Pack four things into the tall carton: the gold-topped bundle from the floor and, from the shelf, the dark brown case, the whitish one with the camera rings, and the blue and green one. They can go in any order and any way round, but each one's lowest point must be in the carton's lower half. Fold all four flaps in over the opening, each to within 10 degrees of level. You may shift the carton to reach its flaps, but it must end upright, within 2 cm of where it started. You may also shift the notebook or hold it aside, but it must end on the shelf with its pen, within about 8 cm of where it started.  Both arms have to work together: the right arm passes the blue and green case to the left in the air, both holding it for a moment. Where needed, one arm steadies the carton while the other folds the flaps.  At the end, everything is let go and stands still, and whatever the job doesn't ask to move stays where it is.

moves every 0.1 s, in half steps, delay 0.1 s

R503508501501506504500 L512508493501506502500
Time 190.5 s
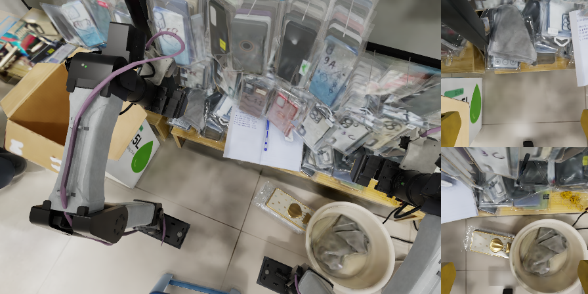C566 R588629290516589543593501464094 L461630342519589542592499461094

R504516500502512506500 L525516486499514503500
R509538501506528515500 L558534468499530507500
R513552501513542521500 L585544453500544511500
R519558503517554526493 L604552441503556514500
R521556509522560528493 L606554442503560514500
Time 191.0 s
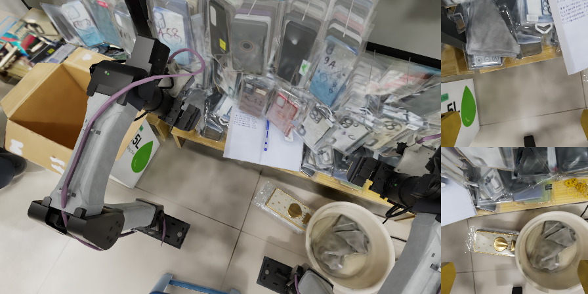C566 R589640289514591539586509450092 L475639335523592532581500441094

R523554514526564526493 L608558446503560514500
R523556514526566528500 L609558450505560513500
R526556516526566528495 L611562449503560514500
R528554517528566527500 L612566451503560514500
R528554517528568526494 L614570452501560514500
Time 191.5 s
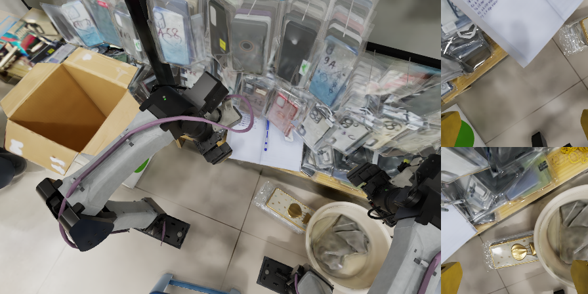C566 R591656289512590541557527422082 L498652321526595520547505412094

R526554517526568526500 L614570450501560514500
R528552517526568526495 L615568449501562514500
R531552518528568526500 L617568447501562514500
R532556515526568528495 L618562446503564512500
R530558516526568528500 L624556448501564508500
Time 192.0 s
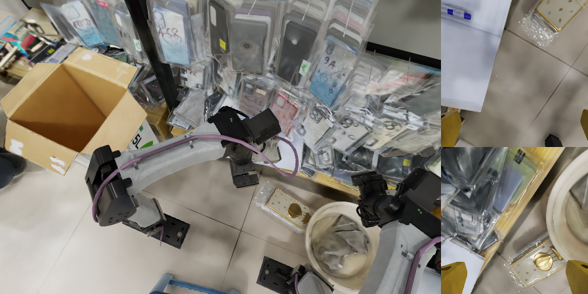C566 R594670290513589544515542410075 L520668308518598506506505400094

R533562519525568529494 L623552446501566508500
R533568519523568530500 L622556445499566509500
R536586537520556522500 L618562440498568512500
R541598553517544515500 L615566437496568512500
R538582556516528507500 L599586441494562513500
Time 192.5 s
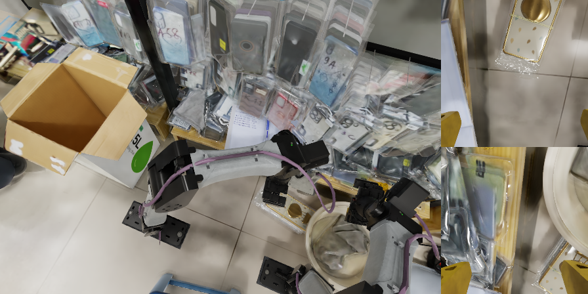C566 R598688292513589545474546415070 L546682298513599501464506407094

R534554553514516499500 L579604445493556514500
R527514541514508492500 L540624460492538512500
R520496529512504491500 L519634473494524507500
R510494515506504493500 L507606484494512502500
R505498507 L504582490496508500500
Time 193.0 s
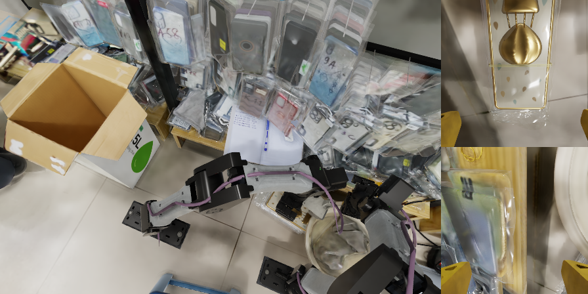C566 R602695298516586549469551420070 L556705292505600497444501417094

L508546488495506498500
L506524489495504498500
L502514488494504500500
R499504498 L495514487494504502500
R499504498 L490514487493504505500
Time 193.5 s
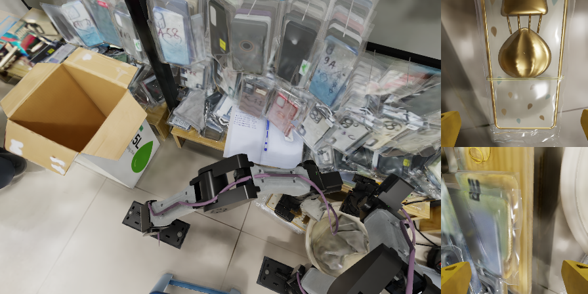C566 R602695299518585549468552421070 L558709293508600498443503418094

L488514486494502507500
L488512487494502507500
L489512489496502506500
L493506492
L494502496
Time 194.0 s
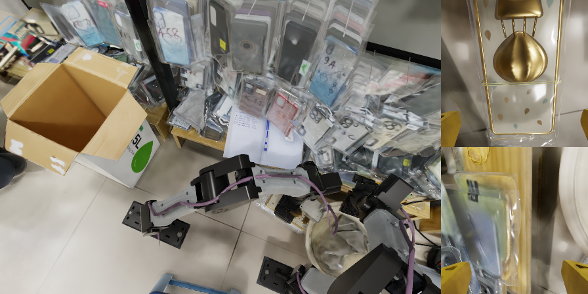C566 R602695299518586549468552421070 L557711291507600495442500419094

L495500498
hold
hold
hold
hold
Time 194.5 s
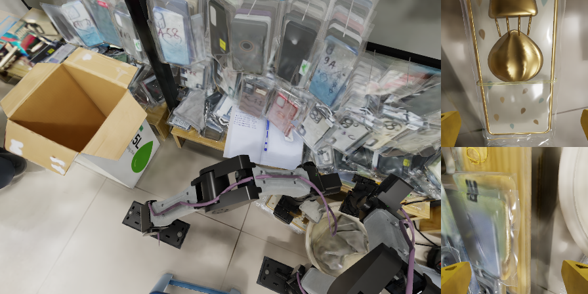C566 R602695299518586548468552420070 L557711291506600495442499419094

R500508506 L509526505500500496500
R503516514 L517554510501500493500
R510536530 L514570509501500493500
R517548543 L513572510
R519544537 L513560510501498493500
R520528529507502495500 L520552511501498491500
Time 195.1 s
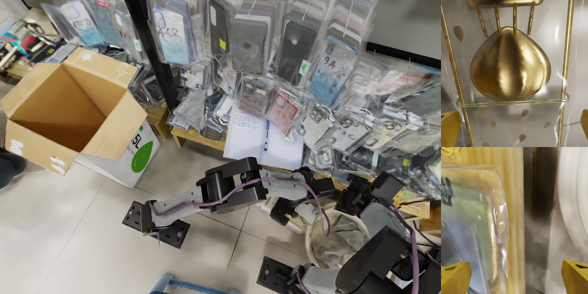C566 R602705303515587546467549419070 L555723291504600495441498419094

R514514507506502493500 L519552510501498493500
R504518490 L512556508
R498518473 L505538507501498497462
R488516455 L505518507501498497462
R477516438 L505504507501498497477
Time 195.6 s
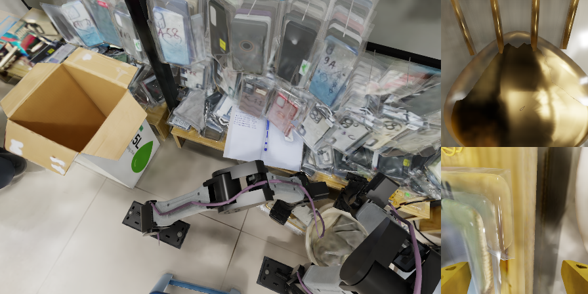C566 R603706304519583552470556422069 L556732291505600495441499419076

R473514427491500506500 L505502507501498497480
R471514423490500506500 L507502508500498496481
R468514425490498506500 L510502509500498496481
R472514442490496506500 L489496511
R480512461491496506500 L466488512
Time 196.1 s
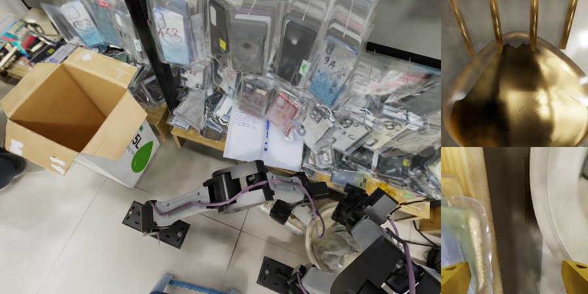C566 R599706293520583552469555423069 L556732291505600495441499419076

R487482477491496506500 L436474508500498500490
R487454479493498505500 L417460507500498506490
R490442476511490500495 L422410505499498509490
R501434482531482492495 L437360499501496508490
R503444481547474488492 L470324499502498499490
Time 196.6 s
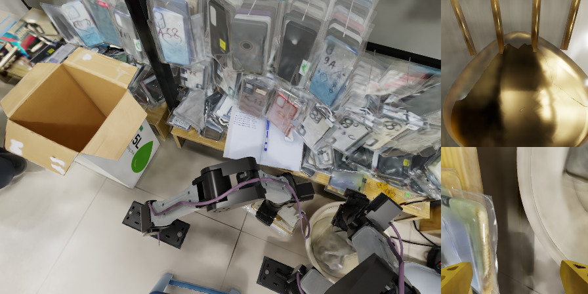C566 R599699289520581554470558424065 L539727289496600492441491420076

R492456486552466485495 L494304500504498488490
R493456499560460483493 L510340503506498483490
R499446509566458476495 L517378506506496483490
R503458518567460473495 L517422506505496485490
R503476523564460477500 L517446506504498488490
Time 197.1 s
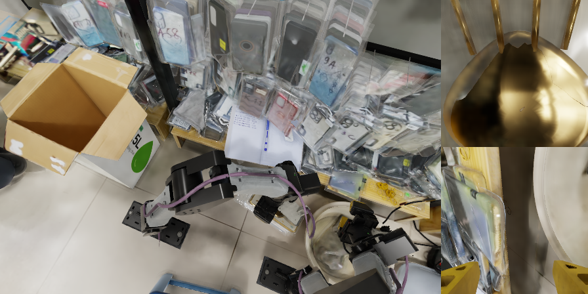C566 R599697284514560578480579442055 L538704288501600493441495420076

R502488525560462478500 L518452508504498488490
R510482524559466474500 L522452506505498485490
R515470522550472469500 L525452507505498485490
R516462517543478468500 L525452507505496485490
R514458514531482470500 L525456507505498485490
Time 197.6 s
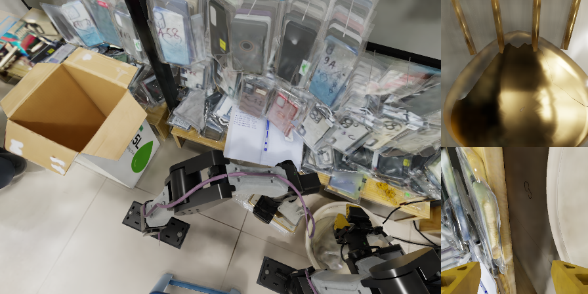C566 R598702286503538593487592463054 L538703288501600493441495420076

R509464507522488478500 L520468507504498488490
R506470504515490483500 L511484506502498495490
R505476502510494487500 L503500503
R504480500509494490500 L501506502
R504482500508496493500 L499508503
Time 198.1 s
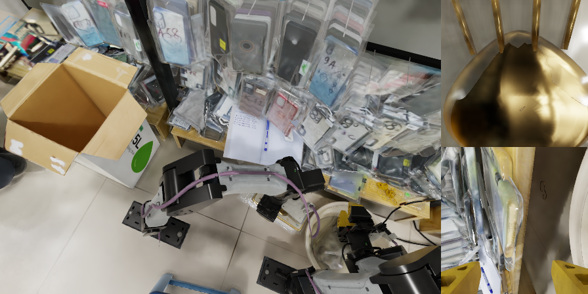C566 R599699287502531595494595469054 L540698289507600495442500419076

R504486500508496493500 L498508501
R505488502504496494500 L498508501
R504492500 L498508501
R503496501 L498508501
L498506501
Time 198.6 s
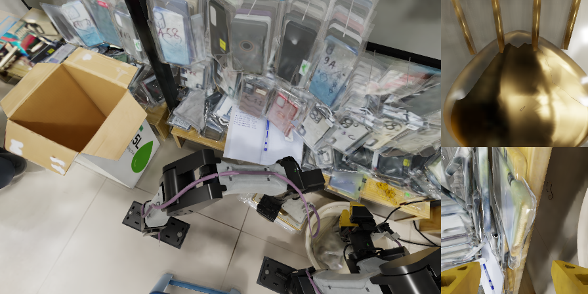C566 R600697287501528596498596472054 L540698289507600495442500419076

L498506501
L498506501
L498506501
L498506501
hold
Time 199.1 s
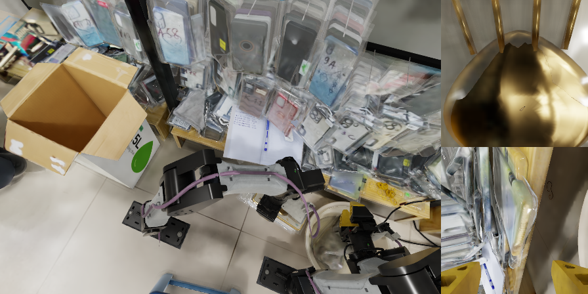C566 R600697287500528596498596472054 L540698289506600495442499419076

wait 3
L489488504503494497490
L477476512505488496490
L444442527511470489490
L419406539517456483490
L401372555520442475490
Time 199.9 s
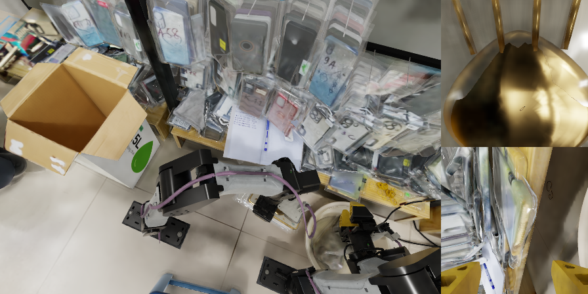C566 R600697287500528596498596472054 L533695291507600498449502414076

L400364562523436471490
L391374561524432475490
L383388558522432480490
L377394558522432485490
L375396559522430485490
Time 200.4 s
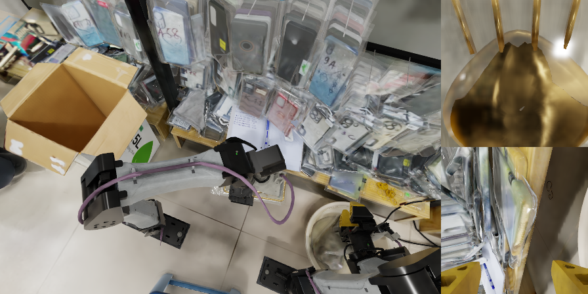C566 R600697287500528596498596472054 L513668301522596517489520403076

L373396560522430485490
L373392560524430484490
L378386562525430481490
L383380562528430478490
L382386560527430476490
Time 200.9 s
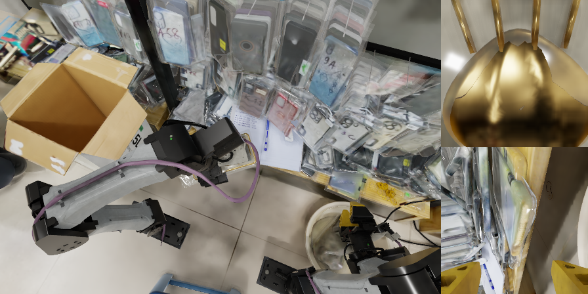C566 R600697287501529596498596471054 L490647312521590538533530411076

L383394558526432479490
L386406554524432480490
L392414554523434478490
L398426552523434476490
L403430549524436473490
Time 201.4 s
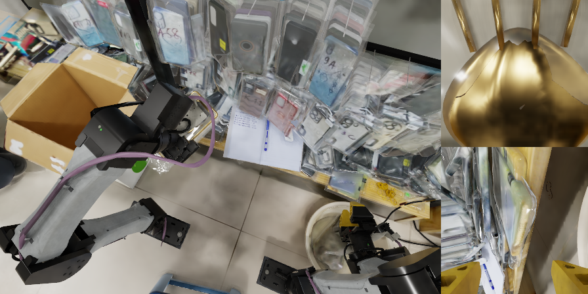C566 R600697287501529596498596471054 L467630323509583555573532440075

L413438546525438471490
L419442545524440469490
L424446548526440468490
L428444552530442467490
L431446558532442468490
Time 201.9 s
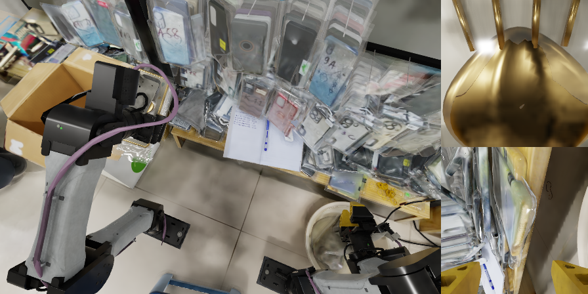C566 R600697287501529596498596471054 L448624328493580560595523481075

L430444562532440468490
L429442565533440470490
L425438567536438471490
L422438564536438472490
L419438561536436472490
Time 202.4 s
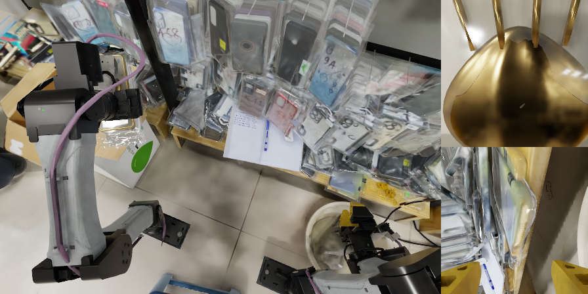C566 R600697287501529596498596471054 L432620337481578559597506524075

L417438561535436475490
L414438560535434475490
L412442559533434476490
L408446554532432477490
L402478550522434474490
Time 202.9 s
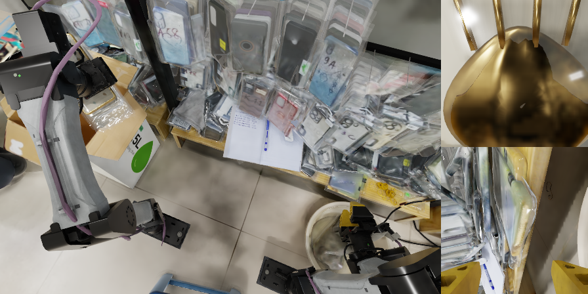C566 R600697287501529596498596471054 L416614347469577556578487561075

L398510547512436471490
L402562539498446468490
L412598538488460466490
L429620533482474466490
L438634529480484467490
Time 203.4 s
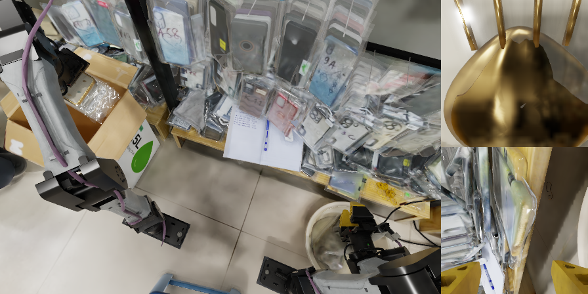C566 R600697287501529596498596471054 L397628353470588537549480585075

L452644526480492471490
L456648524480496476490
L466648518483502483490
L471648514483506490490
L478652509485508495490
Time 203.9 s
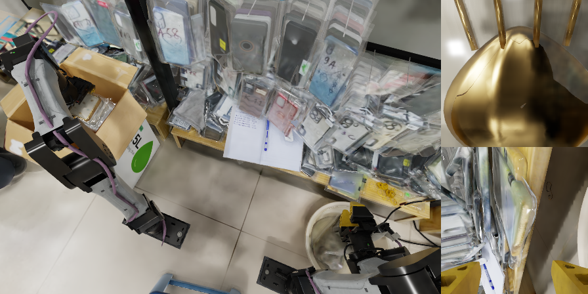C566 R600697287501529596498596471054 L391661354489598515541491591075

L480652510488508496490
L481656512493506499490
L482658514496504500490
L484660515498502501490
L485660517500500500490
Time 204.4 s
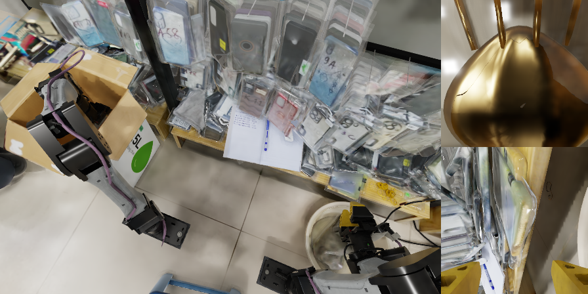C566 R600697287501529596498596471054 L392693353496600503544499590075

L488660518502498499490
L491660516502496499490
R497508519 L493628514
R496514538 L494594511505498502490
R492522561 L494562511508498503490
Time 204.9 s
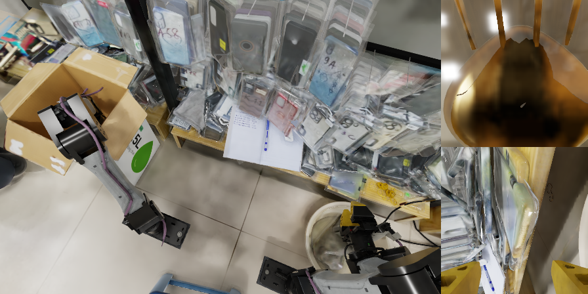C566 R600697290501528596499596472054 L391723354500600500543500590075

R492528572 L493550509508498503490
R505518567502506499500 L499536503
R518508562503510497500 L502526495
R524500538502512495500 L504514490498498501517
R518500519501510497500 L504510490498498501517
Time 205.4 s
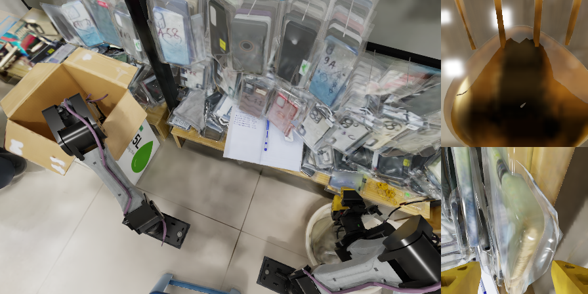C566 R598701303499529596499596471054 L390728357498600504543497590078

R510506503500508500500 L506510487497498499514
R504510500 L507510486
R502512499 L509510484
R499512498 L507508486
R497510499 L503504492
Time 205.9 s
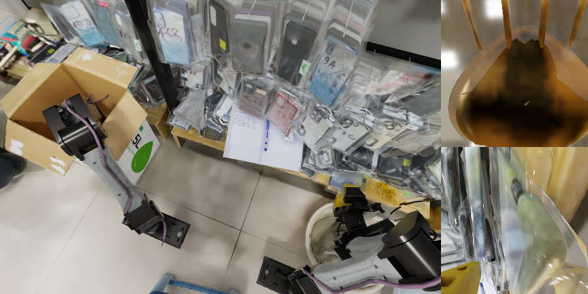C566 R600701303502528596498596472054 L390729356498600504542497591091

R498506501
hold
hold
hold
hold
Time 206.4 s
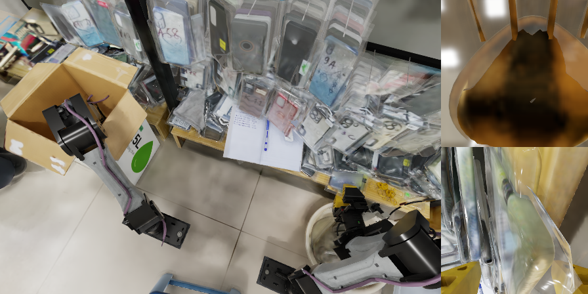C566 R600702303502529596498596471054 L390730356498600504542497591091

hold
R497500499500500500460 L499484498
R498500501500500500460 L499466498
R500500500500500500466 L500420496
R499504498499500503483 L497374499503500503500
R496512495495500509486 L496330495510502509500
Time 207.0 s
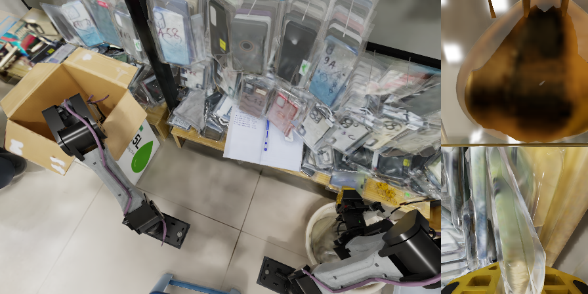C566 R600700304502526597501597474014 L392725354500600501542499591091

R496514495494500507486 L496310489514502514500
R486514471494500507486 L499312481517504515500
R477512449494500507490 L504326468516506513500
R467508429493500505490 L510336466519508510500
R461506419493500505490 L514338471523510508500
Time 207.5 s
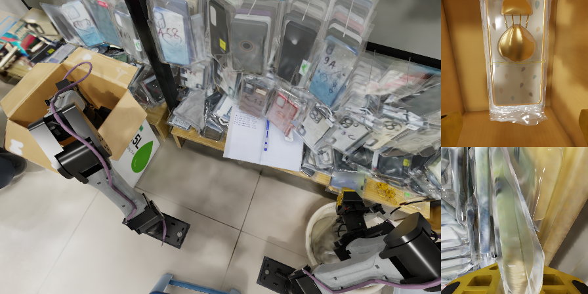C566 R598699299501525597502597475014 L391689352490598515543491590091

R456508408494500507490 L524336480528514510500
R454510400494502507490 L533330491533518513500
R449506393492502507490 L549326498535524518500
R445504395492500507490 L560328500535526523500
R443458428491494499490 L583340497529530525500
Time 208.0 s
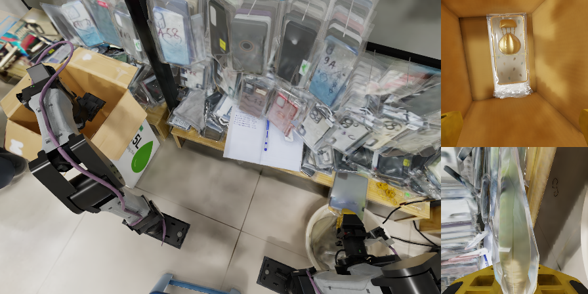C566 R594695281504524597505597476011 L396659348482593532550481584091

R441408450494488490490 L599350495528532526500
R429372474493480473490 L621382484521532515500
R421342491496470457490 L631408473514528509500
R409350510500458446490 L643446464507522495500
R399380521500450446490 L646472461503518486500
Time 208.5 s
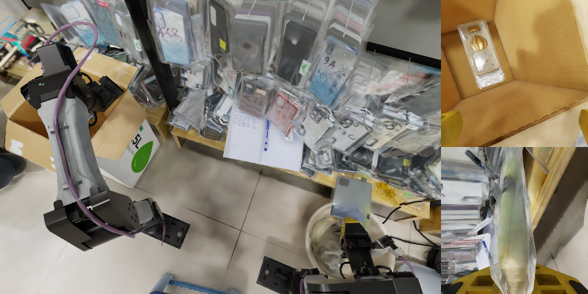C566 R589678276501529596526592472011 L422639345484587547570476568091

R393420528498448451490 L646490456500512478500
R405450527496452457490 L645504453497510475500
R422454527498454451490 L645512448494508474500
R438444529500456442490 L643514449492506475500
R445440530503456438490 L639514444489504478495
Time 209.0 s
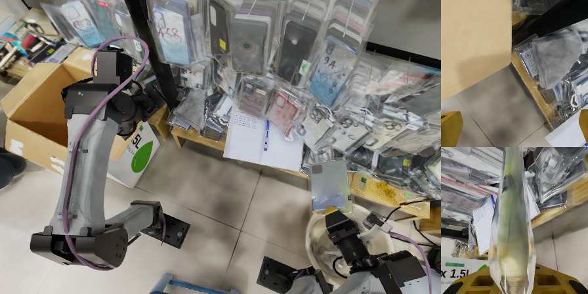C566 R569668282477536590560578484011 L454641336504590543576469557091

R448440532503458438490 L635512444487504479495
R449442533503460438490 L630514437483502485491
R451444533505460438490 L627520434480500489493
R447454534511464437490 L624524427474500495487
R442462534520466436490 L620520422472498500490
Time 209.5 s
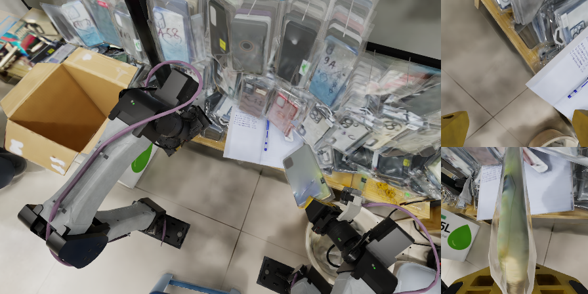C566 R554661287462549578585551509011 L483646322515595528581472552077

R432482534532468440490 L613514422473498502487
R425496534540472443490 L610510424473500502491
R419516535548476448490 L581506439478496500492
R418516542554478452490 L559500453482496499500
R421508549561482458490 L529492471490496496500
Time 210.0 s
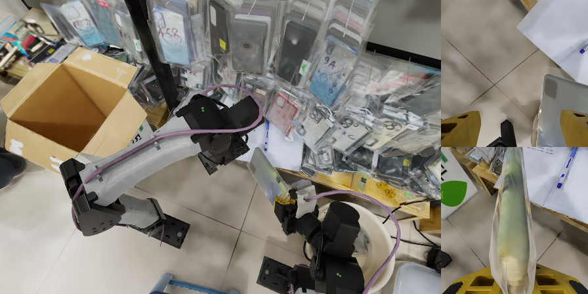C566 R532670287454555570588516545011 L504652309511599512584484552061

R424494557567486462490 L514486481493496494500
R445472556563494475490 L508486488496498495500
R462456556557500486490 L506486489
R487436553549506498490 L507484491
R494430543543506504490 L507486491
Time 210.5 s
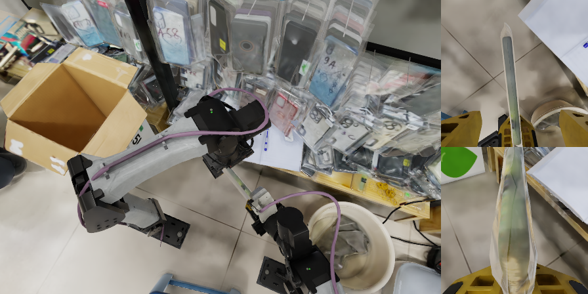C566 R520679291456552573581488558011 L505651308512599510582485554061

R495434530533504508490 L506488493
R494444522527502509490 L502494495
R494450517523500510490
R493452516522500511490
R493458514519500510490
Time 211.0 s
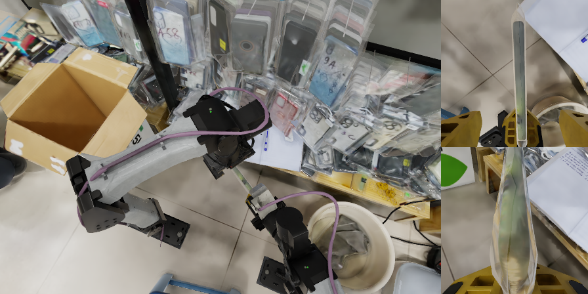C566 R520675294457546577581484556011 L506650307513599509583484554061

R494466511514500507490
R497478508510500504490
R497486503506500504490
R498494501
hold
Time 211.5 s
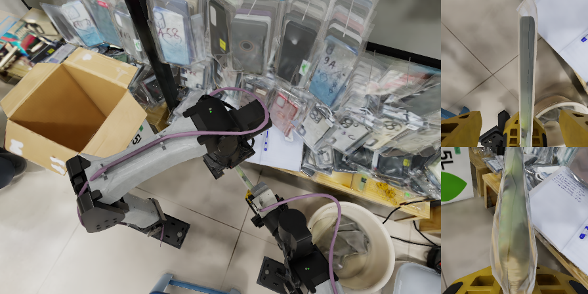C566 R519670295455538581582482554011 L506650307513599509583484554061

R499504498
R499506498
R499504498
R499504498
hold
R500504500
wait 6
L508520499
L514540499
L519558494
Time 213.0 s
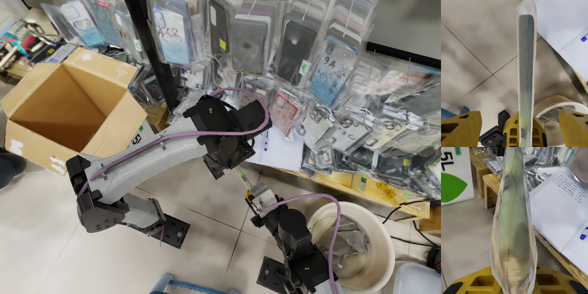C566 R519670295455539580582482554011 L507651306513599509583484553061

L520568496
L523566499
L526568500
L520550503502498499460
L513532506502498499460
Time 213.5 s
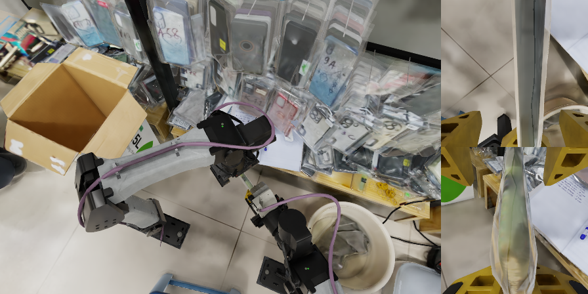C566 R519670295455539580582482554011 L510663304513599508584484553041

L506516509502496499460
L500514504501496502478
L495516504501498504490
L494516502500498504490
L493514503500498504490
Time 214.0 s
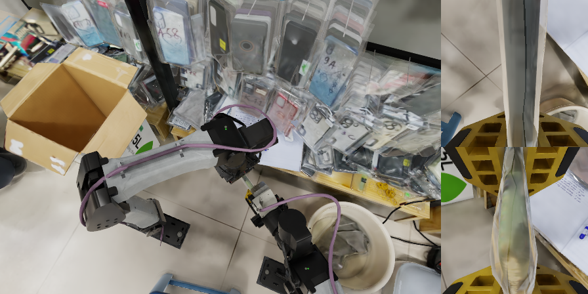C566 R520671295455539581582482554011 L512663305515598509583483554011

L493512503
R500496500 L493510503
R501494502 L494508502
R499492503 L495504504
R499492503 L495502504
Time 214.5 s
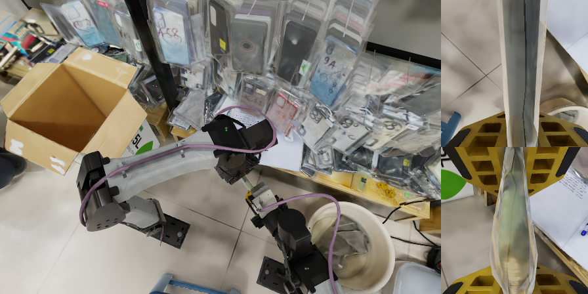C566 R520672295456540580582483554011 L512664304515599508583483554011

R498490501 L495502504
R499490503 L495502504
R499492503 L495502504
R499492503 L495502504
R499492503 L494502502
R499492503 L494502502
R499492503 L494502502
R499492503 L495502504
R499492503 L495502504
R499492503 L496502501
R498492501 L496502501
R499492503503500501530 L496502501
R499494503503500501530 L495502504
R501498502500500500522
R501508497 L513488488494502490490
R501514493492498497500 L513470495492504486490
R501516493492498497500 L507456501492504486490
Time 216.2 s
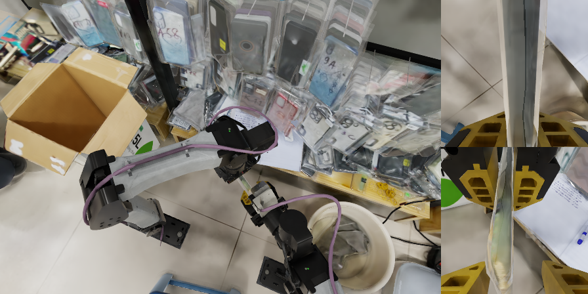C566 R519668296455536582582482554039 L509667306507599512583487554011

R494518502491498488500 L489422526496502484490
R487518512491496482500 L473392545500500483490
R469520536488492466506 L443380557508496477490
R457522554488488453506 L420382558517494474490
R446522569488486442508 L400394551523492471490
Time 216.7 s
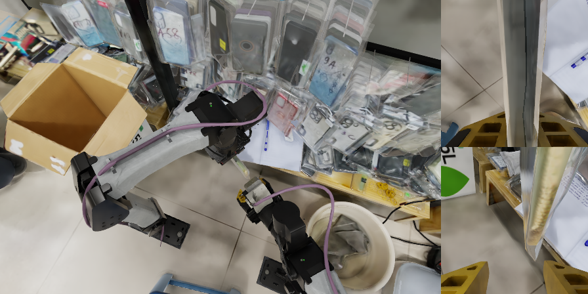C566 R514671300455548575576477560045 L501651319513597519578478559011

R448520575489484435505 L396398552527492472490
R449520572488484434507 L398404552531492475490
R453526571487482430505 L401406553532492478490
R457538565484482427507 L399410549535490484490
R461546559480482422505 L396412546533488487490
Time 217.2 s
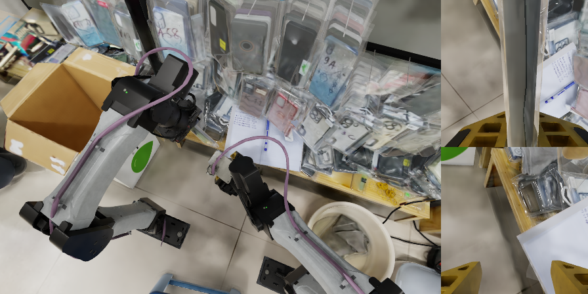C566 R499672318468567567555456571055 L473635331516591539563460567011

R464550555479482420507 L392416541534488493490
R467550552476482419505 L388418538533486497490
R474560553475482417507 L384422534532486504490
R479568556473482416505 L381424531532484511490
R509602555476486430500 L379428531530482516490
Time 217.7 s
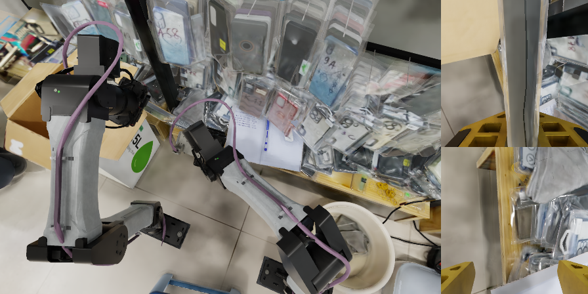C566 R485675336491581558525445580066 L443623338500584554547452574011

R535632550478492446500 L378432534529480519490
R552628529482496460500 L371438539528480521490
R551602525487498473500 L366438541529478523490
R535554518496500484500 L362456542522482522490
R520522511501500491500 L359474546516484519490
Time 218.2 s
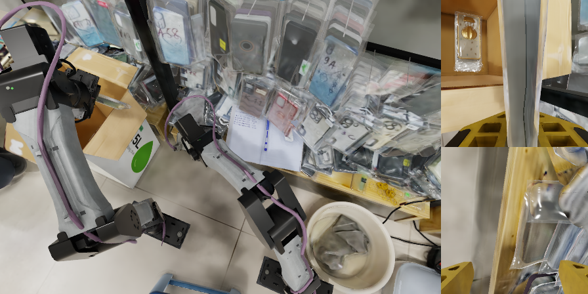C566 R488693344505586551510449585066 L414618340477580555533454582011

R512518502499500492500 L369516544503490514490
R514520497497500493500 L381546541494498507490
R515522494496500491500 L401574538485506500490
R515522494496502491500 L410598534478508494490
R515522494494502491500 L431616532473514491490
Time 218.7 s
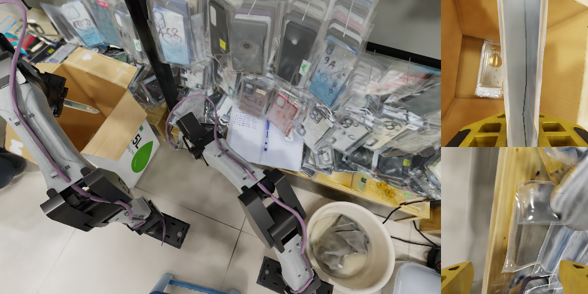C566 R488692345505585553509447584066 L391633343473588539525468591011

R512522493495502493500 L445626529471516492490
R510518492494500496500 L462630524469518493490
R508512493 L472634522469518493490
R508508493 L482638520470518495490
R507508495 L489642520470518495490
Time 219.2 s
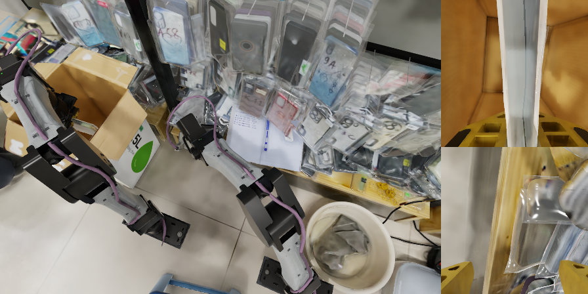C566 R489694345507585552509448585066 L384664343485598512529493595011

R505506496 L491644516473518496490
L489646515477516496490
L486648508481514495490
L483648505483512496490
L483648505488510496490
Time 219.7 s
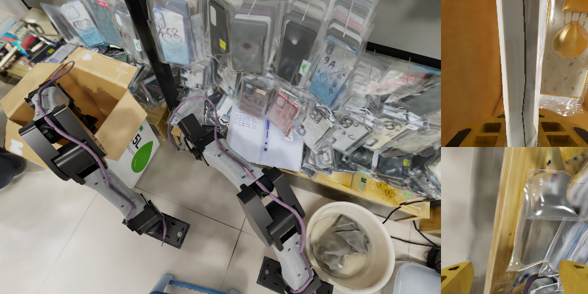C566 R489695344508586551508449585066 L384695340492599488537514592011

L482646503490510497490
L482616509497506499490
L484586513504504500490
L485562517510502503490
L486556514510502504490
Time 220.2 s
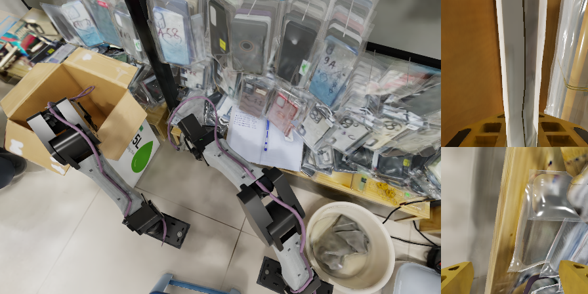C566 R489695344507586550508449586066 L383717338494598480541521589011

L489544511509502501490
L491530510508500499490
L492514512508500499530
L494508511508500499530
L497508510506500498522
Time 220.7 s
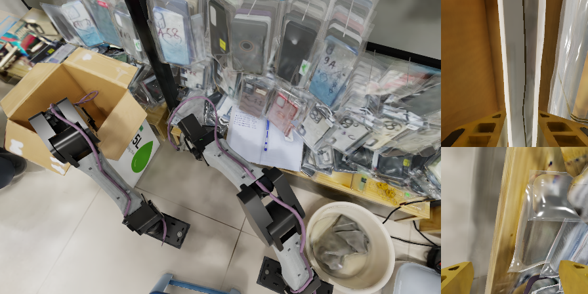C566 R489695344507586550508449586066 L382722337492597479542522588039

L502510516509500496500
L503510518509500496500
L503508514507500497500
L503508514507500497500
L503508512506500498500
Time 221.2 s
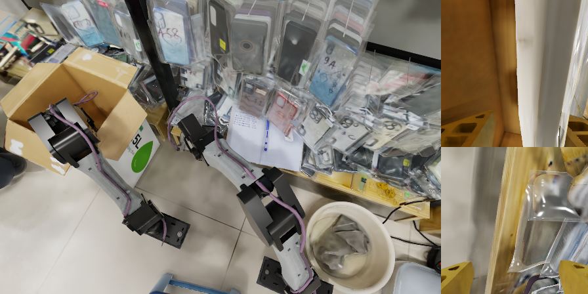C566 R489695344507586550508449586066 L382722338492598481542521588039

L503506507
L502506506
L500506504
L499504503
L499504503
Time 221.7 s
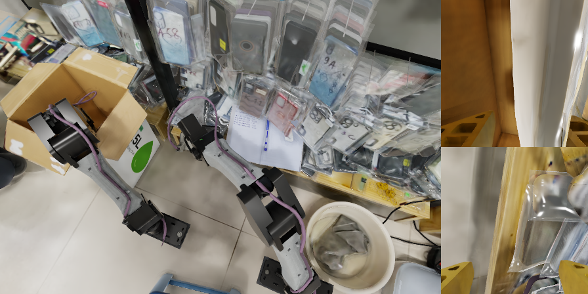C566 R489695344507586550508449586066 L382722339493598482542519589039

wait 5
R503510507
R506520515
R509538522 L498486501
R510556524 L498468501
R504556516 L502424506504500500500
R496550506 L509378512507500501500
R483528485 L524338533525502503500
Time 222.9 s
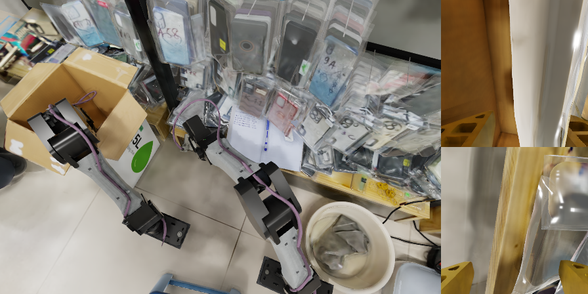C566 R492703347509586550508450586066 L383720340495599484542516589039

R477518468 L541310548538502509500
R471518449 L553302546544504508500
R469518433 L560314532543504506500
R462516416492498501500 L553326504538506502500
R462514410489498500500 L544330487533506502500
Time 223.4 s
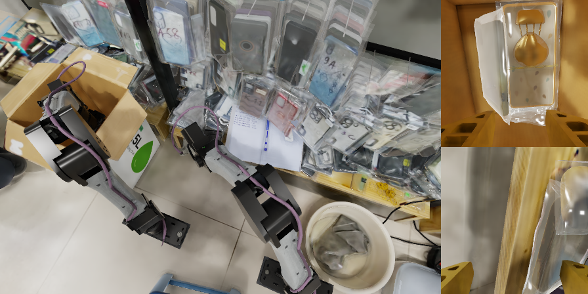C566 R489704343509583556509444582066 L389687353488598518546489588039

R466514410487498501500 L547328472527510509500
R472512414488498503500 L553322470525514514500
R482510434490500502500 L563318470525518524500
R490506454490500502500 L575320468523522530500
R494476470490502502500 L595338462518530534500
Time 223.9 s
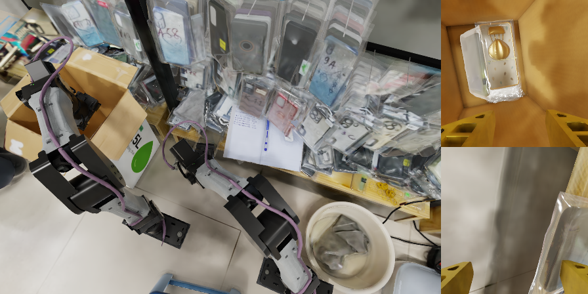C566 R485705332509583554508445583066 L398657353483590539555475580039

R498446475490502502500 L602352455513536538500
R493400466493500503500 L610390445505544539500
R483358464 L611420438499548539500
R492328458507514517500 L609458433491552538500
R506322450510526526500 L606488432489554537500
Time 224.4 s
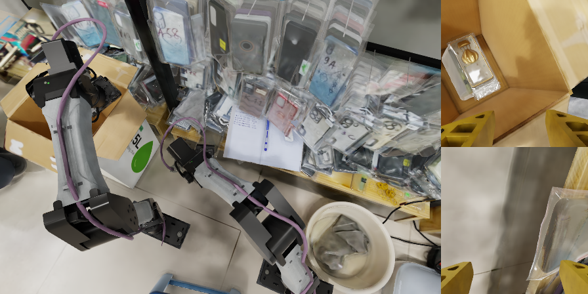C566 R484693327510586550508449586066 L423637350484582555582480554039

R549364446510546537500 L603518429486554534507
R579406449511562543500 L602532431487554533507
R596444449509570548500 L599546435495556530514
R599458456510576552500 L598556437500556526511
R595452464514578557500 L590566445506552521519
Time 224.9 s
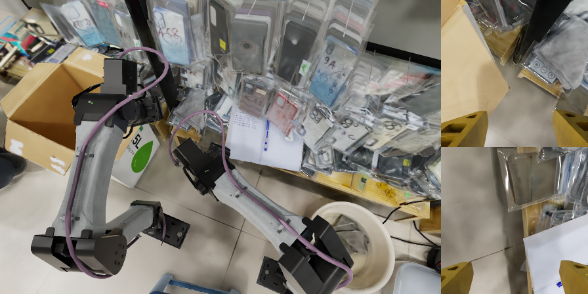C566 R499676316508585552545450574066 L451648340498586552599494513056

R587444469517578560500 L586568457512550514514
R583440471521578563500 L583574465517548510521
R584442473521578563500 L582576474520548507515
R585446470520578561500 L580580490521542504517
R586448468520578561500 L577584504522536500510
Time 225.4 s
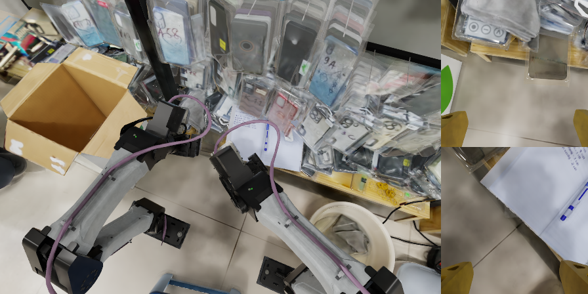C566 R518668309507582556587467537066 L472670329515587548596498474088

R584452467519574557500 L562588527522520500506
R583458465516572556500 L553590546521510498500
R562466473512556545500 L538562552523502497500
R545476478510542535500 L527528552526496494500
R520486486504524522500 L518488545527496493500
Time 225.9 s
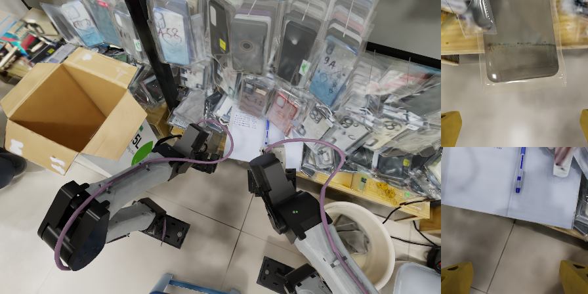C566 R534661303508579561600493496066 L482694331520587545593499462093

R507492491503514514500 L508474536524494495500
R501492497504508509500 L496474523517494500500
R499490498505506507500 L490480513512494504500
R500490500504504505500 L486484508509494505500
R500488500504504505500 L485486506507494506500
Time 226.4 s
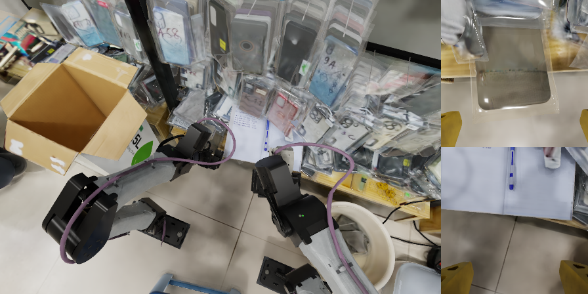C566 R535662302508580560600497491066 L484693335523583551593498462093

R500488500506504504500 L487486505506494504500
R500490500 L490488502505496502500
R500492500 L494492500
L496498500
L497504497
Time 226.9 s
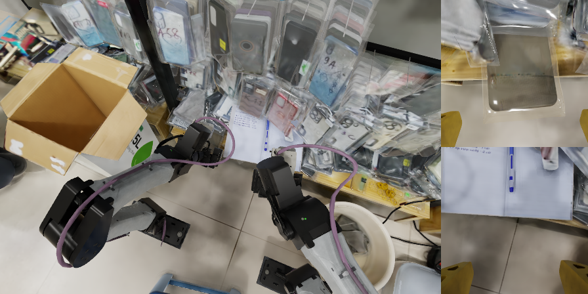C566 R535660302507579562599500489066 L483691336521581555593500464093

L499504496
hold
hold
hold
hold
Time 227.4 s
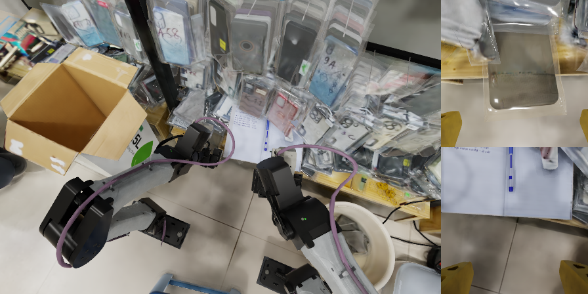C566 R535660302507579561599499489066 L482691335520582554593501464093

hold
hold
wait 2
L511524511500504500500
L519548520500510500500
L522560528500510500500
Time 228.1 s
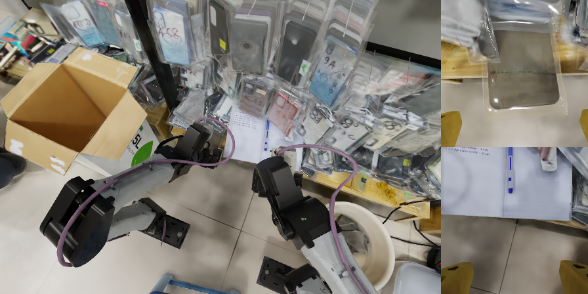C566 R535660302508578562599499488066 L483694336520583553593501464093

L526554533503510497500
L525534542509508494500
L527528545510506492500
L520516535509506494500
L517504526507504495500
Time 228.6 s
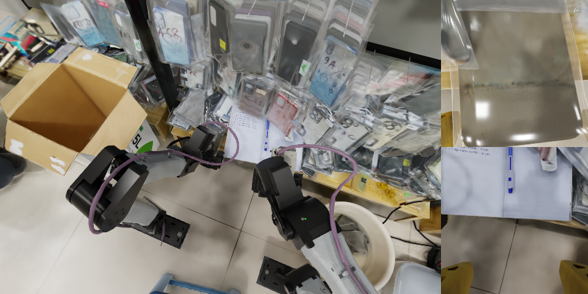C566 R535660302508578562599499488066 L485706339520584550592501461093

L512492519507504495500
L510494515505504496500
L507496512503504497500
L506496510
L506498509
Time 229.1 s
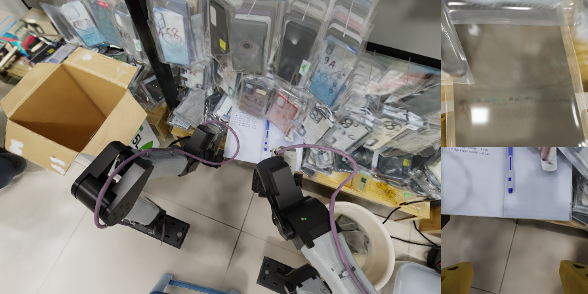C566 R535660302508578562599499488066 L486705341522582552592501460093

L505498507
L504496505
L504494505
L504494505
L501496504
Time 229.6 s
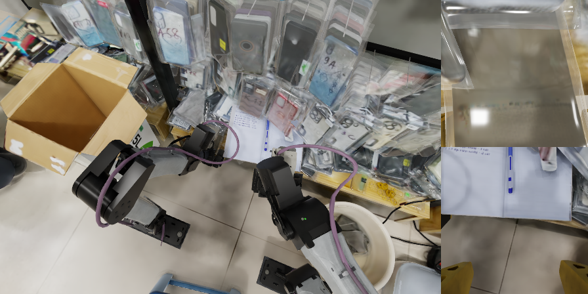C566 R535660302508578562599499488066 L487705342523582552591501459093

hold
hold
hold
L500500500500500500465
L500500500500500500465
L500500500500500500481
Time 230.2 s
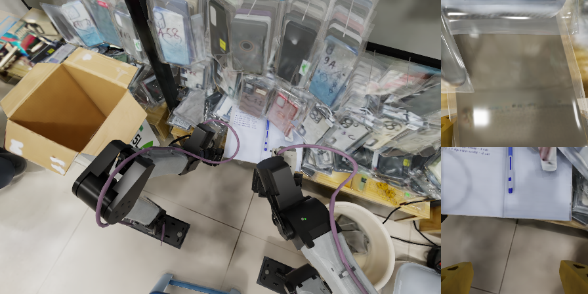C566 R535660302508578562599499488066 L487705342523582553591501459077

L500500500500500500482
L500500500500500500482
hold
L490500476
L481498454
L469498424
L463500407
L454504396
L449506393498494505490
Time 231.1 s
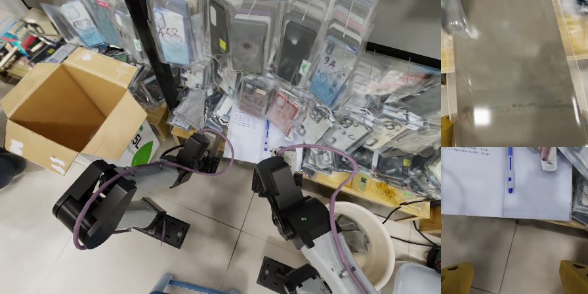C566 R535660302508578562599499488066 L483703330526581553590499457077

L443490396498492505490
L441474401496492506490
L438436421495490509490
L431416431487488516490
L437424450485488521490
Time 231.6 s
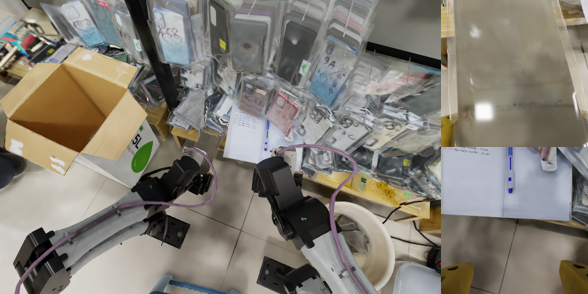C566 R535660302508578562599499488066 L478689314533576557589495456076

L445444460487490520490
L452490467487492520490
L462512474490494517490
L473512487494494513490
L483504494499496507490
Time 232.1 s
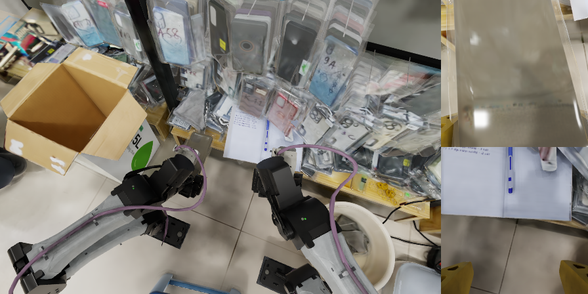C566 R535660302508578562599499488066 L473681310526581553591498458076

L488500498501496504490
L492498501
L494496502
L496496501
L498496501
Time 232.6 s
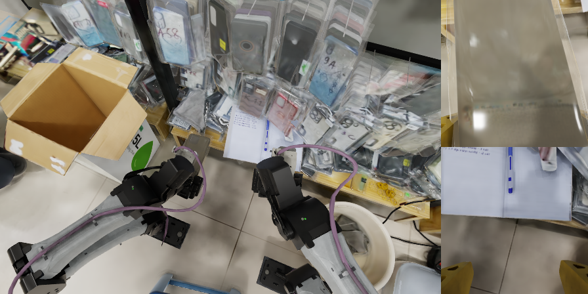C566 R535660302508578562599499488066 L471682309523582553591500459076

hold
hold
hold
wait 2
L496484506501496497490
L489468511500492496490
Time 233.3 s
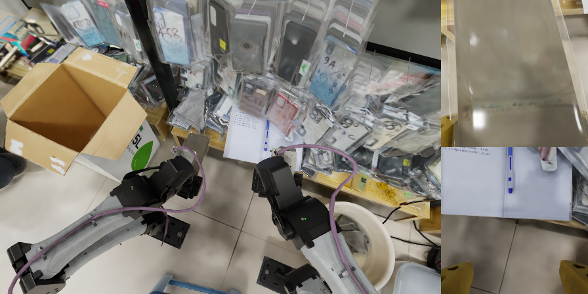C566 R535660302508578562599499488066 L471681309523581554592500460076

L475426523502480488490
L462398528500472485490
L451378533499468481490
L448378532497468482490
L435396532491466484490
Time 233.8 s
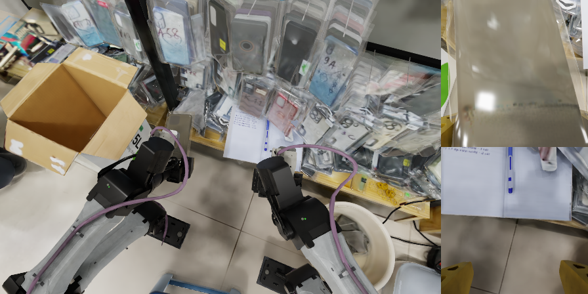C566 R535660302508578562599499488066 L462657318517574565599490486076

L432406534490466485490
L416422538488464486490
L410432545489464483490
L399450549490462485490
L394462553490462485490
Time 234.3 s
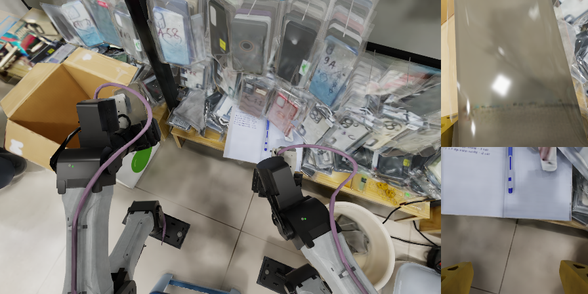C566 R535660302508578562599499488066 L439636328495575566595483527076

L388472558490462487490
L380476561491458488490
L381494563490454487490
L380514561487450484490
L395550555481448475490
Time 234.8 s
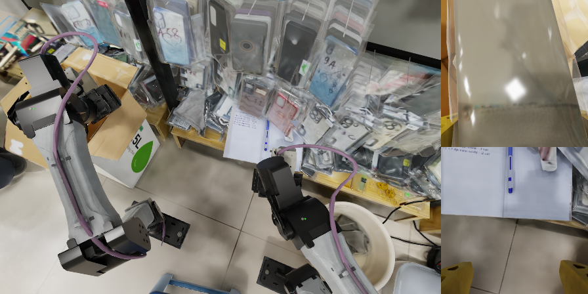C566 R535660302508578562599499488066 L414633341481582554580480557076

L406580551477446470490
L428618542469454465490
L441638535465458467490
L454650525460470471490
L464656517456480477490
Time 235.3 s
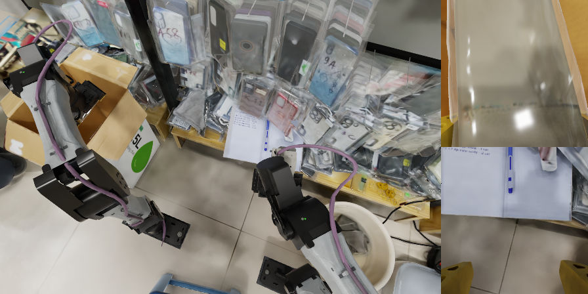C566 R535660302508578562599499488066 L400655350487595528557484581076

L468660513458488480490
L471664509458494482490
L473664509467496481490
L475664508473498481490
L490634497483498483490
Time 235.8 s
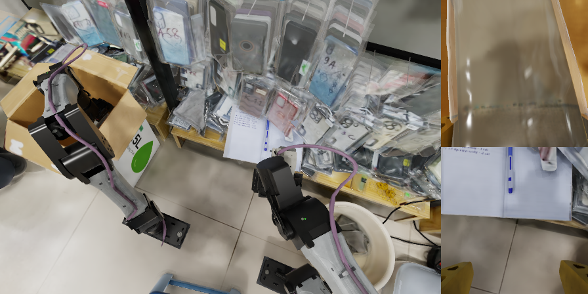C566 R535660302508578562599499488066 L395687354498600502552500585076

L506608489488498486490
L524586480492500486490
L535586473492500486490
L540592471491500484490
L543592472491498484490
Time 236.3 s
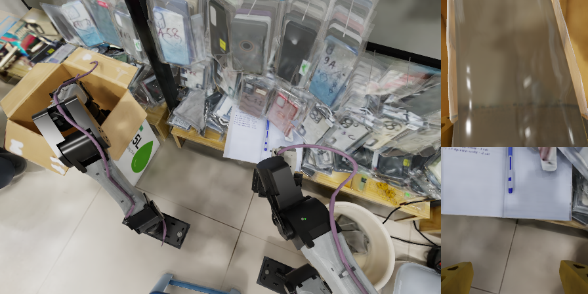C566 R535660302508578562599499488066 L395702353500600498552501586076

L545592473491498484490
L550596469491500482490
L546580469489500483490
L540560471489500483490
L534544478491500484520
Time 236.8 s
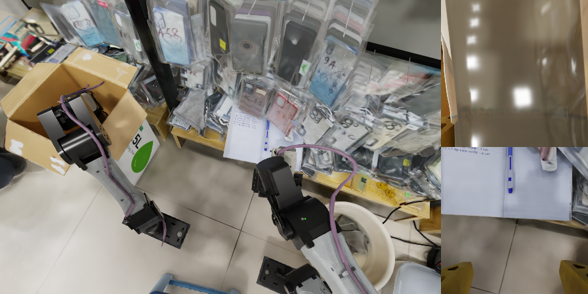C566 R535660302508578562599499488066 L397711352500600498550502586075

L535542475491502482521
L535540473491502482516
L532534472491502484500
L525524477492502486500
L514512486494502491500
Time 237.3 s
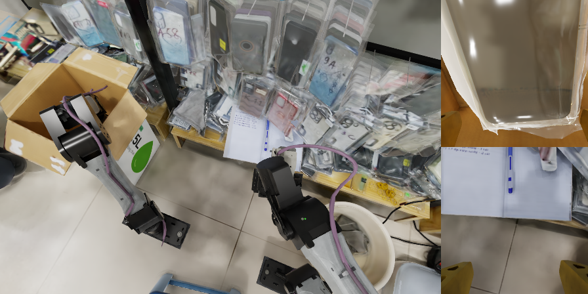C566 R535660302508578562599499488066 L401716350506600496551501586094

L506502493
L502498495
L500498496
hold
hold
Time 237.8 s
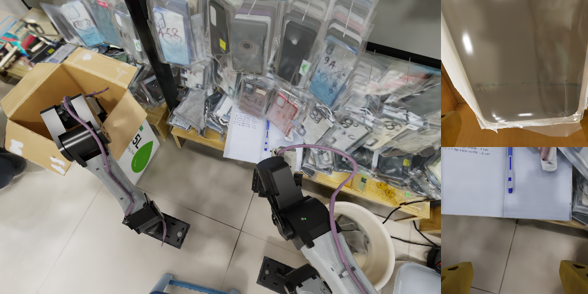C566 R535660302508578562599499488066 L402716349508600494551501586094

hold
hold
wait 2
L497480503
L499464503
L491416504506498504500
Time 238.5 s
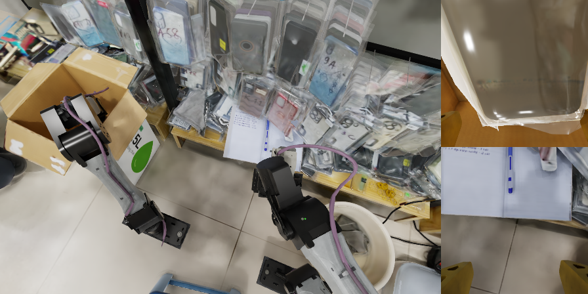C566 R535660302508578562599499488066 L402715348509599493551502586094

L483374505510496509500
L457340511527490524500
L434330513540484536500
L440330500546484533500
L453332495543488528500
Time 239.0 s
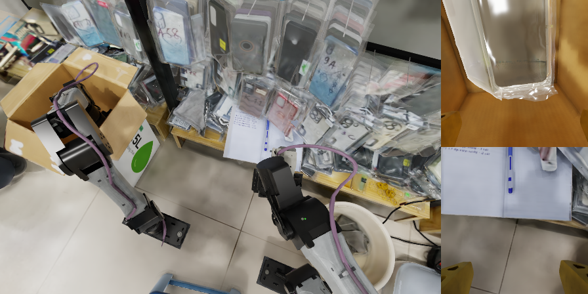C566 R535660302508578562599499488066 L395689351497599510548492587094

L488336492539500523500
L515334494538508519500
L539330495538516524500
L553326498537520528500
L575336494533522528500
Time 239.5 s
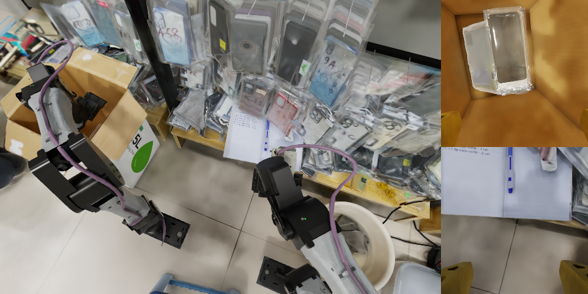C566 R535660302508578562599499488066 L397659348484593532552480583094

L591348491529524525500
L611378481528518510500
L624400470525510497500
L636436463521500477500
L646460461519494462500
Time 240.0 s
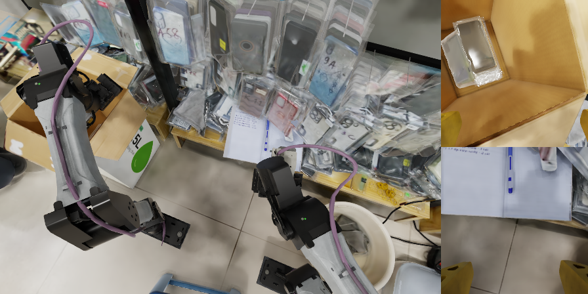C566 R535660302508578562599499488066 L421637345487586549566471570094

L649494468516490453500
L654526475510488451500
L647554491503488454500
L639564509503488458500
L625572527503486464500
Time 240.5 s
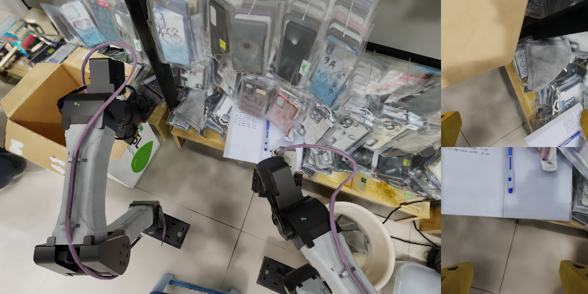C566 R535660302508578562599499488066 L453645338510588547558457569094

L618576537504486468500
L613578545506486472500
L613582552507486474500
L610584566508486477500
L609584579511488478500
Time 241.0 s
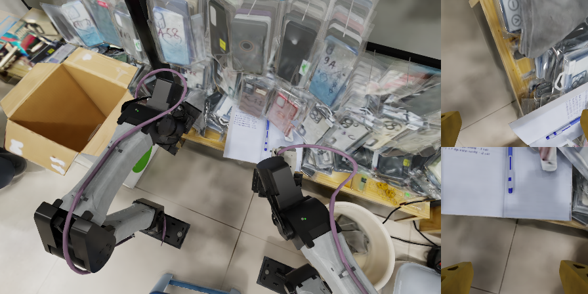C566 R535660302508578562599499488066 L477667339522590537553457573094

L596578599517488483500
L586574612519488484500
L564548601521490487500
L549526586522490489500
L533490562524492490500
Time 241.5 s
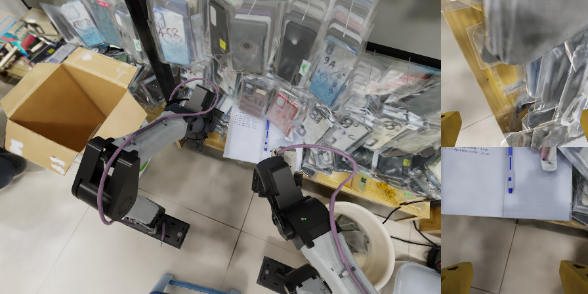C566 R535660302508578562599499488066 L491688351524591534549458576094

L524472549524494490500
L516466539520496492500
L513470532517496493500
L509472527515496494500
L508474525513496495500
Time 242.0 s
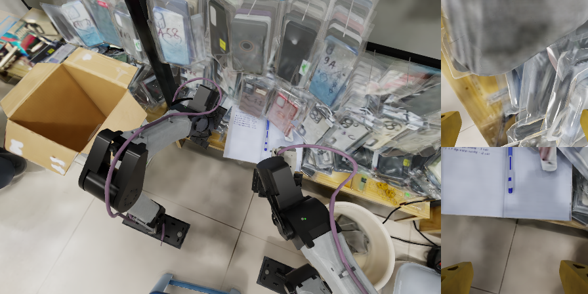C566 R535660302508578562599499488066 L493687355526588539548453574094

L506478521511496496500
L504482516509498496500
L503488507506498498500
L501492502
L499494498
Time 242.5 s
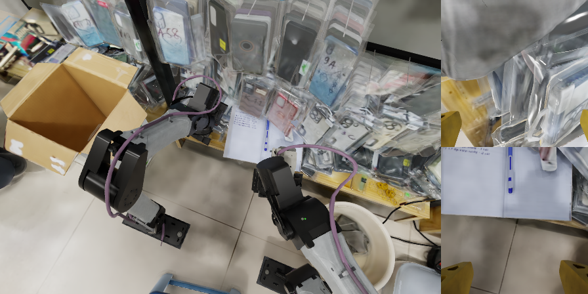C566 R535660302508578562599499488066 L494685358527586543545449573094

L501494497
L501496497
hold
hold
hold
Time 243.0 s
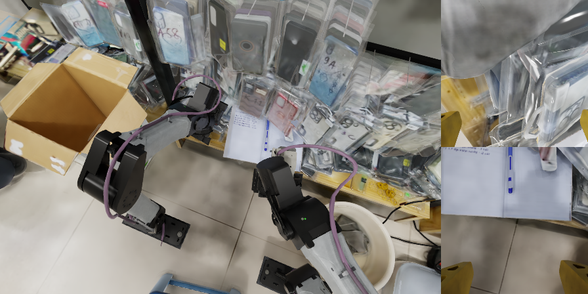C566 R535660302508578562599499488066 L494684358527586544545448573094

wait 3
L510514509
L521524520
L526536526
L525546529
L510546513
L501540504
L489534494
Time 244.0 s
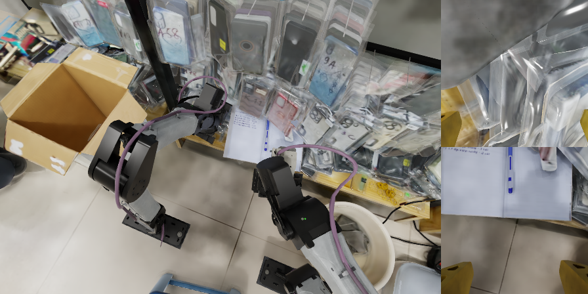C566 R535660302508578562599499488066 L498688361528585544545448572094

L477542481
L465534477
L451532468493500505500
L438530464490500506500
L434528464490500506500
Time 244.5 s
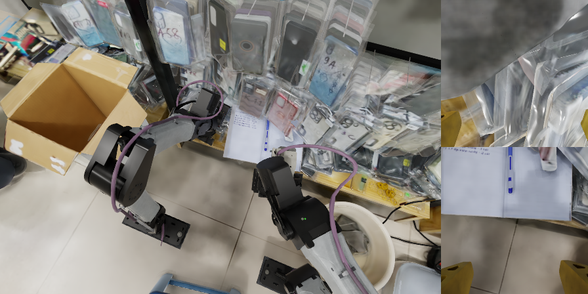C566 R535660302508578562599499488066 L494689360529583548544444570094

L433528462488502507500
L437528461488504507500
L438530458487504505500
L440530457487504505500
L457530461487504505500
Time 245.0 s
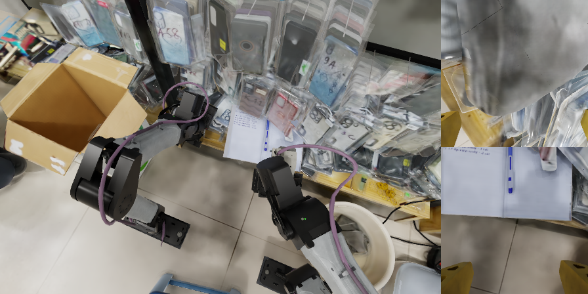C566 R535660302508578562599499488066 L484688357528582549543443570094

L474532467487504505500
L485506469486506503500
L487478468486504503500
L501456471486504503500
L520438481492504501500
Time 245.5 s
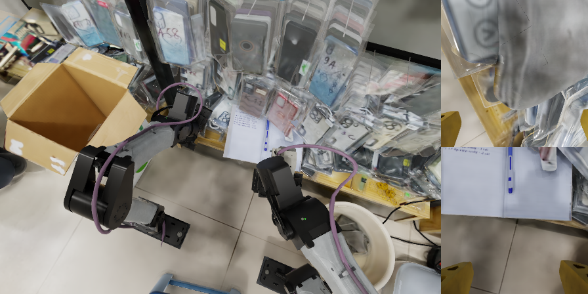C566 R535660302508578562599499488066 L481684354527584547544446572094

L522452485503524512500
L515474479509544522500
L498496479516562535500
L492500486523574542500
L494496490530584544500
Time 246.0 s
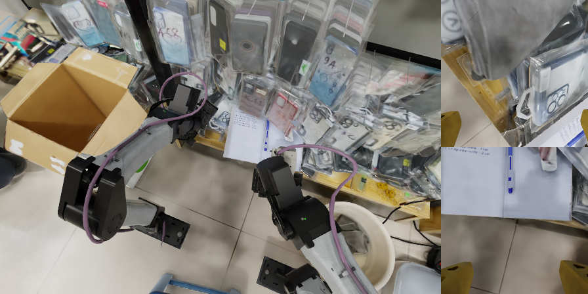C566 R535660302508578562599499488066 L484677352529584546566447554094

L494496490532590543500
L495498487532592543500
L494504485530594544500
L494506485530594544500
L493508483530594544500
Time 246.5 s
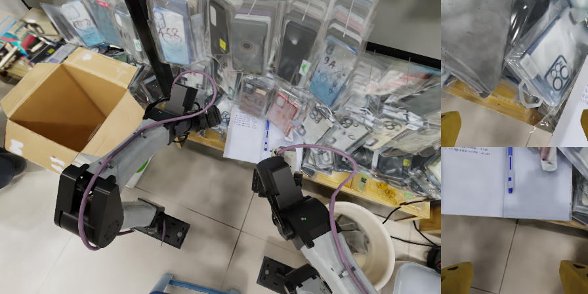C566 R535660302508578562599499488066 L484673352532582548593463501094

L495506483530594544500
L495506483530594544500
L501512487530592542500
L506516493528588538500
L520528511521564526500
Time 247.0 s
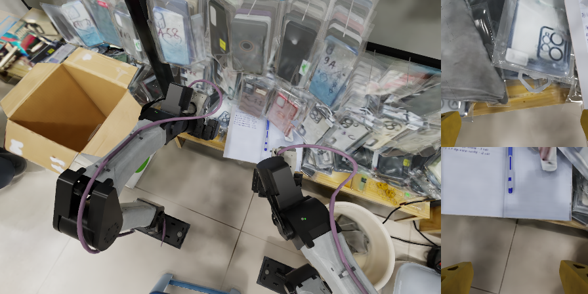C566 R535660302508578562599499488066 L483673350536582545585492447094

L530542527510542515500
L528540526504524505500
L521522520504514499500
L517498515507510495500
L515496511505508496500
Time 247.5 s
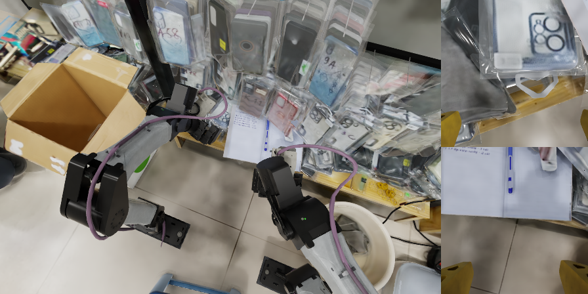C566 R535660302508578562599499488066 L484679353535583543577501436094

L514498507502508495500
L513500506502506495500
L513500506502506495500
L508502503
L504504500
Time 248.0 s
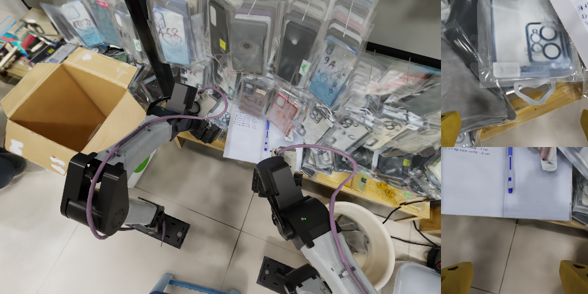C566 R535660302508578562599499488066 L485678353538582543575500433094

hold
hold
hold
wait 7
L499502498495490498500
L501500497493482492500
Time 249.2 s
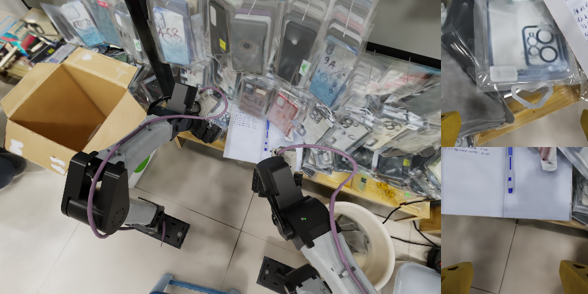C566 R535660302508578562599499488066 L486678354539581543574500433094

L502498495484458483500
L503496492479438474500
L503494490474422467500
L499492492472410462500
L497486493471404460500
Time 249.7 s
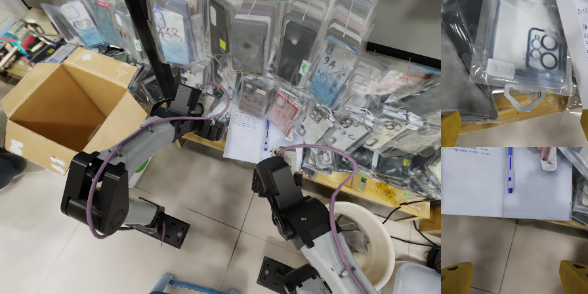C566 R535660302508578562599499488066 L488678352537582543590480460094

L498484494473400459500
L495486493471398460500
L493486492470398458500
L491486493470396458500
L490484491469396461500
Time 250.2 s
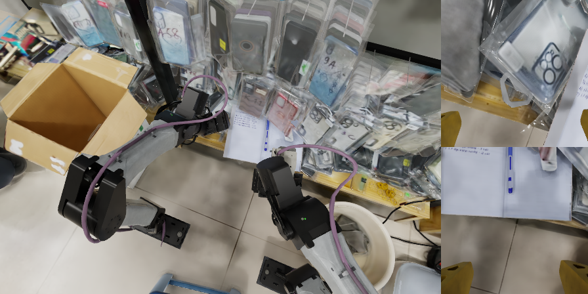C566 R535660302508578562599499488066 L490677350531582547588456519094

L493482492469396461500
L491478495471396460500
L499490507474404463500
L501506514474412467500
L513530533481436480500
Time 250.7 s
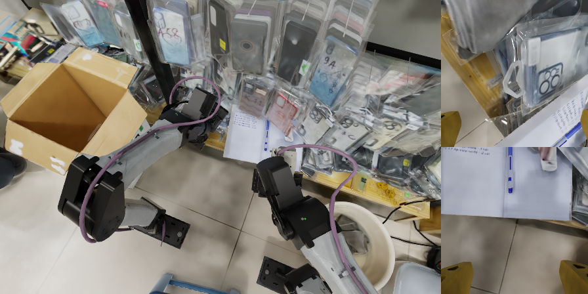C566 R535660302508578562599499488066 L493676350526584547551447568094

L520548550490458491500
L524548555497476497500
L525538557504484499500
L521524552508490499500
L518520545510492498500
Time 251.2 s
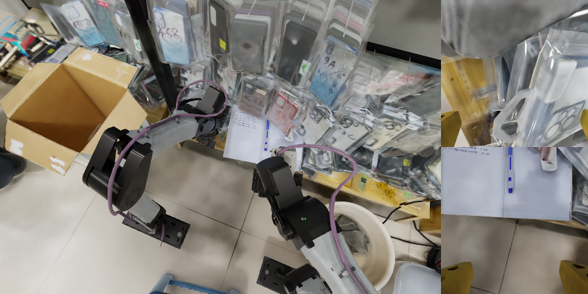C566 R535660302508578562599499488066 L497688358522588543537452579094

L505520524509494501500
L492522507507494501500
L477524490504494505500
L466528479500494506500
L449524469495494509500
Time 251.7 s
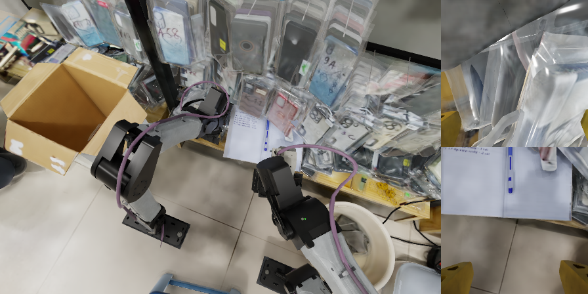C566 R535660302508578562599499488066 L500690361526583550535444575094

L434522460494494511500
L426518456492494512500
L421520454490494513500
L438520463487496512500
L455522468487498512500
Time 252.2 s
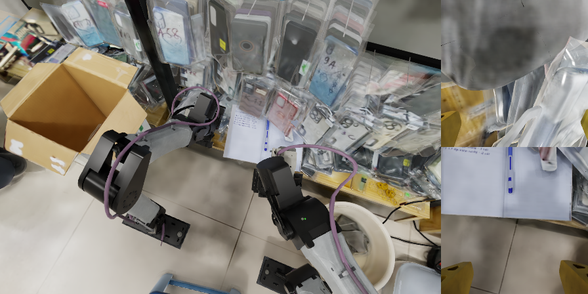C566 R535660302508578562599499488066 L492689358525582552533443575094

L469496471487498512500
L471466471487498512500
L478442472490502513500
L488422481496506512500
L487436484511532522500
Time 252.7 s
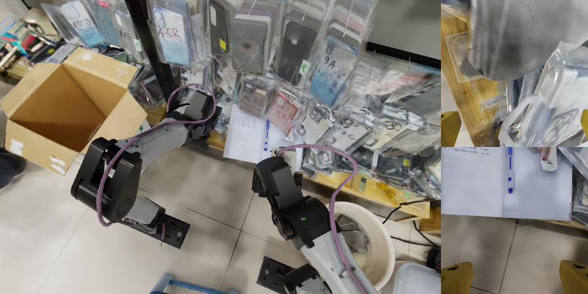C566 R535660302508578562599499488066 L490682356523584548536446576094

L479462480518556534500
L472484474523576542500
L472494474526586548500
L471498477528590549500
L477492479530592548500
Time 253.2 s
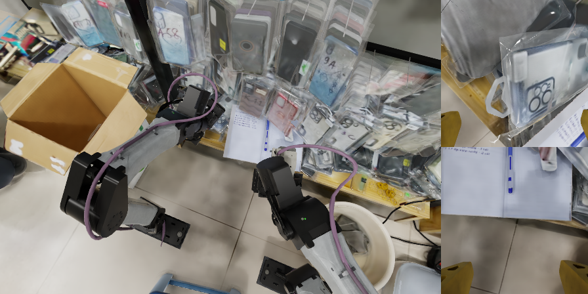C566 R535660302508578562599499488066 L488677353528582550572448546094

L479490480532594548500
L479488480534596547500
L479490480534596547500
L480492478532596548500
L482492477531596546500
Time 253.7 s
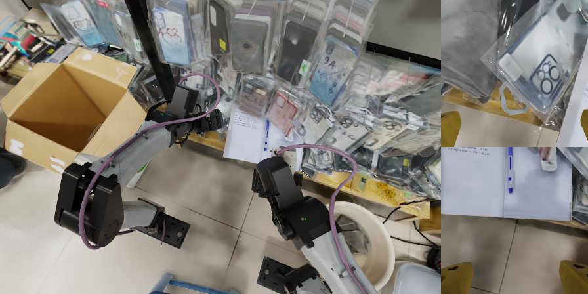C566 R535660302508578562599499488066 L484675352534580549594467489094

L482492477531598546500
L487494484532594543500
L494494490533592540500
L514504507525568529500
L527518524516542517500
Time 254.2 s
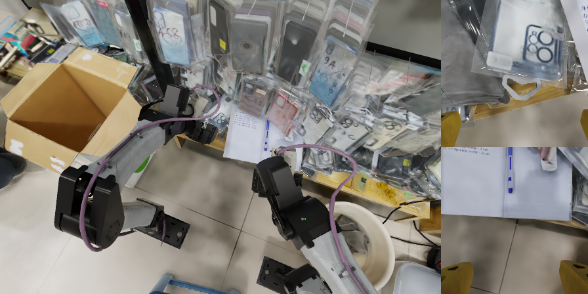C566 R535660302508578562599499488066 L482676349539582542578495438094

L525516524509522507500
L517504517507512501500
L512486513510506498500
L508484510508504499500
L507486506506504498500
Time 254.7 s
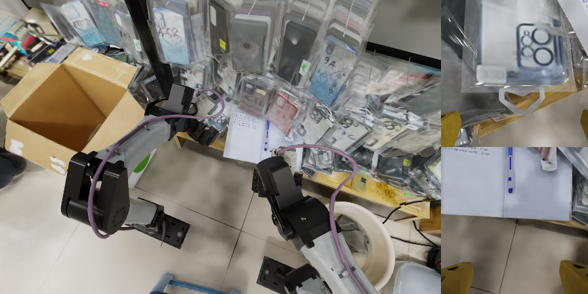C566 R535660302508578562599499488066 L484680352539583540573499432094

L506486504
L506488504
L506488504
L505490502
L503494501
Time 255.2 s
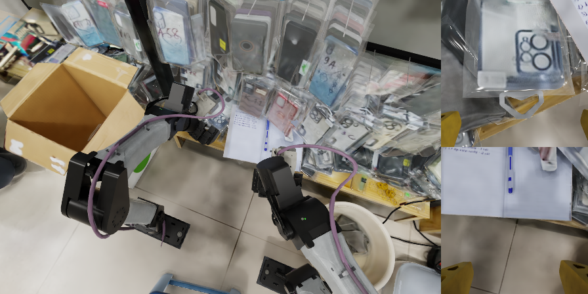C566 R535660302508578562599499488066 L485679353540582540572499430094

L500496500
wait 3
L517504515
L535512529
L541524537
L534540536499494503500
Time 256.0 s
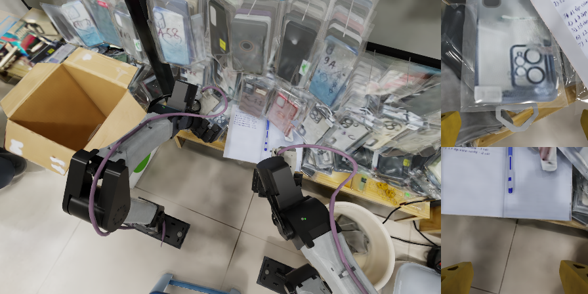C566 R535660302508578562599499488066 L490678355543581541569500428094

L515548526497492503500
L506548521499492503500
L500538515499492503500
L494532507498492505500
L491528499496492506500
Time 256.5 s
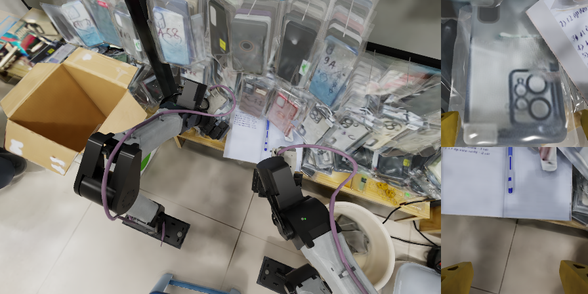C566 R535660302508578562599499488066 L493682359543580542570500428094

L490530496494492507500
L489532494491494506500
L487532494491494506500
L489530494493494505500
L491522495495496504500
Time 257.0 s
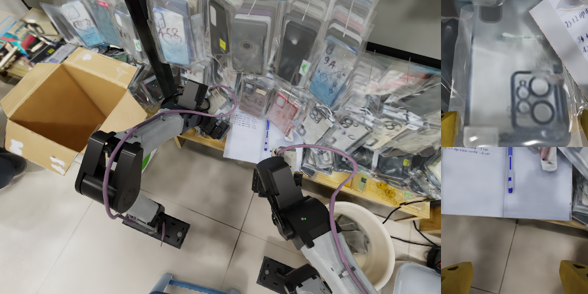C566 R535660302508578562599499488066 L493683360542580543571500429094

L491520493495496504500
L492518490493498505500
L492516490493498505500
L492516490493498503500
L492514490493498503500
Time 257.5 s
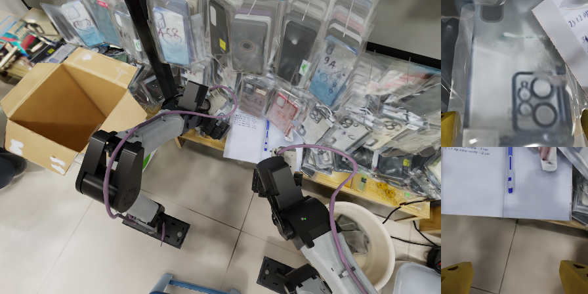C566 R535660302508578562599499488066 L493684360542580543571501430094

L492514490493498503500
L494514490493500503500
L496514489493500503500
L496512491494500502500
L497510493
L497510493
L497510493
L497508493
L497508493
L497508493
L497508493
L497508493
L499508492
L499508492
L497508493496500501474
L497508493496500501474
L499508492496500500486
L499506492496502500487
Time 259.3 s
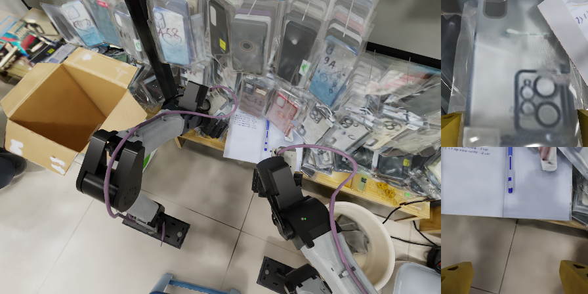C566 R535660302508578562599499488066 L493684360540580544572502431082

L499506492496502500487
L501506491
L497504488503502507490
L491500484508502514490
L477496475511498517490
L464496465512496519490
L447496454509492518490
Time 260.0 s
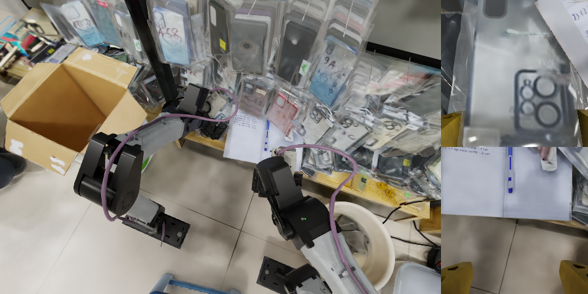C566 R535660302508578562599499488066 L492684358538579547574505432082

L434496449507490517490
L426496445504486516490
L425494446503486514490
L422488450505484513490
L420480452506482510490
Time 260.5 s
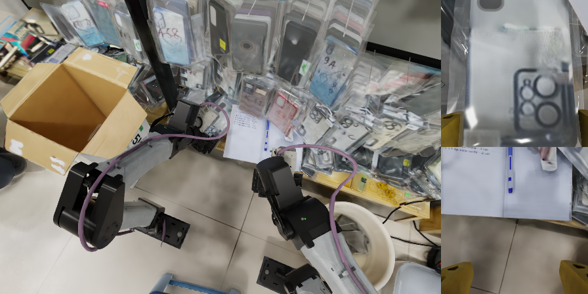C566 R535660302508578562599499488066 L481685345532582548578506438082

L432452448507484506490
L442426446509486501490
L449400437512484491490
L458382433516484481490
L470388447518486475490
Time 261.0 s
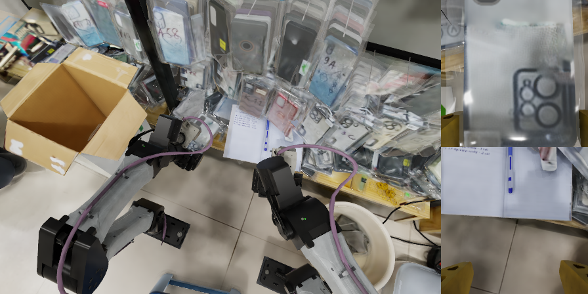C566 R535660302508578562599499488066 L467680327523586545585505447082

L483400464518490475490
L502416495520496479490
L515426516526502483490
L522428532530504484490
L523424542535506484490
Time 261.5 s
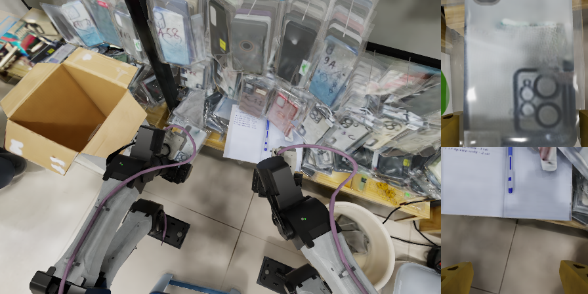C566 R535660302508578562599499488066 L462677317522589541589499454082

L523420547539506484490
L524420549539506484490
L520428546536506488490
L516446539529504491490
L510468530519502494490
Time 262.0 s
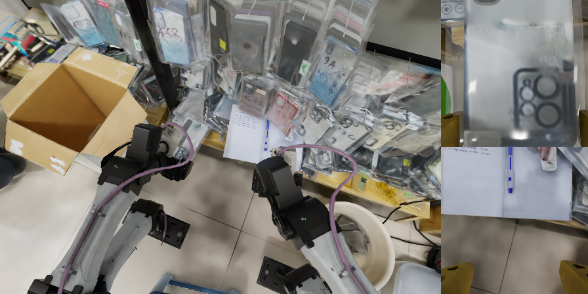C566 R535660302508578562599499488066 L464669320528582550588499453082

L506486521512502497490
L503492514508502499490
L501496508
hold
hold
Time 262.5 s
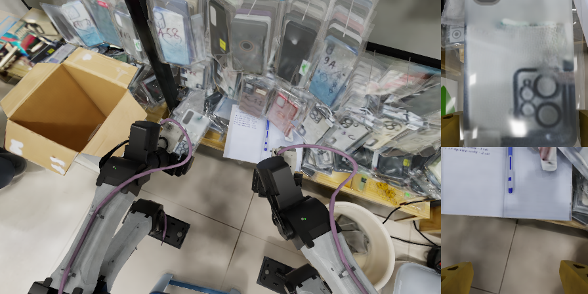C566 R535660302508578562599499488066 L465667323529579554588500452082

L499504498
L499504496
L499504496
L499504496
L499504496
L499504496
L499504496
L499504496
L497492497497494499490
L494482496498488494490
L485450495497470488490
L478418498499456481490
L462396502499442477490
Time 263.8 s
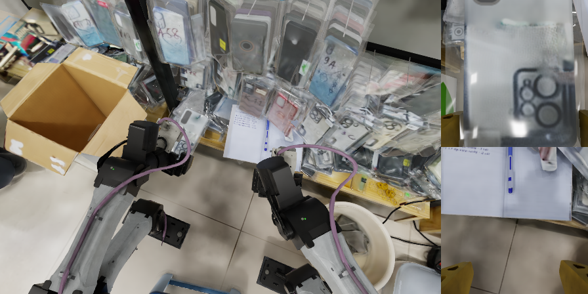C566 R535660302508578562599499488066 L464662322529578556591496459082

L451398502497434475490
L432414503491428478490
L422426510489428478490
L400440520486428482490
L392446526487430484490
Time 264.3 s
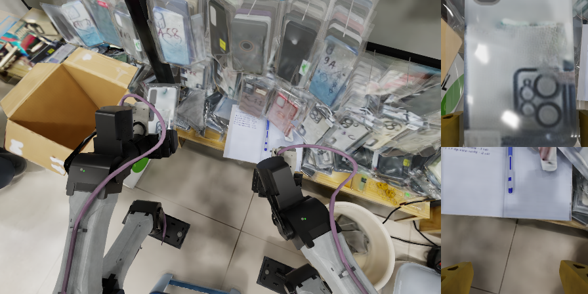C566 R535660302508578562599499488066 L451641326512574566598482502082

L383454536488434486490
L382458543490440487490
L376466550491442488490
L371468554492444490490
L375484554489444489490
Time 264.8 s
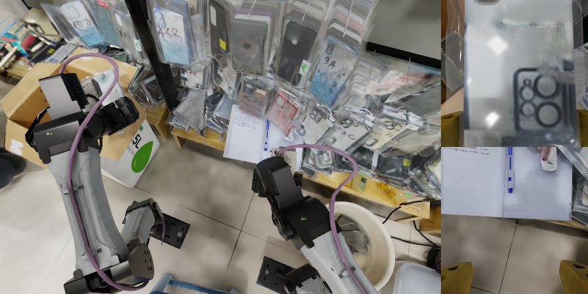C566 R535660302508578562599499488066 L424634336489579560586477546082

L379498553486440486490
L399528545482440481490
L412552538478440477490
L434590529471444471490
L445610524466448468490
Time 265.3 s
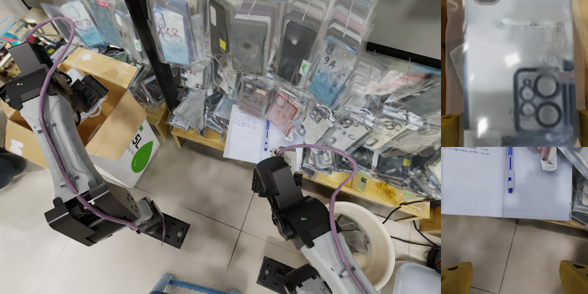C566 R535660302508578562599499488066 L405641347483588544562475574082

L459630516458458471490
L467640513454466476490
L473646507451478481490
L475650503450488483490
L476650505458494487490
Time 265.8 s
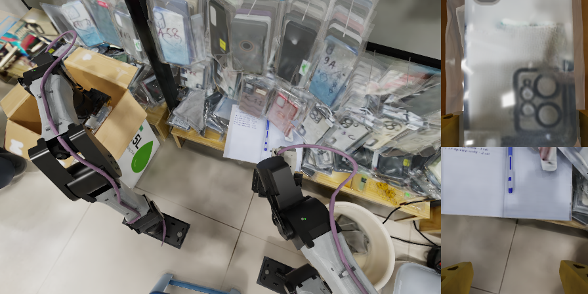C566 R535660302508578562599499488066 L400670351497599514544489589082

L476652505464496486490
L482638503474496489490
L488628496481496490490
L504606488486498493490
L517592483488498492490
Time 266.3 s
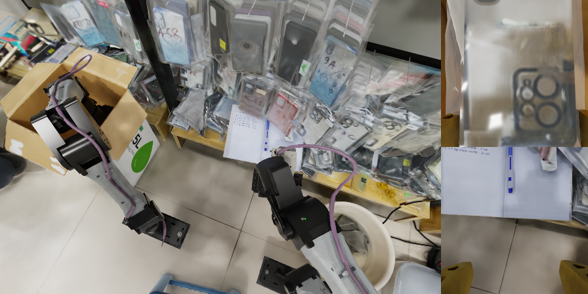C566 R535660302508578562599499488066 L397697354505600500543498590082

L523582482490500496490
L528582478489500494490
L537592468486500491490
L541600462483498490490
L541584462480498489490
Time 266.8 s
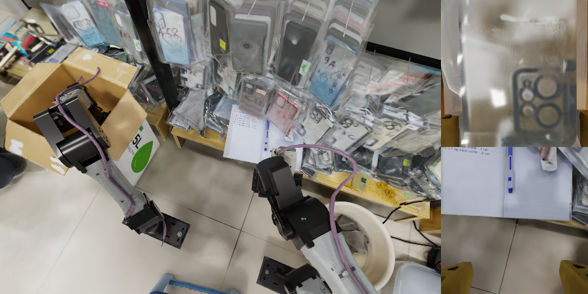C566 R535660302508578562599499488066 L397706354503600504543495590082

L535566462478498489490
L530540467481496490514
L531532464481498490513
L531530464481498490511
L527524470482498492500
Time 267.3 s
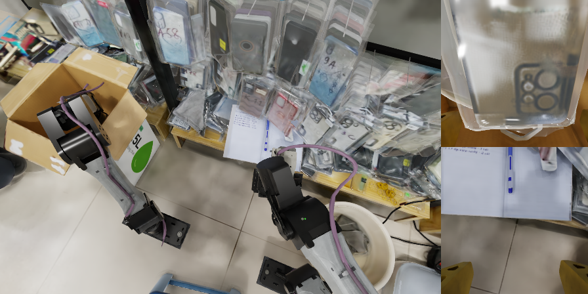C566 R535660302508578562599499488066 L399712353505600501543497590093

L521518477486498493500
L512508482490498496500
L504502490
L501500493
hold
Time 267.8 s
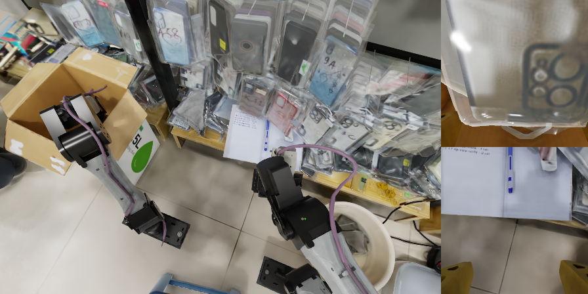C566 R535660302508578562599499488066 L402714350508600495541501591094

hold
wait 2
L498484501
L499468503
L493422503503502503500
L486378508509502507500
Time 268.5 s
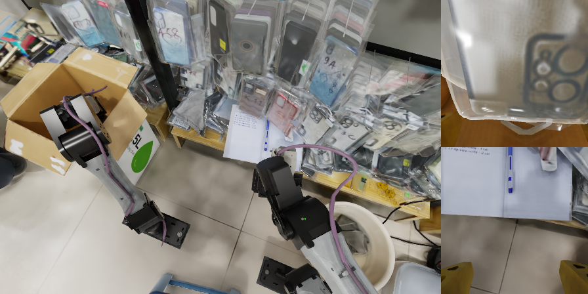C566 R535660302508578562599499488066 L403714348510599492541503591094

L463340510524502523500
L445318509536504535500
R485500506503494501500 L443316503541506537500
R468502511508488503500 L443324497542506535500
R425502523519476510490 L454328499541508531500
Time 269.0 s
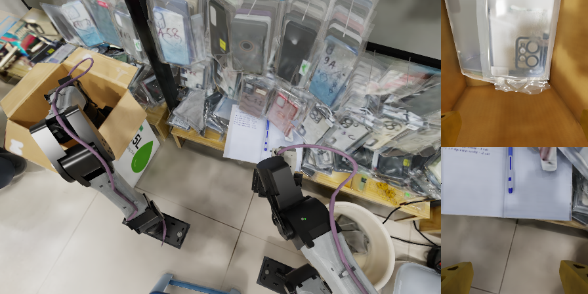C566 R534660302507578563599500489066 L397684350496599511542491590094

R389506534529464514490 L463324504542512529500
R363508544537456517485 L468318511542512530500
R349500552545452521490 L470314512543514532500
R341490560551450525486 L466316512542514535500
R335480562554448528490 L459318510541514537500
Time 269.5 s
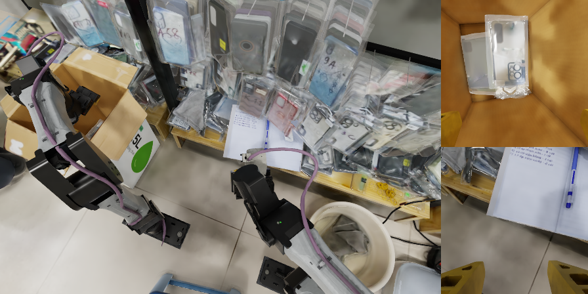C566 R511666308483566573598506517044 L391654350481592533549479585094

R333472563558448531486 L428340514541516533500
R330464560558446533490 L400362519542520530500
R328458554559446534486 L372408523539524521500
R328452550561444534490 L357452536533530513500
R328448545562442536485 L356478545531534507500
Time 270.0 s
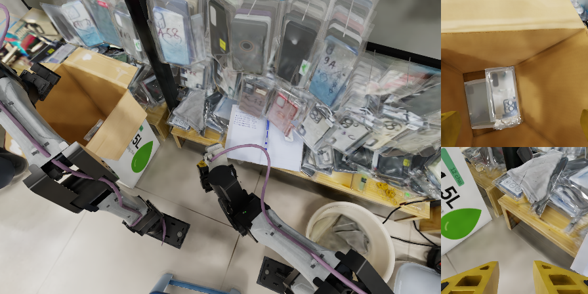C566 R481672318452544576587510549021 L370634351473581552555469577094

R325434547565442539490 L363478546531536507500
R328420543566442540490 L403466537530532510500
R335420534565442539495 L438458529526528511500
R371426517554452532492 L480456519520522511500
R405438504543462526500 L495456515515516511500
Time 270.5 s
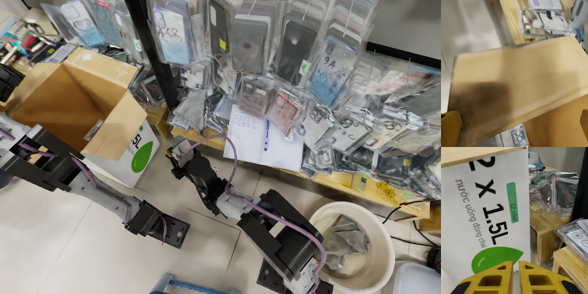C566 R451671330425514565566505575000 L349637357482575563563459566094

R447452491528476517500 L499464509513510510500
R470462489520484511500 L496466506511508511500
R482476488514490507500 L491468506512506513500
R486484491510492504500 L491468506512506513500
R486488493508494503500 L490470506510504513500
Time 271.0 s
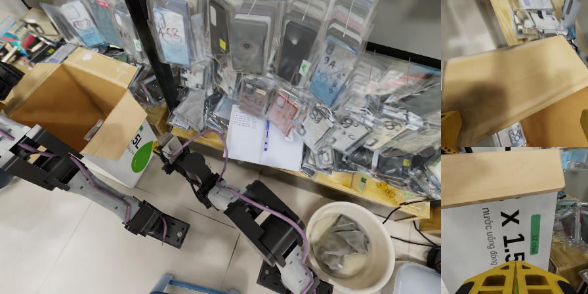C566 R445666330419503559559502581000 L350635358484574566565458563094

R486490493506494504500 L491472504508502510500
R489492494506496504500 L494476502506502509500
R494496496 L498480501505500507500
L500490500
L501494497
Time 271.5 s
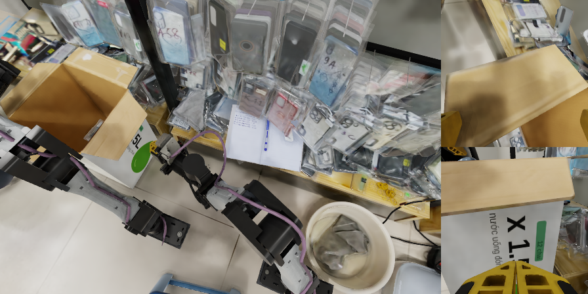C566 R443665329418500557557500582000 L348633359482571568568459561094

L505496496
L505496496
L505498496
L503500497
L501504497
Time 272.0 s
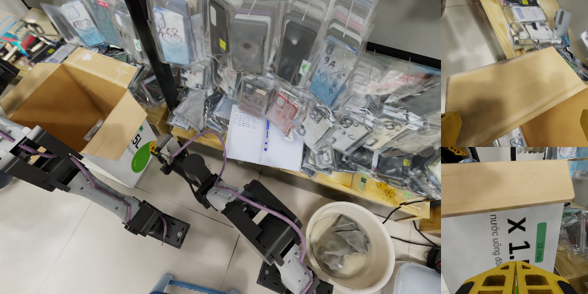C566 R443664329418499557557500582000 L349632358481570569568459560094

L500504500
L500504500
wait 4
R475504519 L477524496499504496500
R450504537499504498500 L457546494500510494500
R431504549497506499500 L446566500502506488500
R426508547496506495500 L450590509501502480500
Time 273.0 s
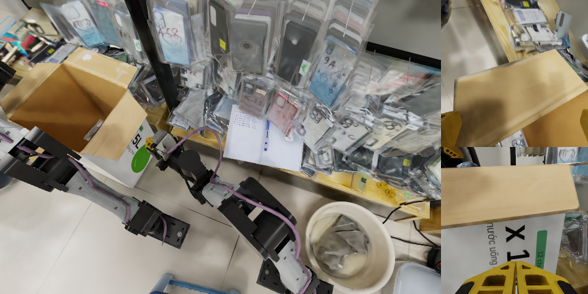C566 R437663334418496557557499582000 L343633356481569570568458560094

R452484532493506494500 L467594520501498476500
R478460520493506492500 L471586529505496474500
R497436510493506492500 L487564533506500478500
R503406503496504495500 L500550537510504481500
R504372500499504498500 L513534538510510483500
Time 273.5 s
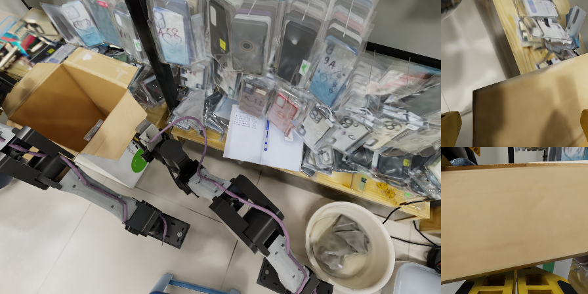C566 R430661338419503558558500581000 L340646359489571570561449561094

R504352499502502499500 L521528541511512485500
R493350503500502500500 L513508533514512492500
R483364505499502496500 L505494528516510502500
R464394512495502493500 L506472521522514513500
R450420516492502490500 L510444515527518524500
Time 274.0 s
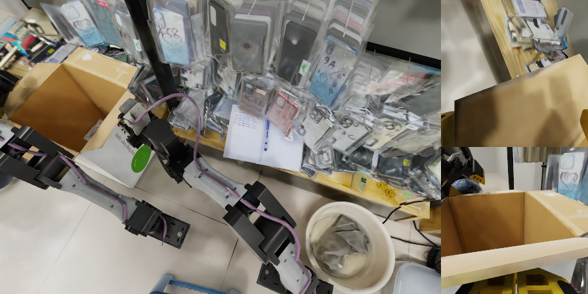C566 R426637341419503558558500581000 L341647362494566575561443555094

R436454523492502490500 L521408509529522529500
R426510530488502486500 L527384504529522534500
R425570534484502481500 L545390499524522527500
R429600533483504479500 L561406495518520519500
R469596515483504479500 L575428494513518510500
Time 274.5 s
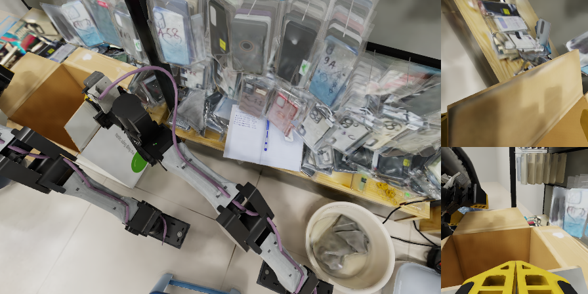C566 R412624347419499558558500581000 L345633360491556582572447545094

R507574497486504480500 L583444493509514505500
R566530471488506486500 L591462491508510503500
R607480455493508494500 L595476494507508501500
R641438443496518500500 L595494501504502505500
R655426446495526504500 L588506504502498506500
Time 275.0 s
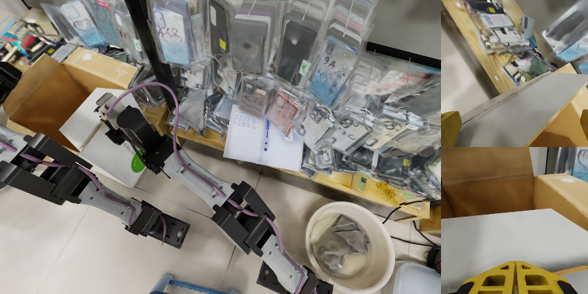C566 R420643340421520558559501581000 L361627355492555583574447542094

R662444459490536502500 L574528503495492509500
R665474464483542500500 L556540501487488512500
R665500464477546496500 L532546504485488510500
R666522462471548492500 L513546506485488510500
R669532460468548489500 L500546506485488510500
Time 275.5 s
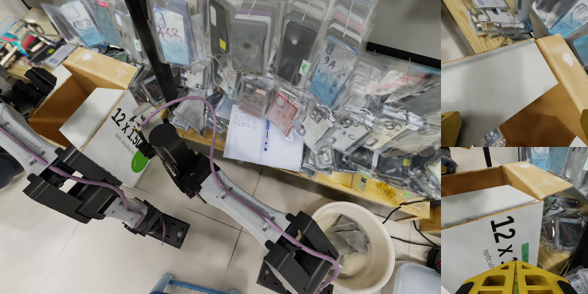C566 R449640330436529571575505566000 L376634354488560579574452547094

R670534458466550490500 L501548504485490510500
R674538456465550488500 L500530504488494509500
R675544452465550488500 L497516503494496507500
R676550449464550486500 L501498504492496507500
R677556446462550485500 L510482503490496513500
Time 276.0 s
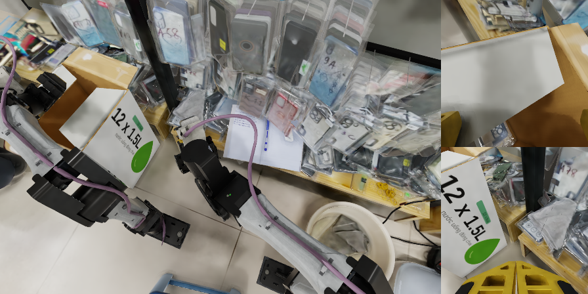C566 R479645321459547578590510542000 L376638355483563576574458552094

R676558445461550483500 L534450499485500527500
R676562440461550483500 L553416494480502542500
R676564434460548481500 L564404483478508558500
R676566429460548481500 L564416472477512565500
R670562430463546483500 L561444463470514566500
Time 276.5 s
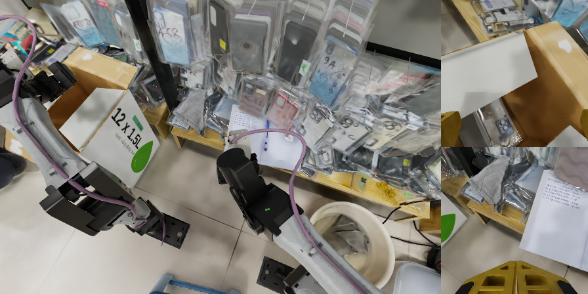C566 R510652313485565574599508513000 L389625354472563572584481550094

R663562428463544483500 L554462463466514565500
R628552438468534485500 L554506468463512562500
R595542447473526487500 L554540468463508562500
R555530459482514492500 L522576480466502550500
R535522469489510494500 L485582500475496540500
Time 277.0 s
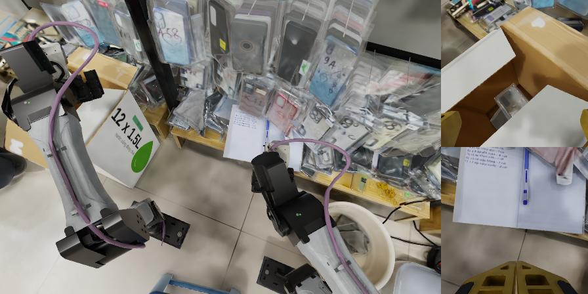C566 R532659305505577564600501492000 L406626348460564566591520536094

R524516475492506497500 L457566515487492531500
R520512479495506498500 L460552523494494524500
R518512480495506498500 L467534524499496520500
R518510480497506499500 L474530526502498516500
R516508485 L480518521503500512500
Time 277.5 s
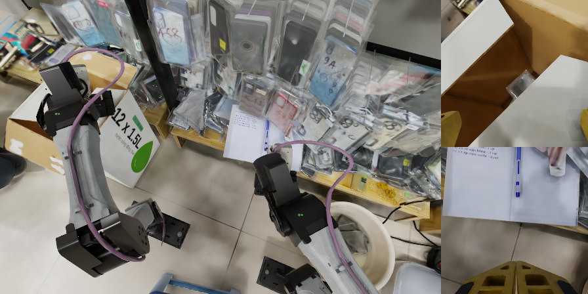C566 R533660303506578562600500491000 L401640349452564560587532537094

R512504491 L485506517502500510500
R506502498 L496490512500500511500
L504480511500498511500
L529450514506498521500
L557422518514498529500
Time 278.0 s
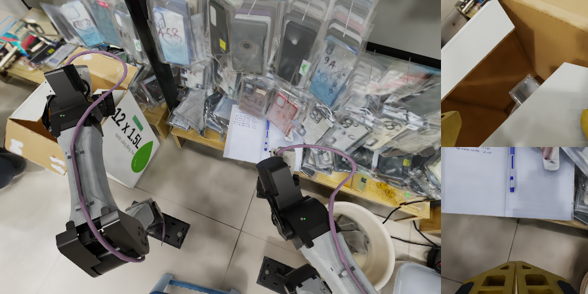C566 R534661302507578562599499489000 L402640350450561561586535536094

L588430521525496542500
L600450518535488550500
L600484518539482555500
L588502521540476557500
L545512532540472557500
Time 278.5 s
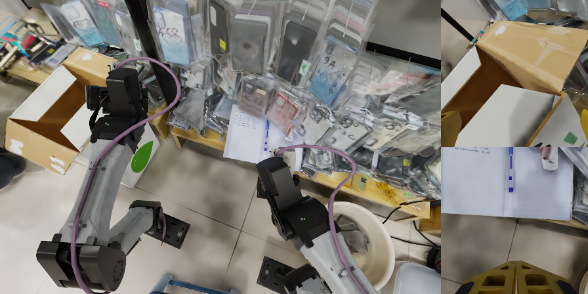C566 R535661302508578562599499489000 L429637356443536574577554533094

L509518539540472557500
L484510535536474546500
L483492528533480534500
L489464515532486520500
L491456506525490509500
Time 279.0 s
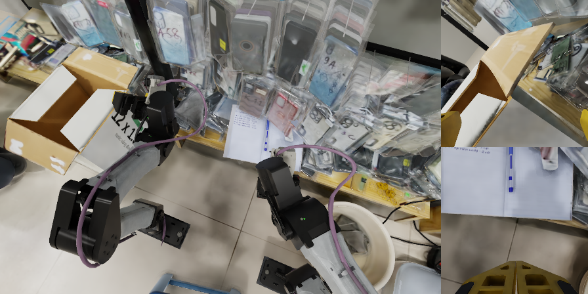C566 R535661302508578562599499489000 L431647363432509573557569545094

L493462499519492503500
L495482498510494503500
L495492498503494503500
L495498498501494502500
L497502497
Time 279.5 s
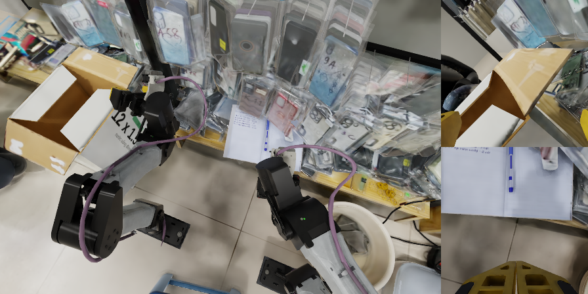C566 R535661302508578562599499489000 L430641363430502572555565552094

L497506499
L500506500
L501506502
hold
hold
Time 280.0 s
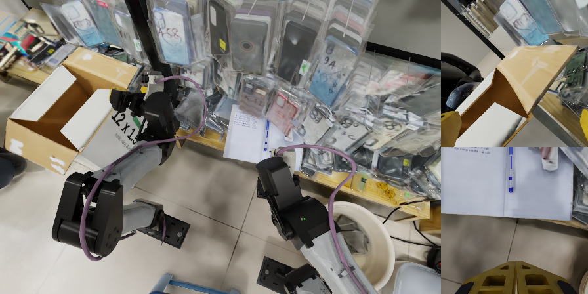C566 R535661302508578562599499489000 L430642363429502570554566552094

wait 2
L485504517503500501500
L467506530
L453508545505502502500
L454500551510506503500
L472472548514510499500
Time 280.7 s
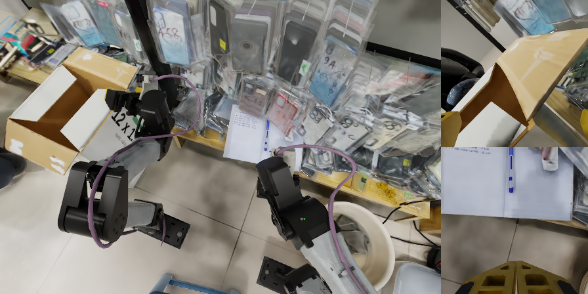C566 R535660302508578562599499489000 L422647366426503567551568553094

L488446539519512494500
L497414529522514485500
L497404520521516477500
L492400501512512471500
L488408487505510470500
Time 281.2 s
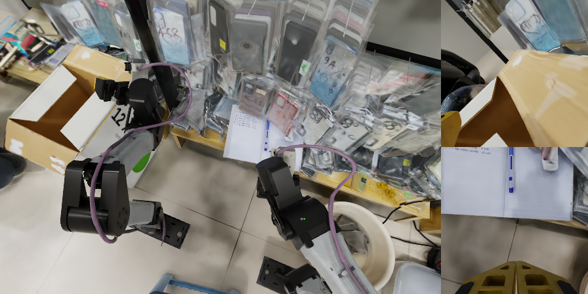C566 R535660302508578562599499489000 L418636371429503570558559556094

L476430473493508466500
L465454462481508464500
L457496451467506461500
L455524442459504458500
L460554438454502454500
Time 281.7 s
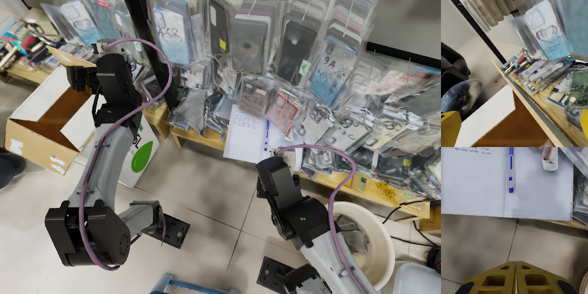C566 R535660302508578562599499489000 L410623365432521570569550552094

L468570435452502450500
L477580436458500450500
L485584441464500452500
L498580458474502461500
L507568474481502469500
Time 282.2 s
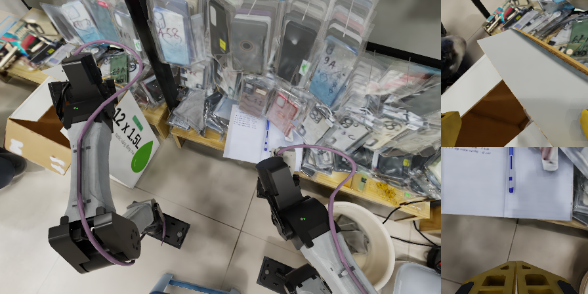C566 R535660302508578562599499489000 L401635353439553558579542544094

L512542487489504478500
L510528494494504485500
L507504486497502488500
L504490477497500488500
L490458444503496486494
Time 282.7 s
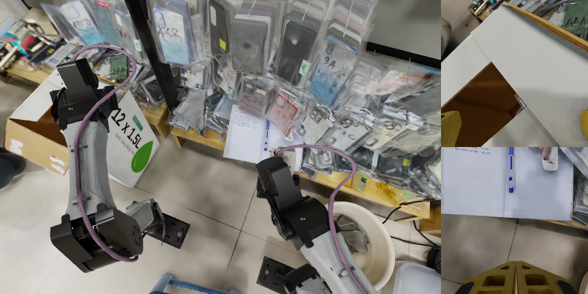C566 R535660302508578562599499489000 L401639352443559557582537543094

L477426416510492483494
L460436389520494481474
L453462377527500481477
L453506377525510481466
L459534392524520480477
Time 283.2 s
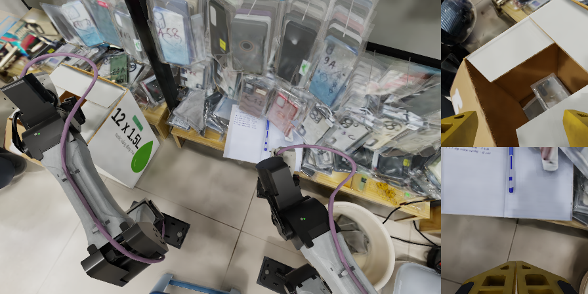C566 R535660302508578562599499489000 L386630327438557554576524561056

L462540412526528479466
L462528421530534484477
L462534431539540491473
L460546438546546497484
L469568476556554510487
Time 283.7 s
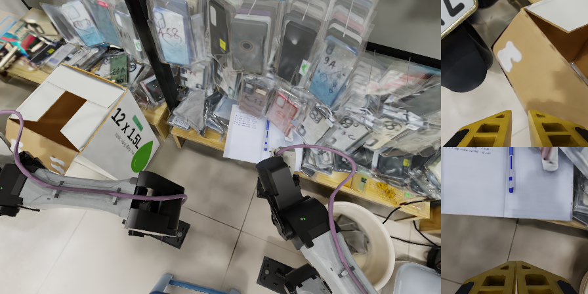C566 R535660302508578562599499489000 L371642300447557563577502563003

L473572509562560527500
L478570532565560539500
L474554532564554547500
L474522521554542549500
L482498514542534546500
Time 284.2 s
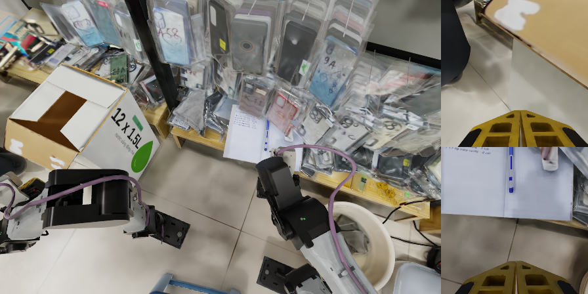C566 R535660302508578562599499489000 L364667301464528589590487540000

L491470510528524538500
L500464506520518529500
L509470505513512516500
L512478504511510506500
L512486504511508500500
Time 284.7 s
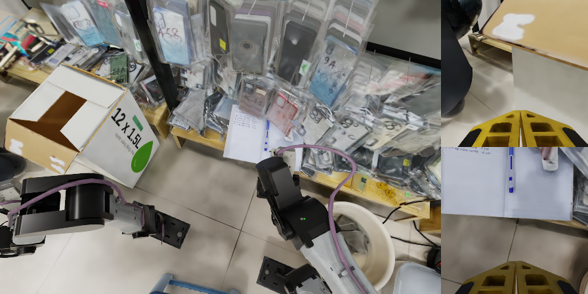C566 R535661302508578562599499489000 L361664301467515593594500533000

L512488504510506498500
L512490504508506499500
L510494503506504498500
L504496500
hold
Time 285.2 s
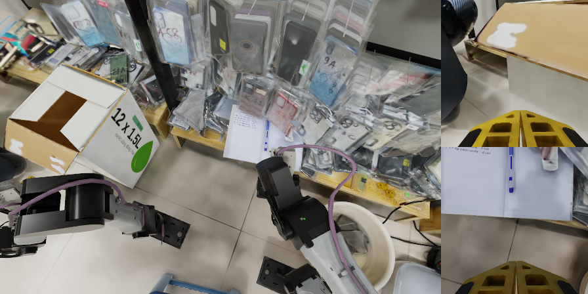C566 R535661302508578562599499489000 L363663302470510595595499530000

hold
hold
hold
L498506527503504501500
L494512554508508503500
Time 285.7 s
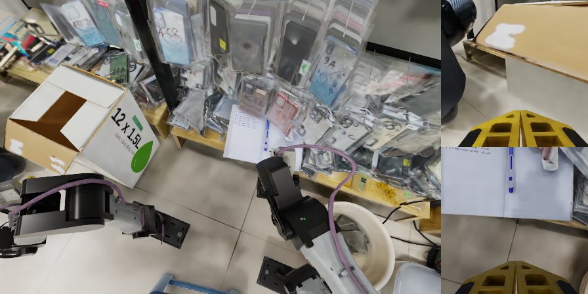C566 R535661302508578562599499489000 L363663302470510595595498530000

L492518577513512506500
L485514586516512509500
L475466562515506516500
L473426545512502519500
L475392523510498520500
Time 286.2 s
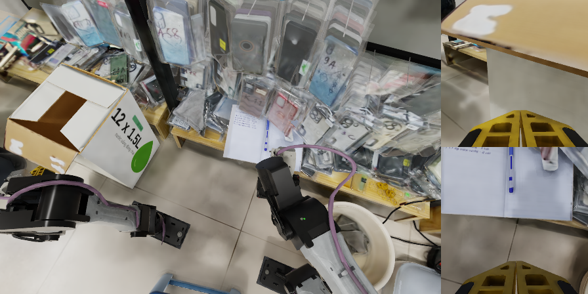C566 R535661302508578562599499489000 L363667315481503598598492519000

L471378503507496517500
L475370502503492514500
L481374506499492509500
L491388521494492502500
L491404532490490496500
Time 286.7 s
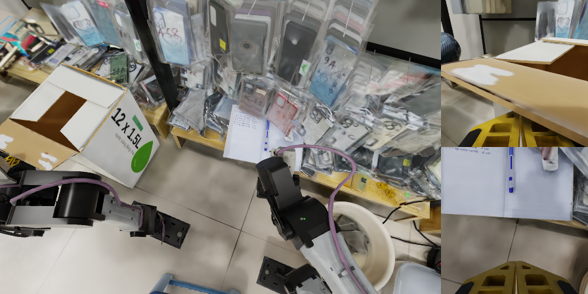C566 R535661302508578562599499489000 L361643316482499598598501518000

L499428552481490490500
L506446564473490487500
L515482576459488484500
L523510579449488481500
L531546576439486481500
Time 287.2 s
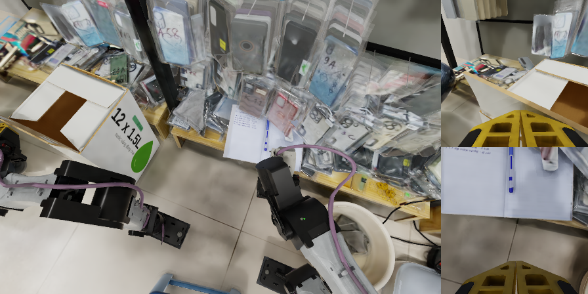C566 R535661302508578562599499489000 L364629330483513598599500517000

L533568566432484482500
L526580550434484486500
L518582534440484490500
L502582516450484494500
L495576509460484497500
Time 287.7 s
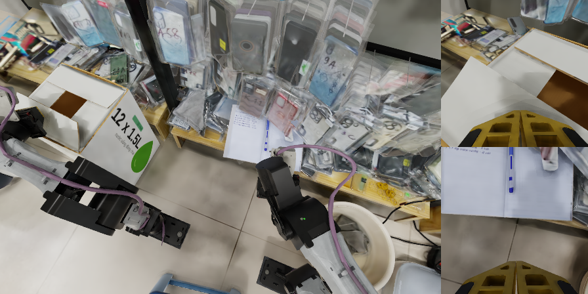C566 R535661302508578562599499489000 L372639343484547587598496520000

R500500500500500500540 L487550501472486500500
R500500500500500500540 L486528497483490505500
R500500500500500500540 L488504492487492505500
R500500500500500500540 L491488488487494505500
R500500500500500500540 L505452474486492503514
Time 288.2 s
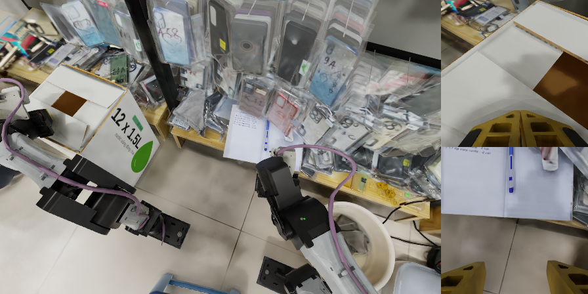C566 R535661302508578562599499489066 L373643342483554582597496523000

R500500500500500500528 L517414463489490504509
R500500500500500500512 L540404456490486506525
R500500500500500500505 L562412445487480505517
L578432441486476501531
L577446445484474498522
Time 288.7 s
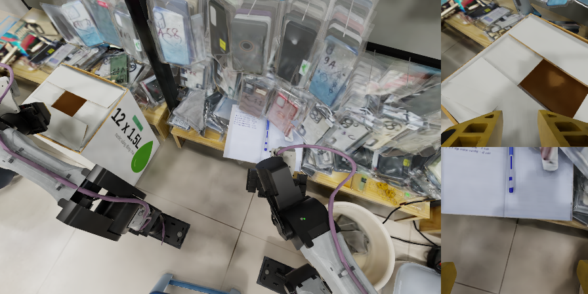C566 R535661302508578562599499489093 L381627335477558578595498530037

L574454449483472496532
L571456450481472495522
L565456448483470496529
L563456447483470496519
L547470455486472497516
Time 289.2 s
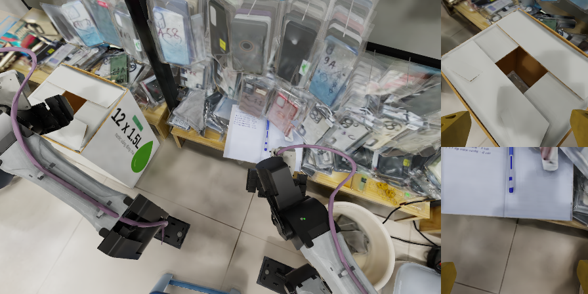C566 R535661302508578562599499489093 L397617327470564571591498540087

L531478464487476499507
L509494475489482500500
L497496482493486503500
L491494488496490506500
L491490493499492507500
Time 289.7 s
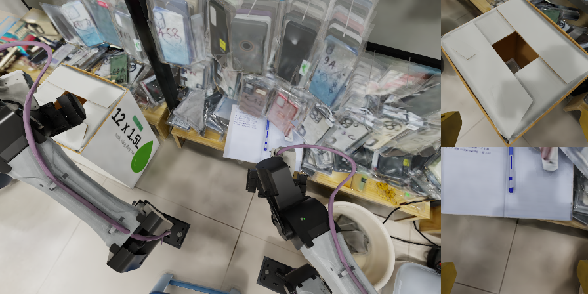C566 R535661302508578562599499489093 L402616323468569565588497547093

L491488495499492509500
L490488496499494509500
L492488497501496508500
L493486499500496506500
L496488500502498506500
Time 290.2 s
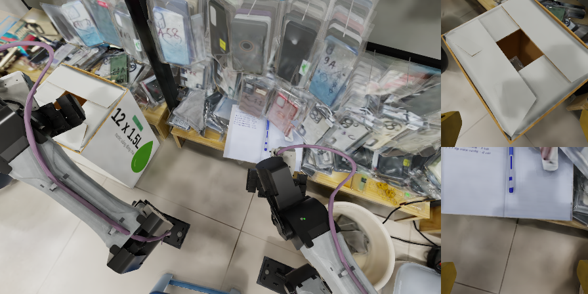C566 R535661302508578562599499489093 L402615322465569563587499549093

L496492501
hold
hold
L499504503
L498504501
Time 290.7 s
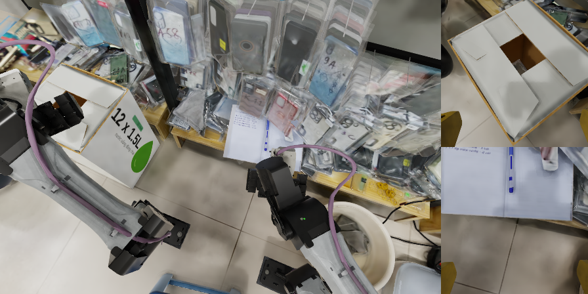C566 R535661302508578562599499489093 L401614322463567564587501550093

L500504500
L500506500
L501506502
L501506502
hold
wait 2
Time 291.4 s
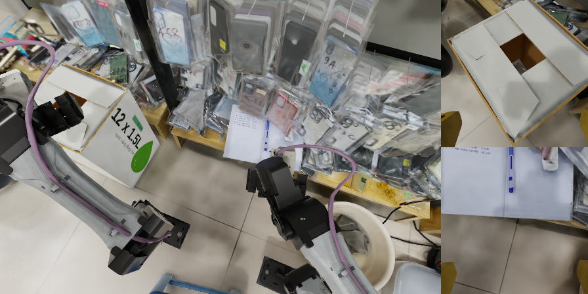C566 R535661302508578562599499489093 L401614323463568564587500550093

hold
hold
hold
hold
hold
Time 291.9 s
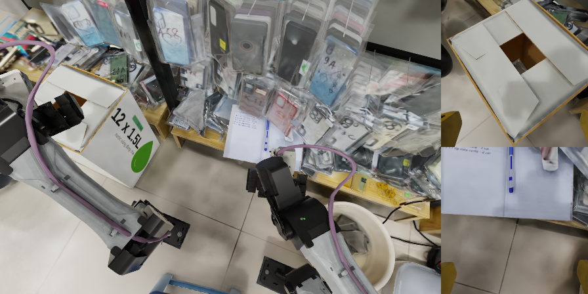C566 R535661302508578562599499489093 L401614323463568564587500550093

hold
hold
hold
hold
hold
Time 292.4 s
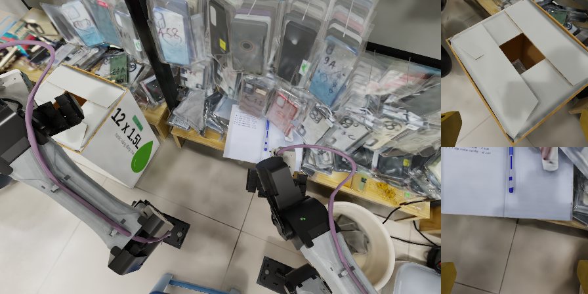C566 R535661302508578562599499489093 L401614323464568564587500549093

done
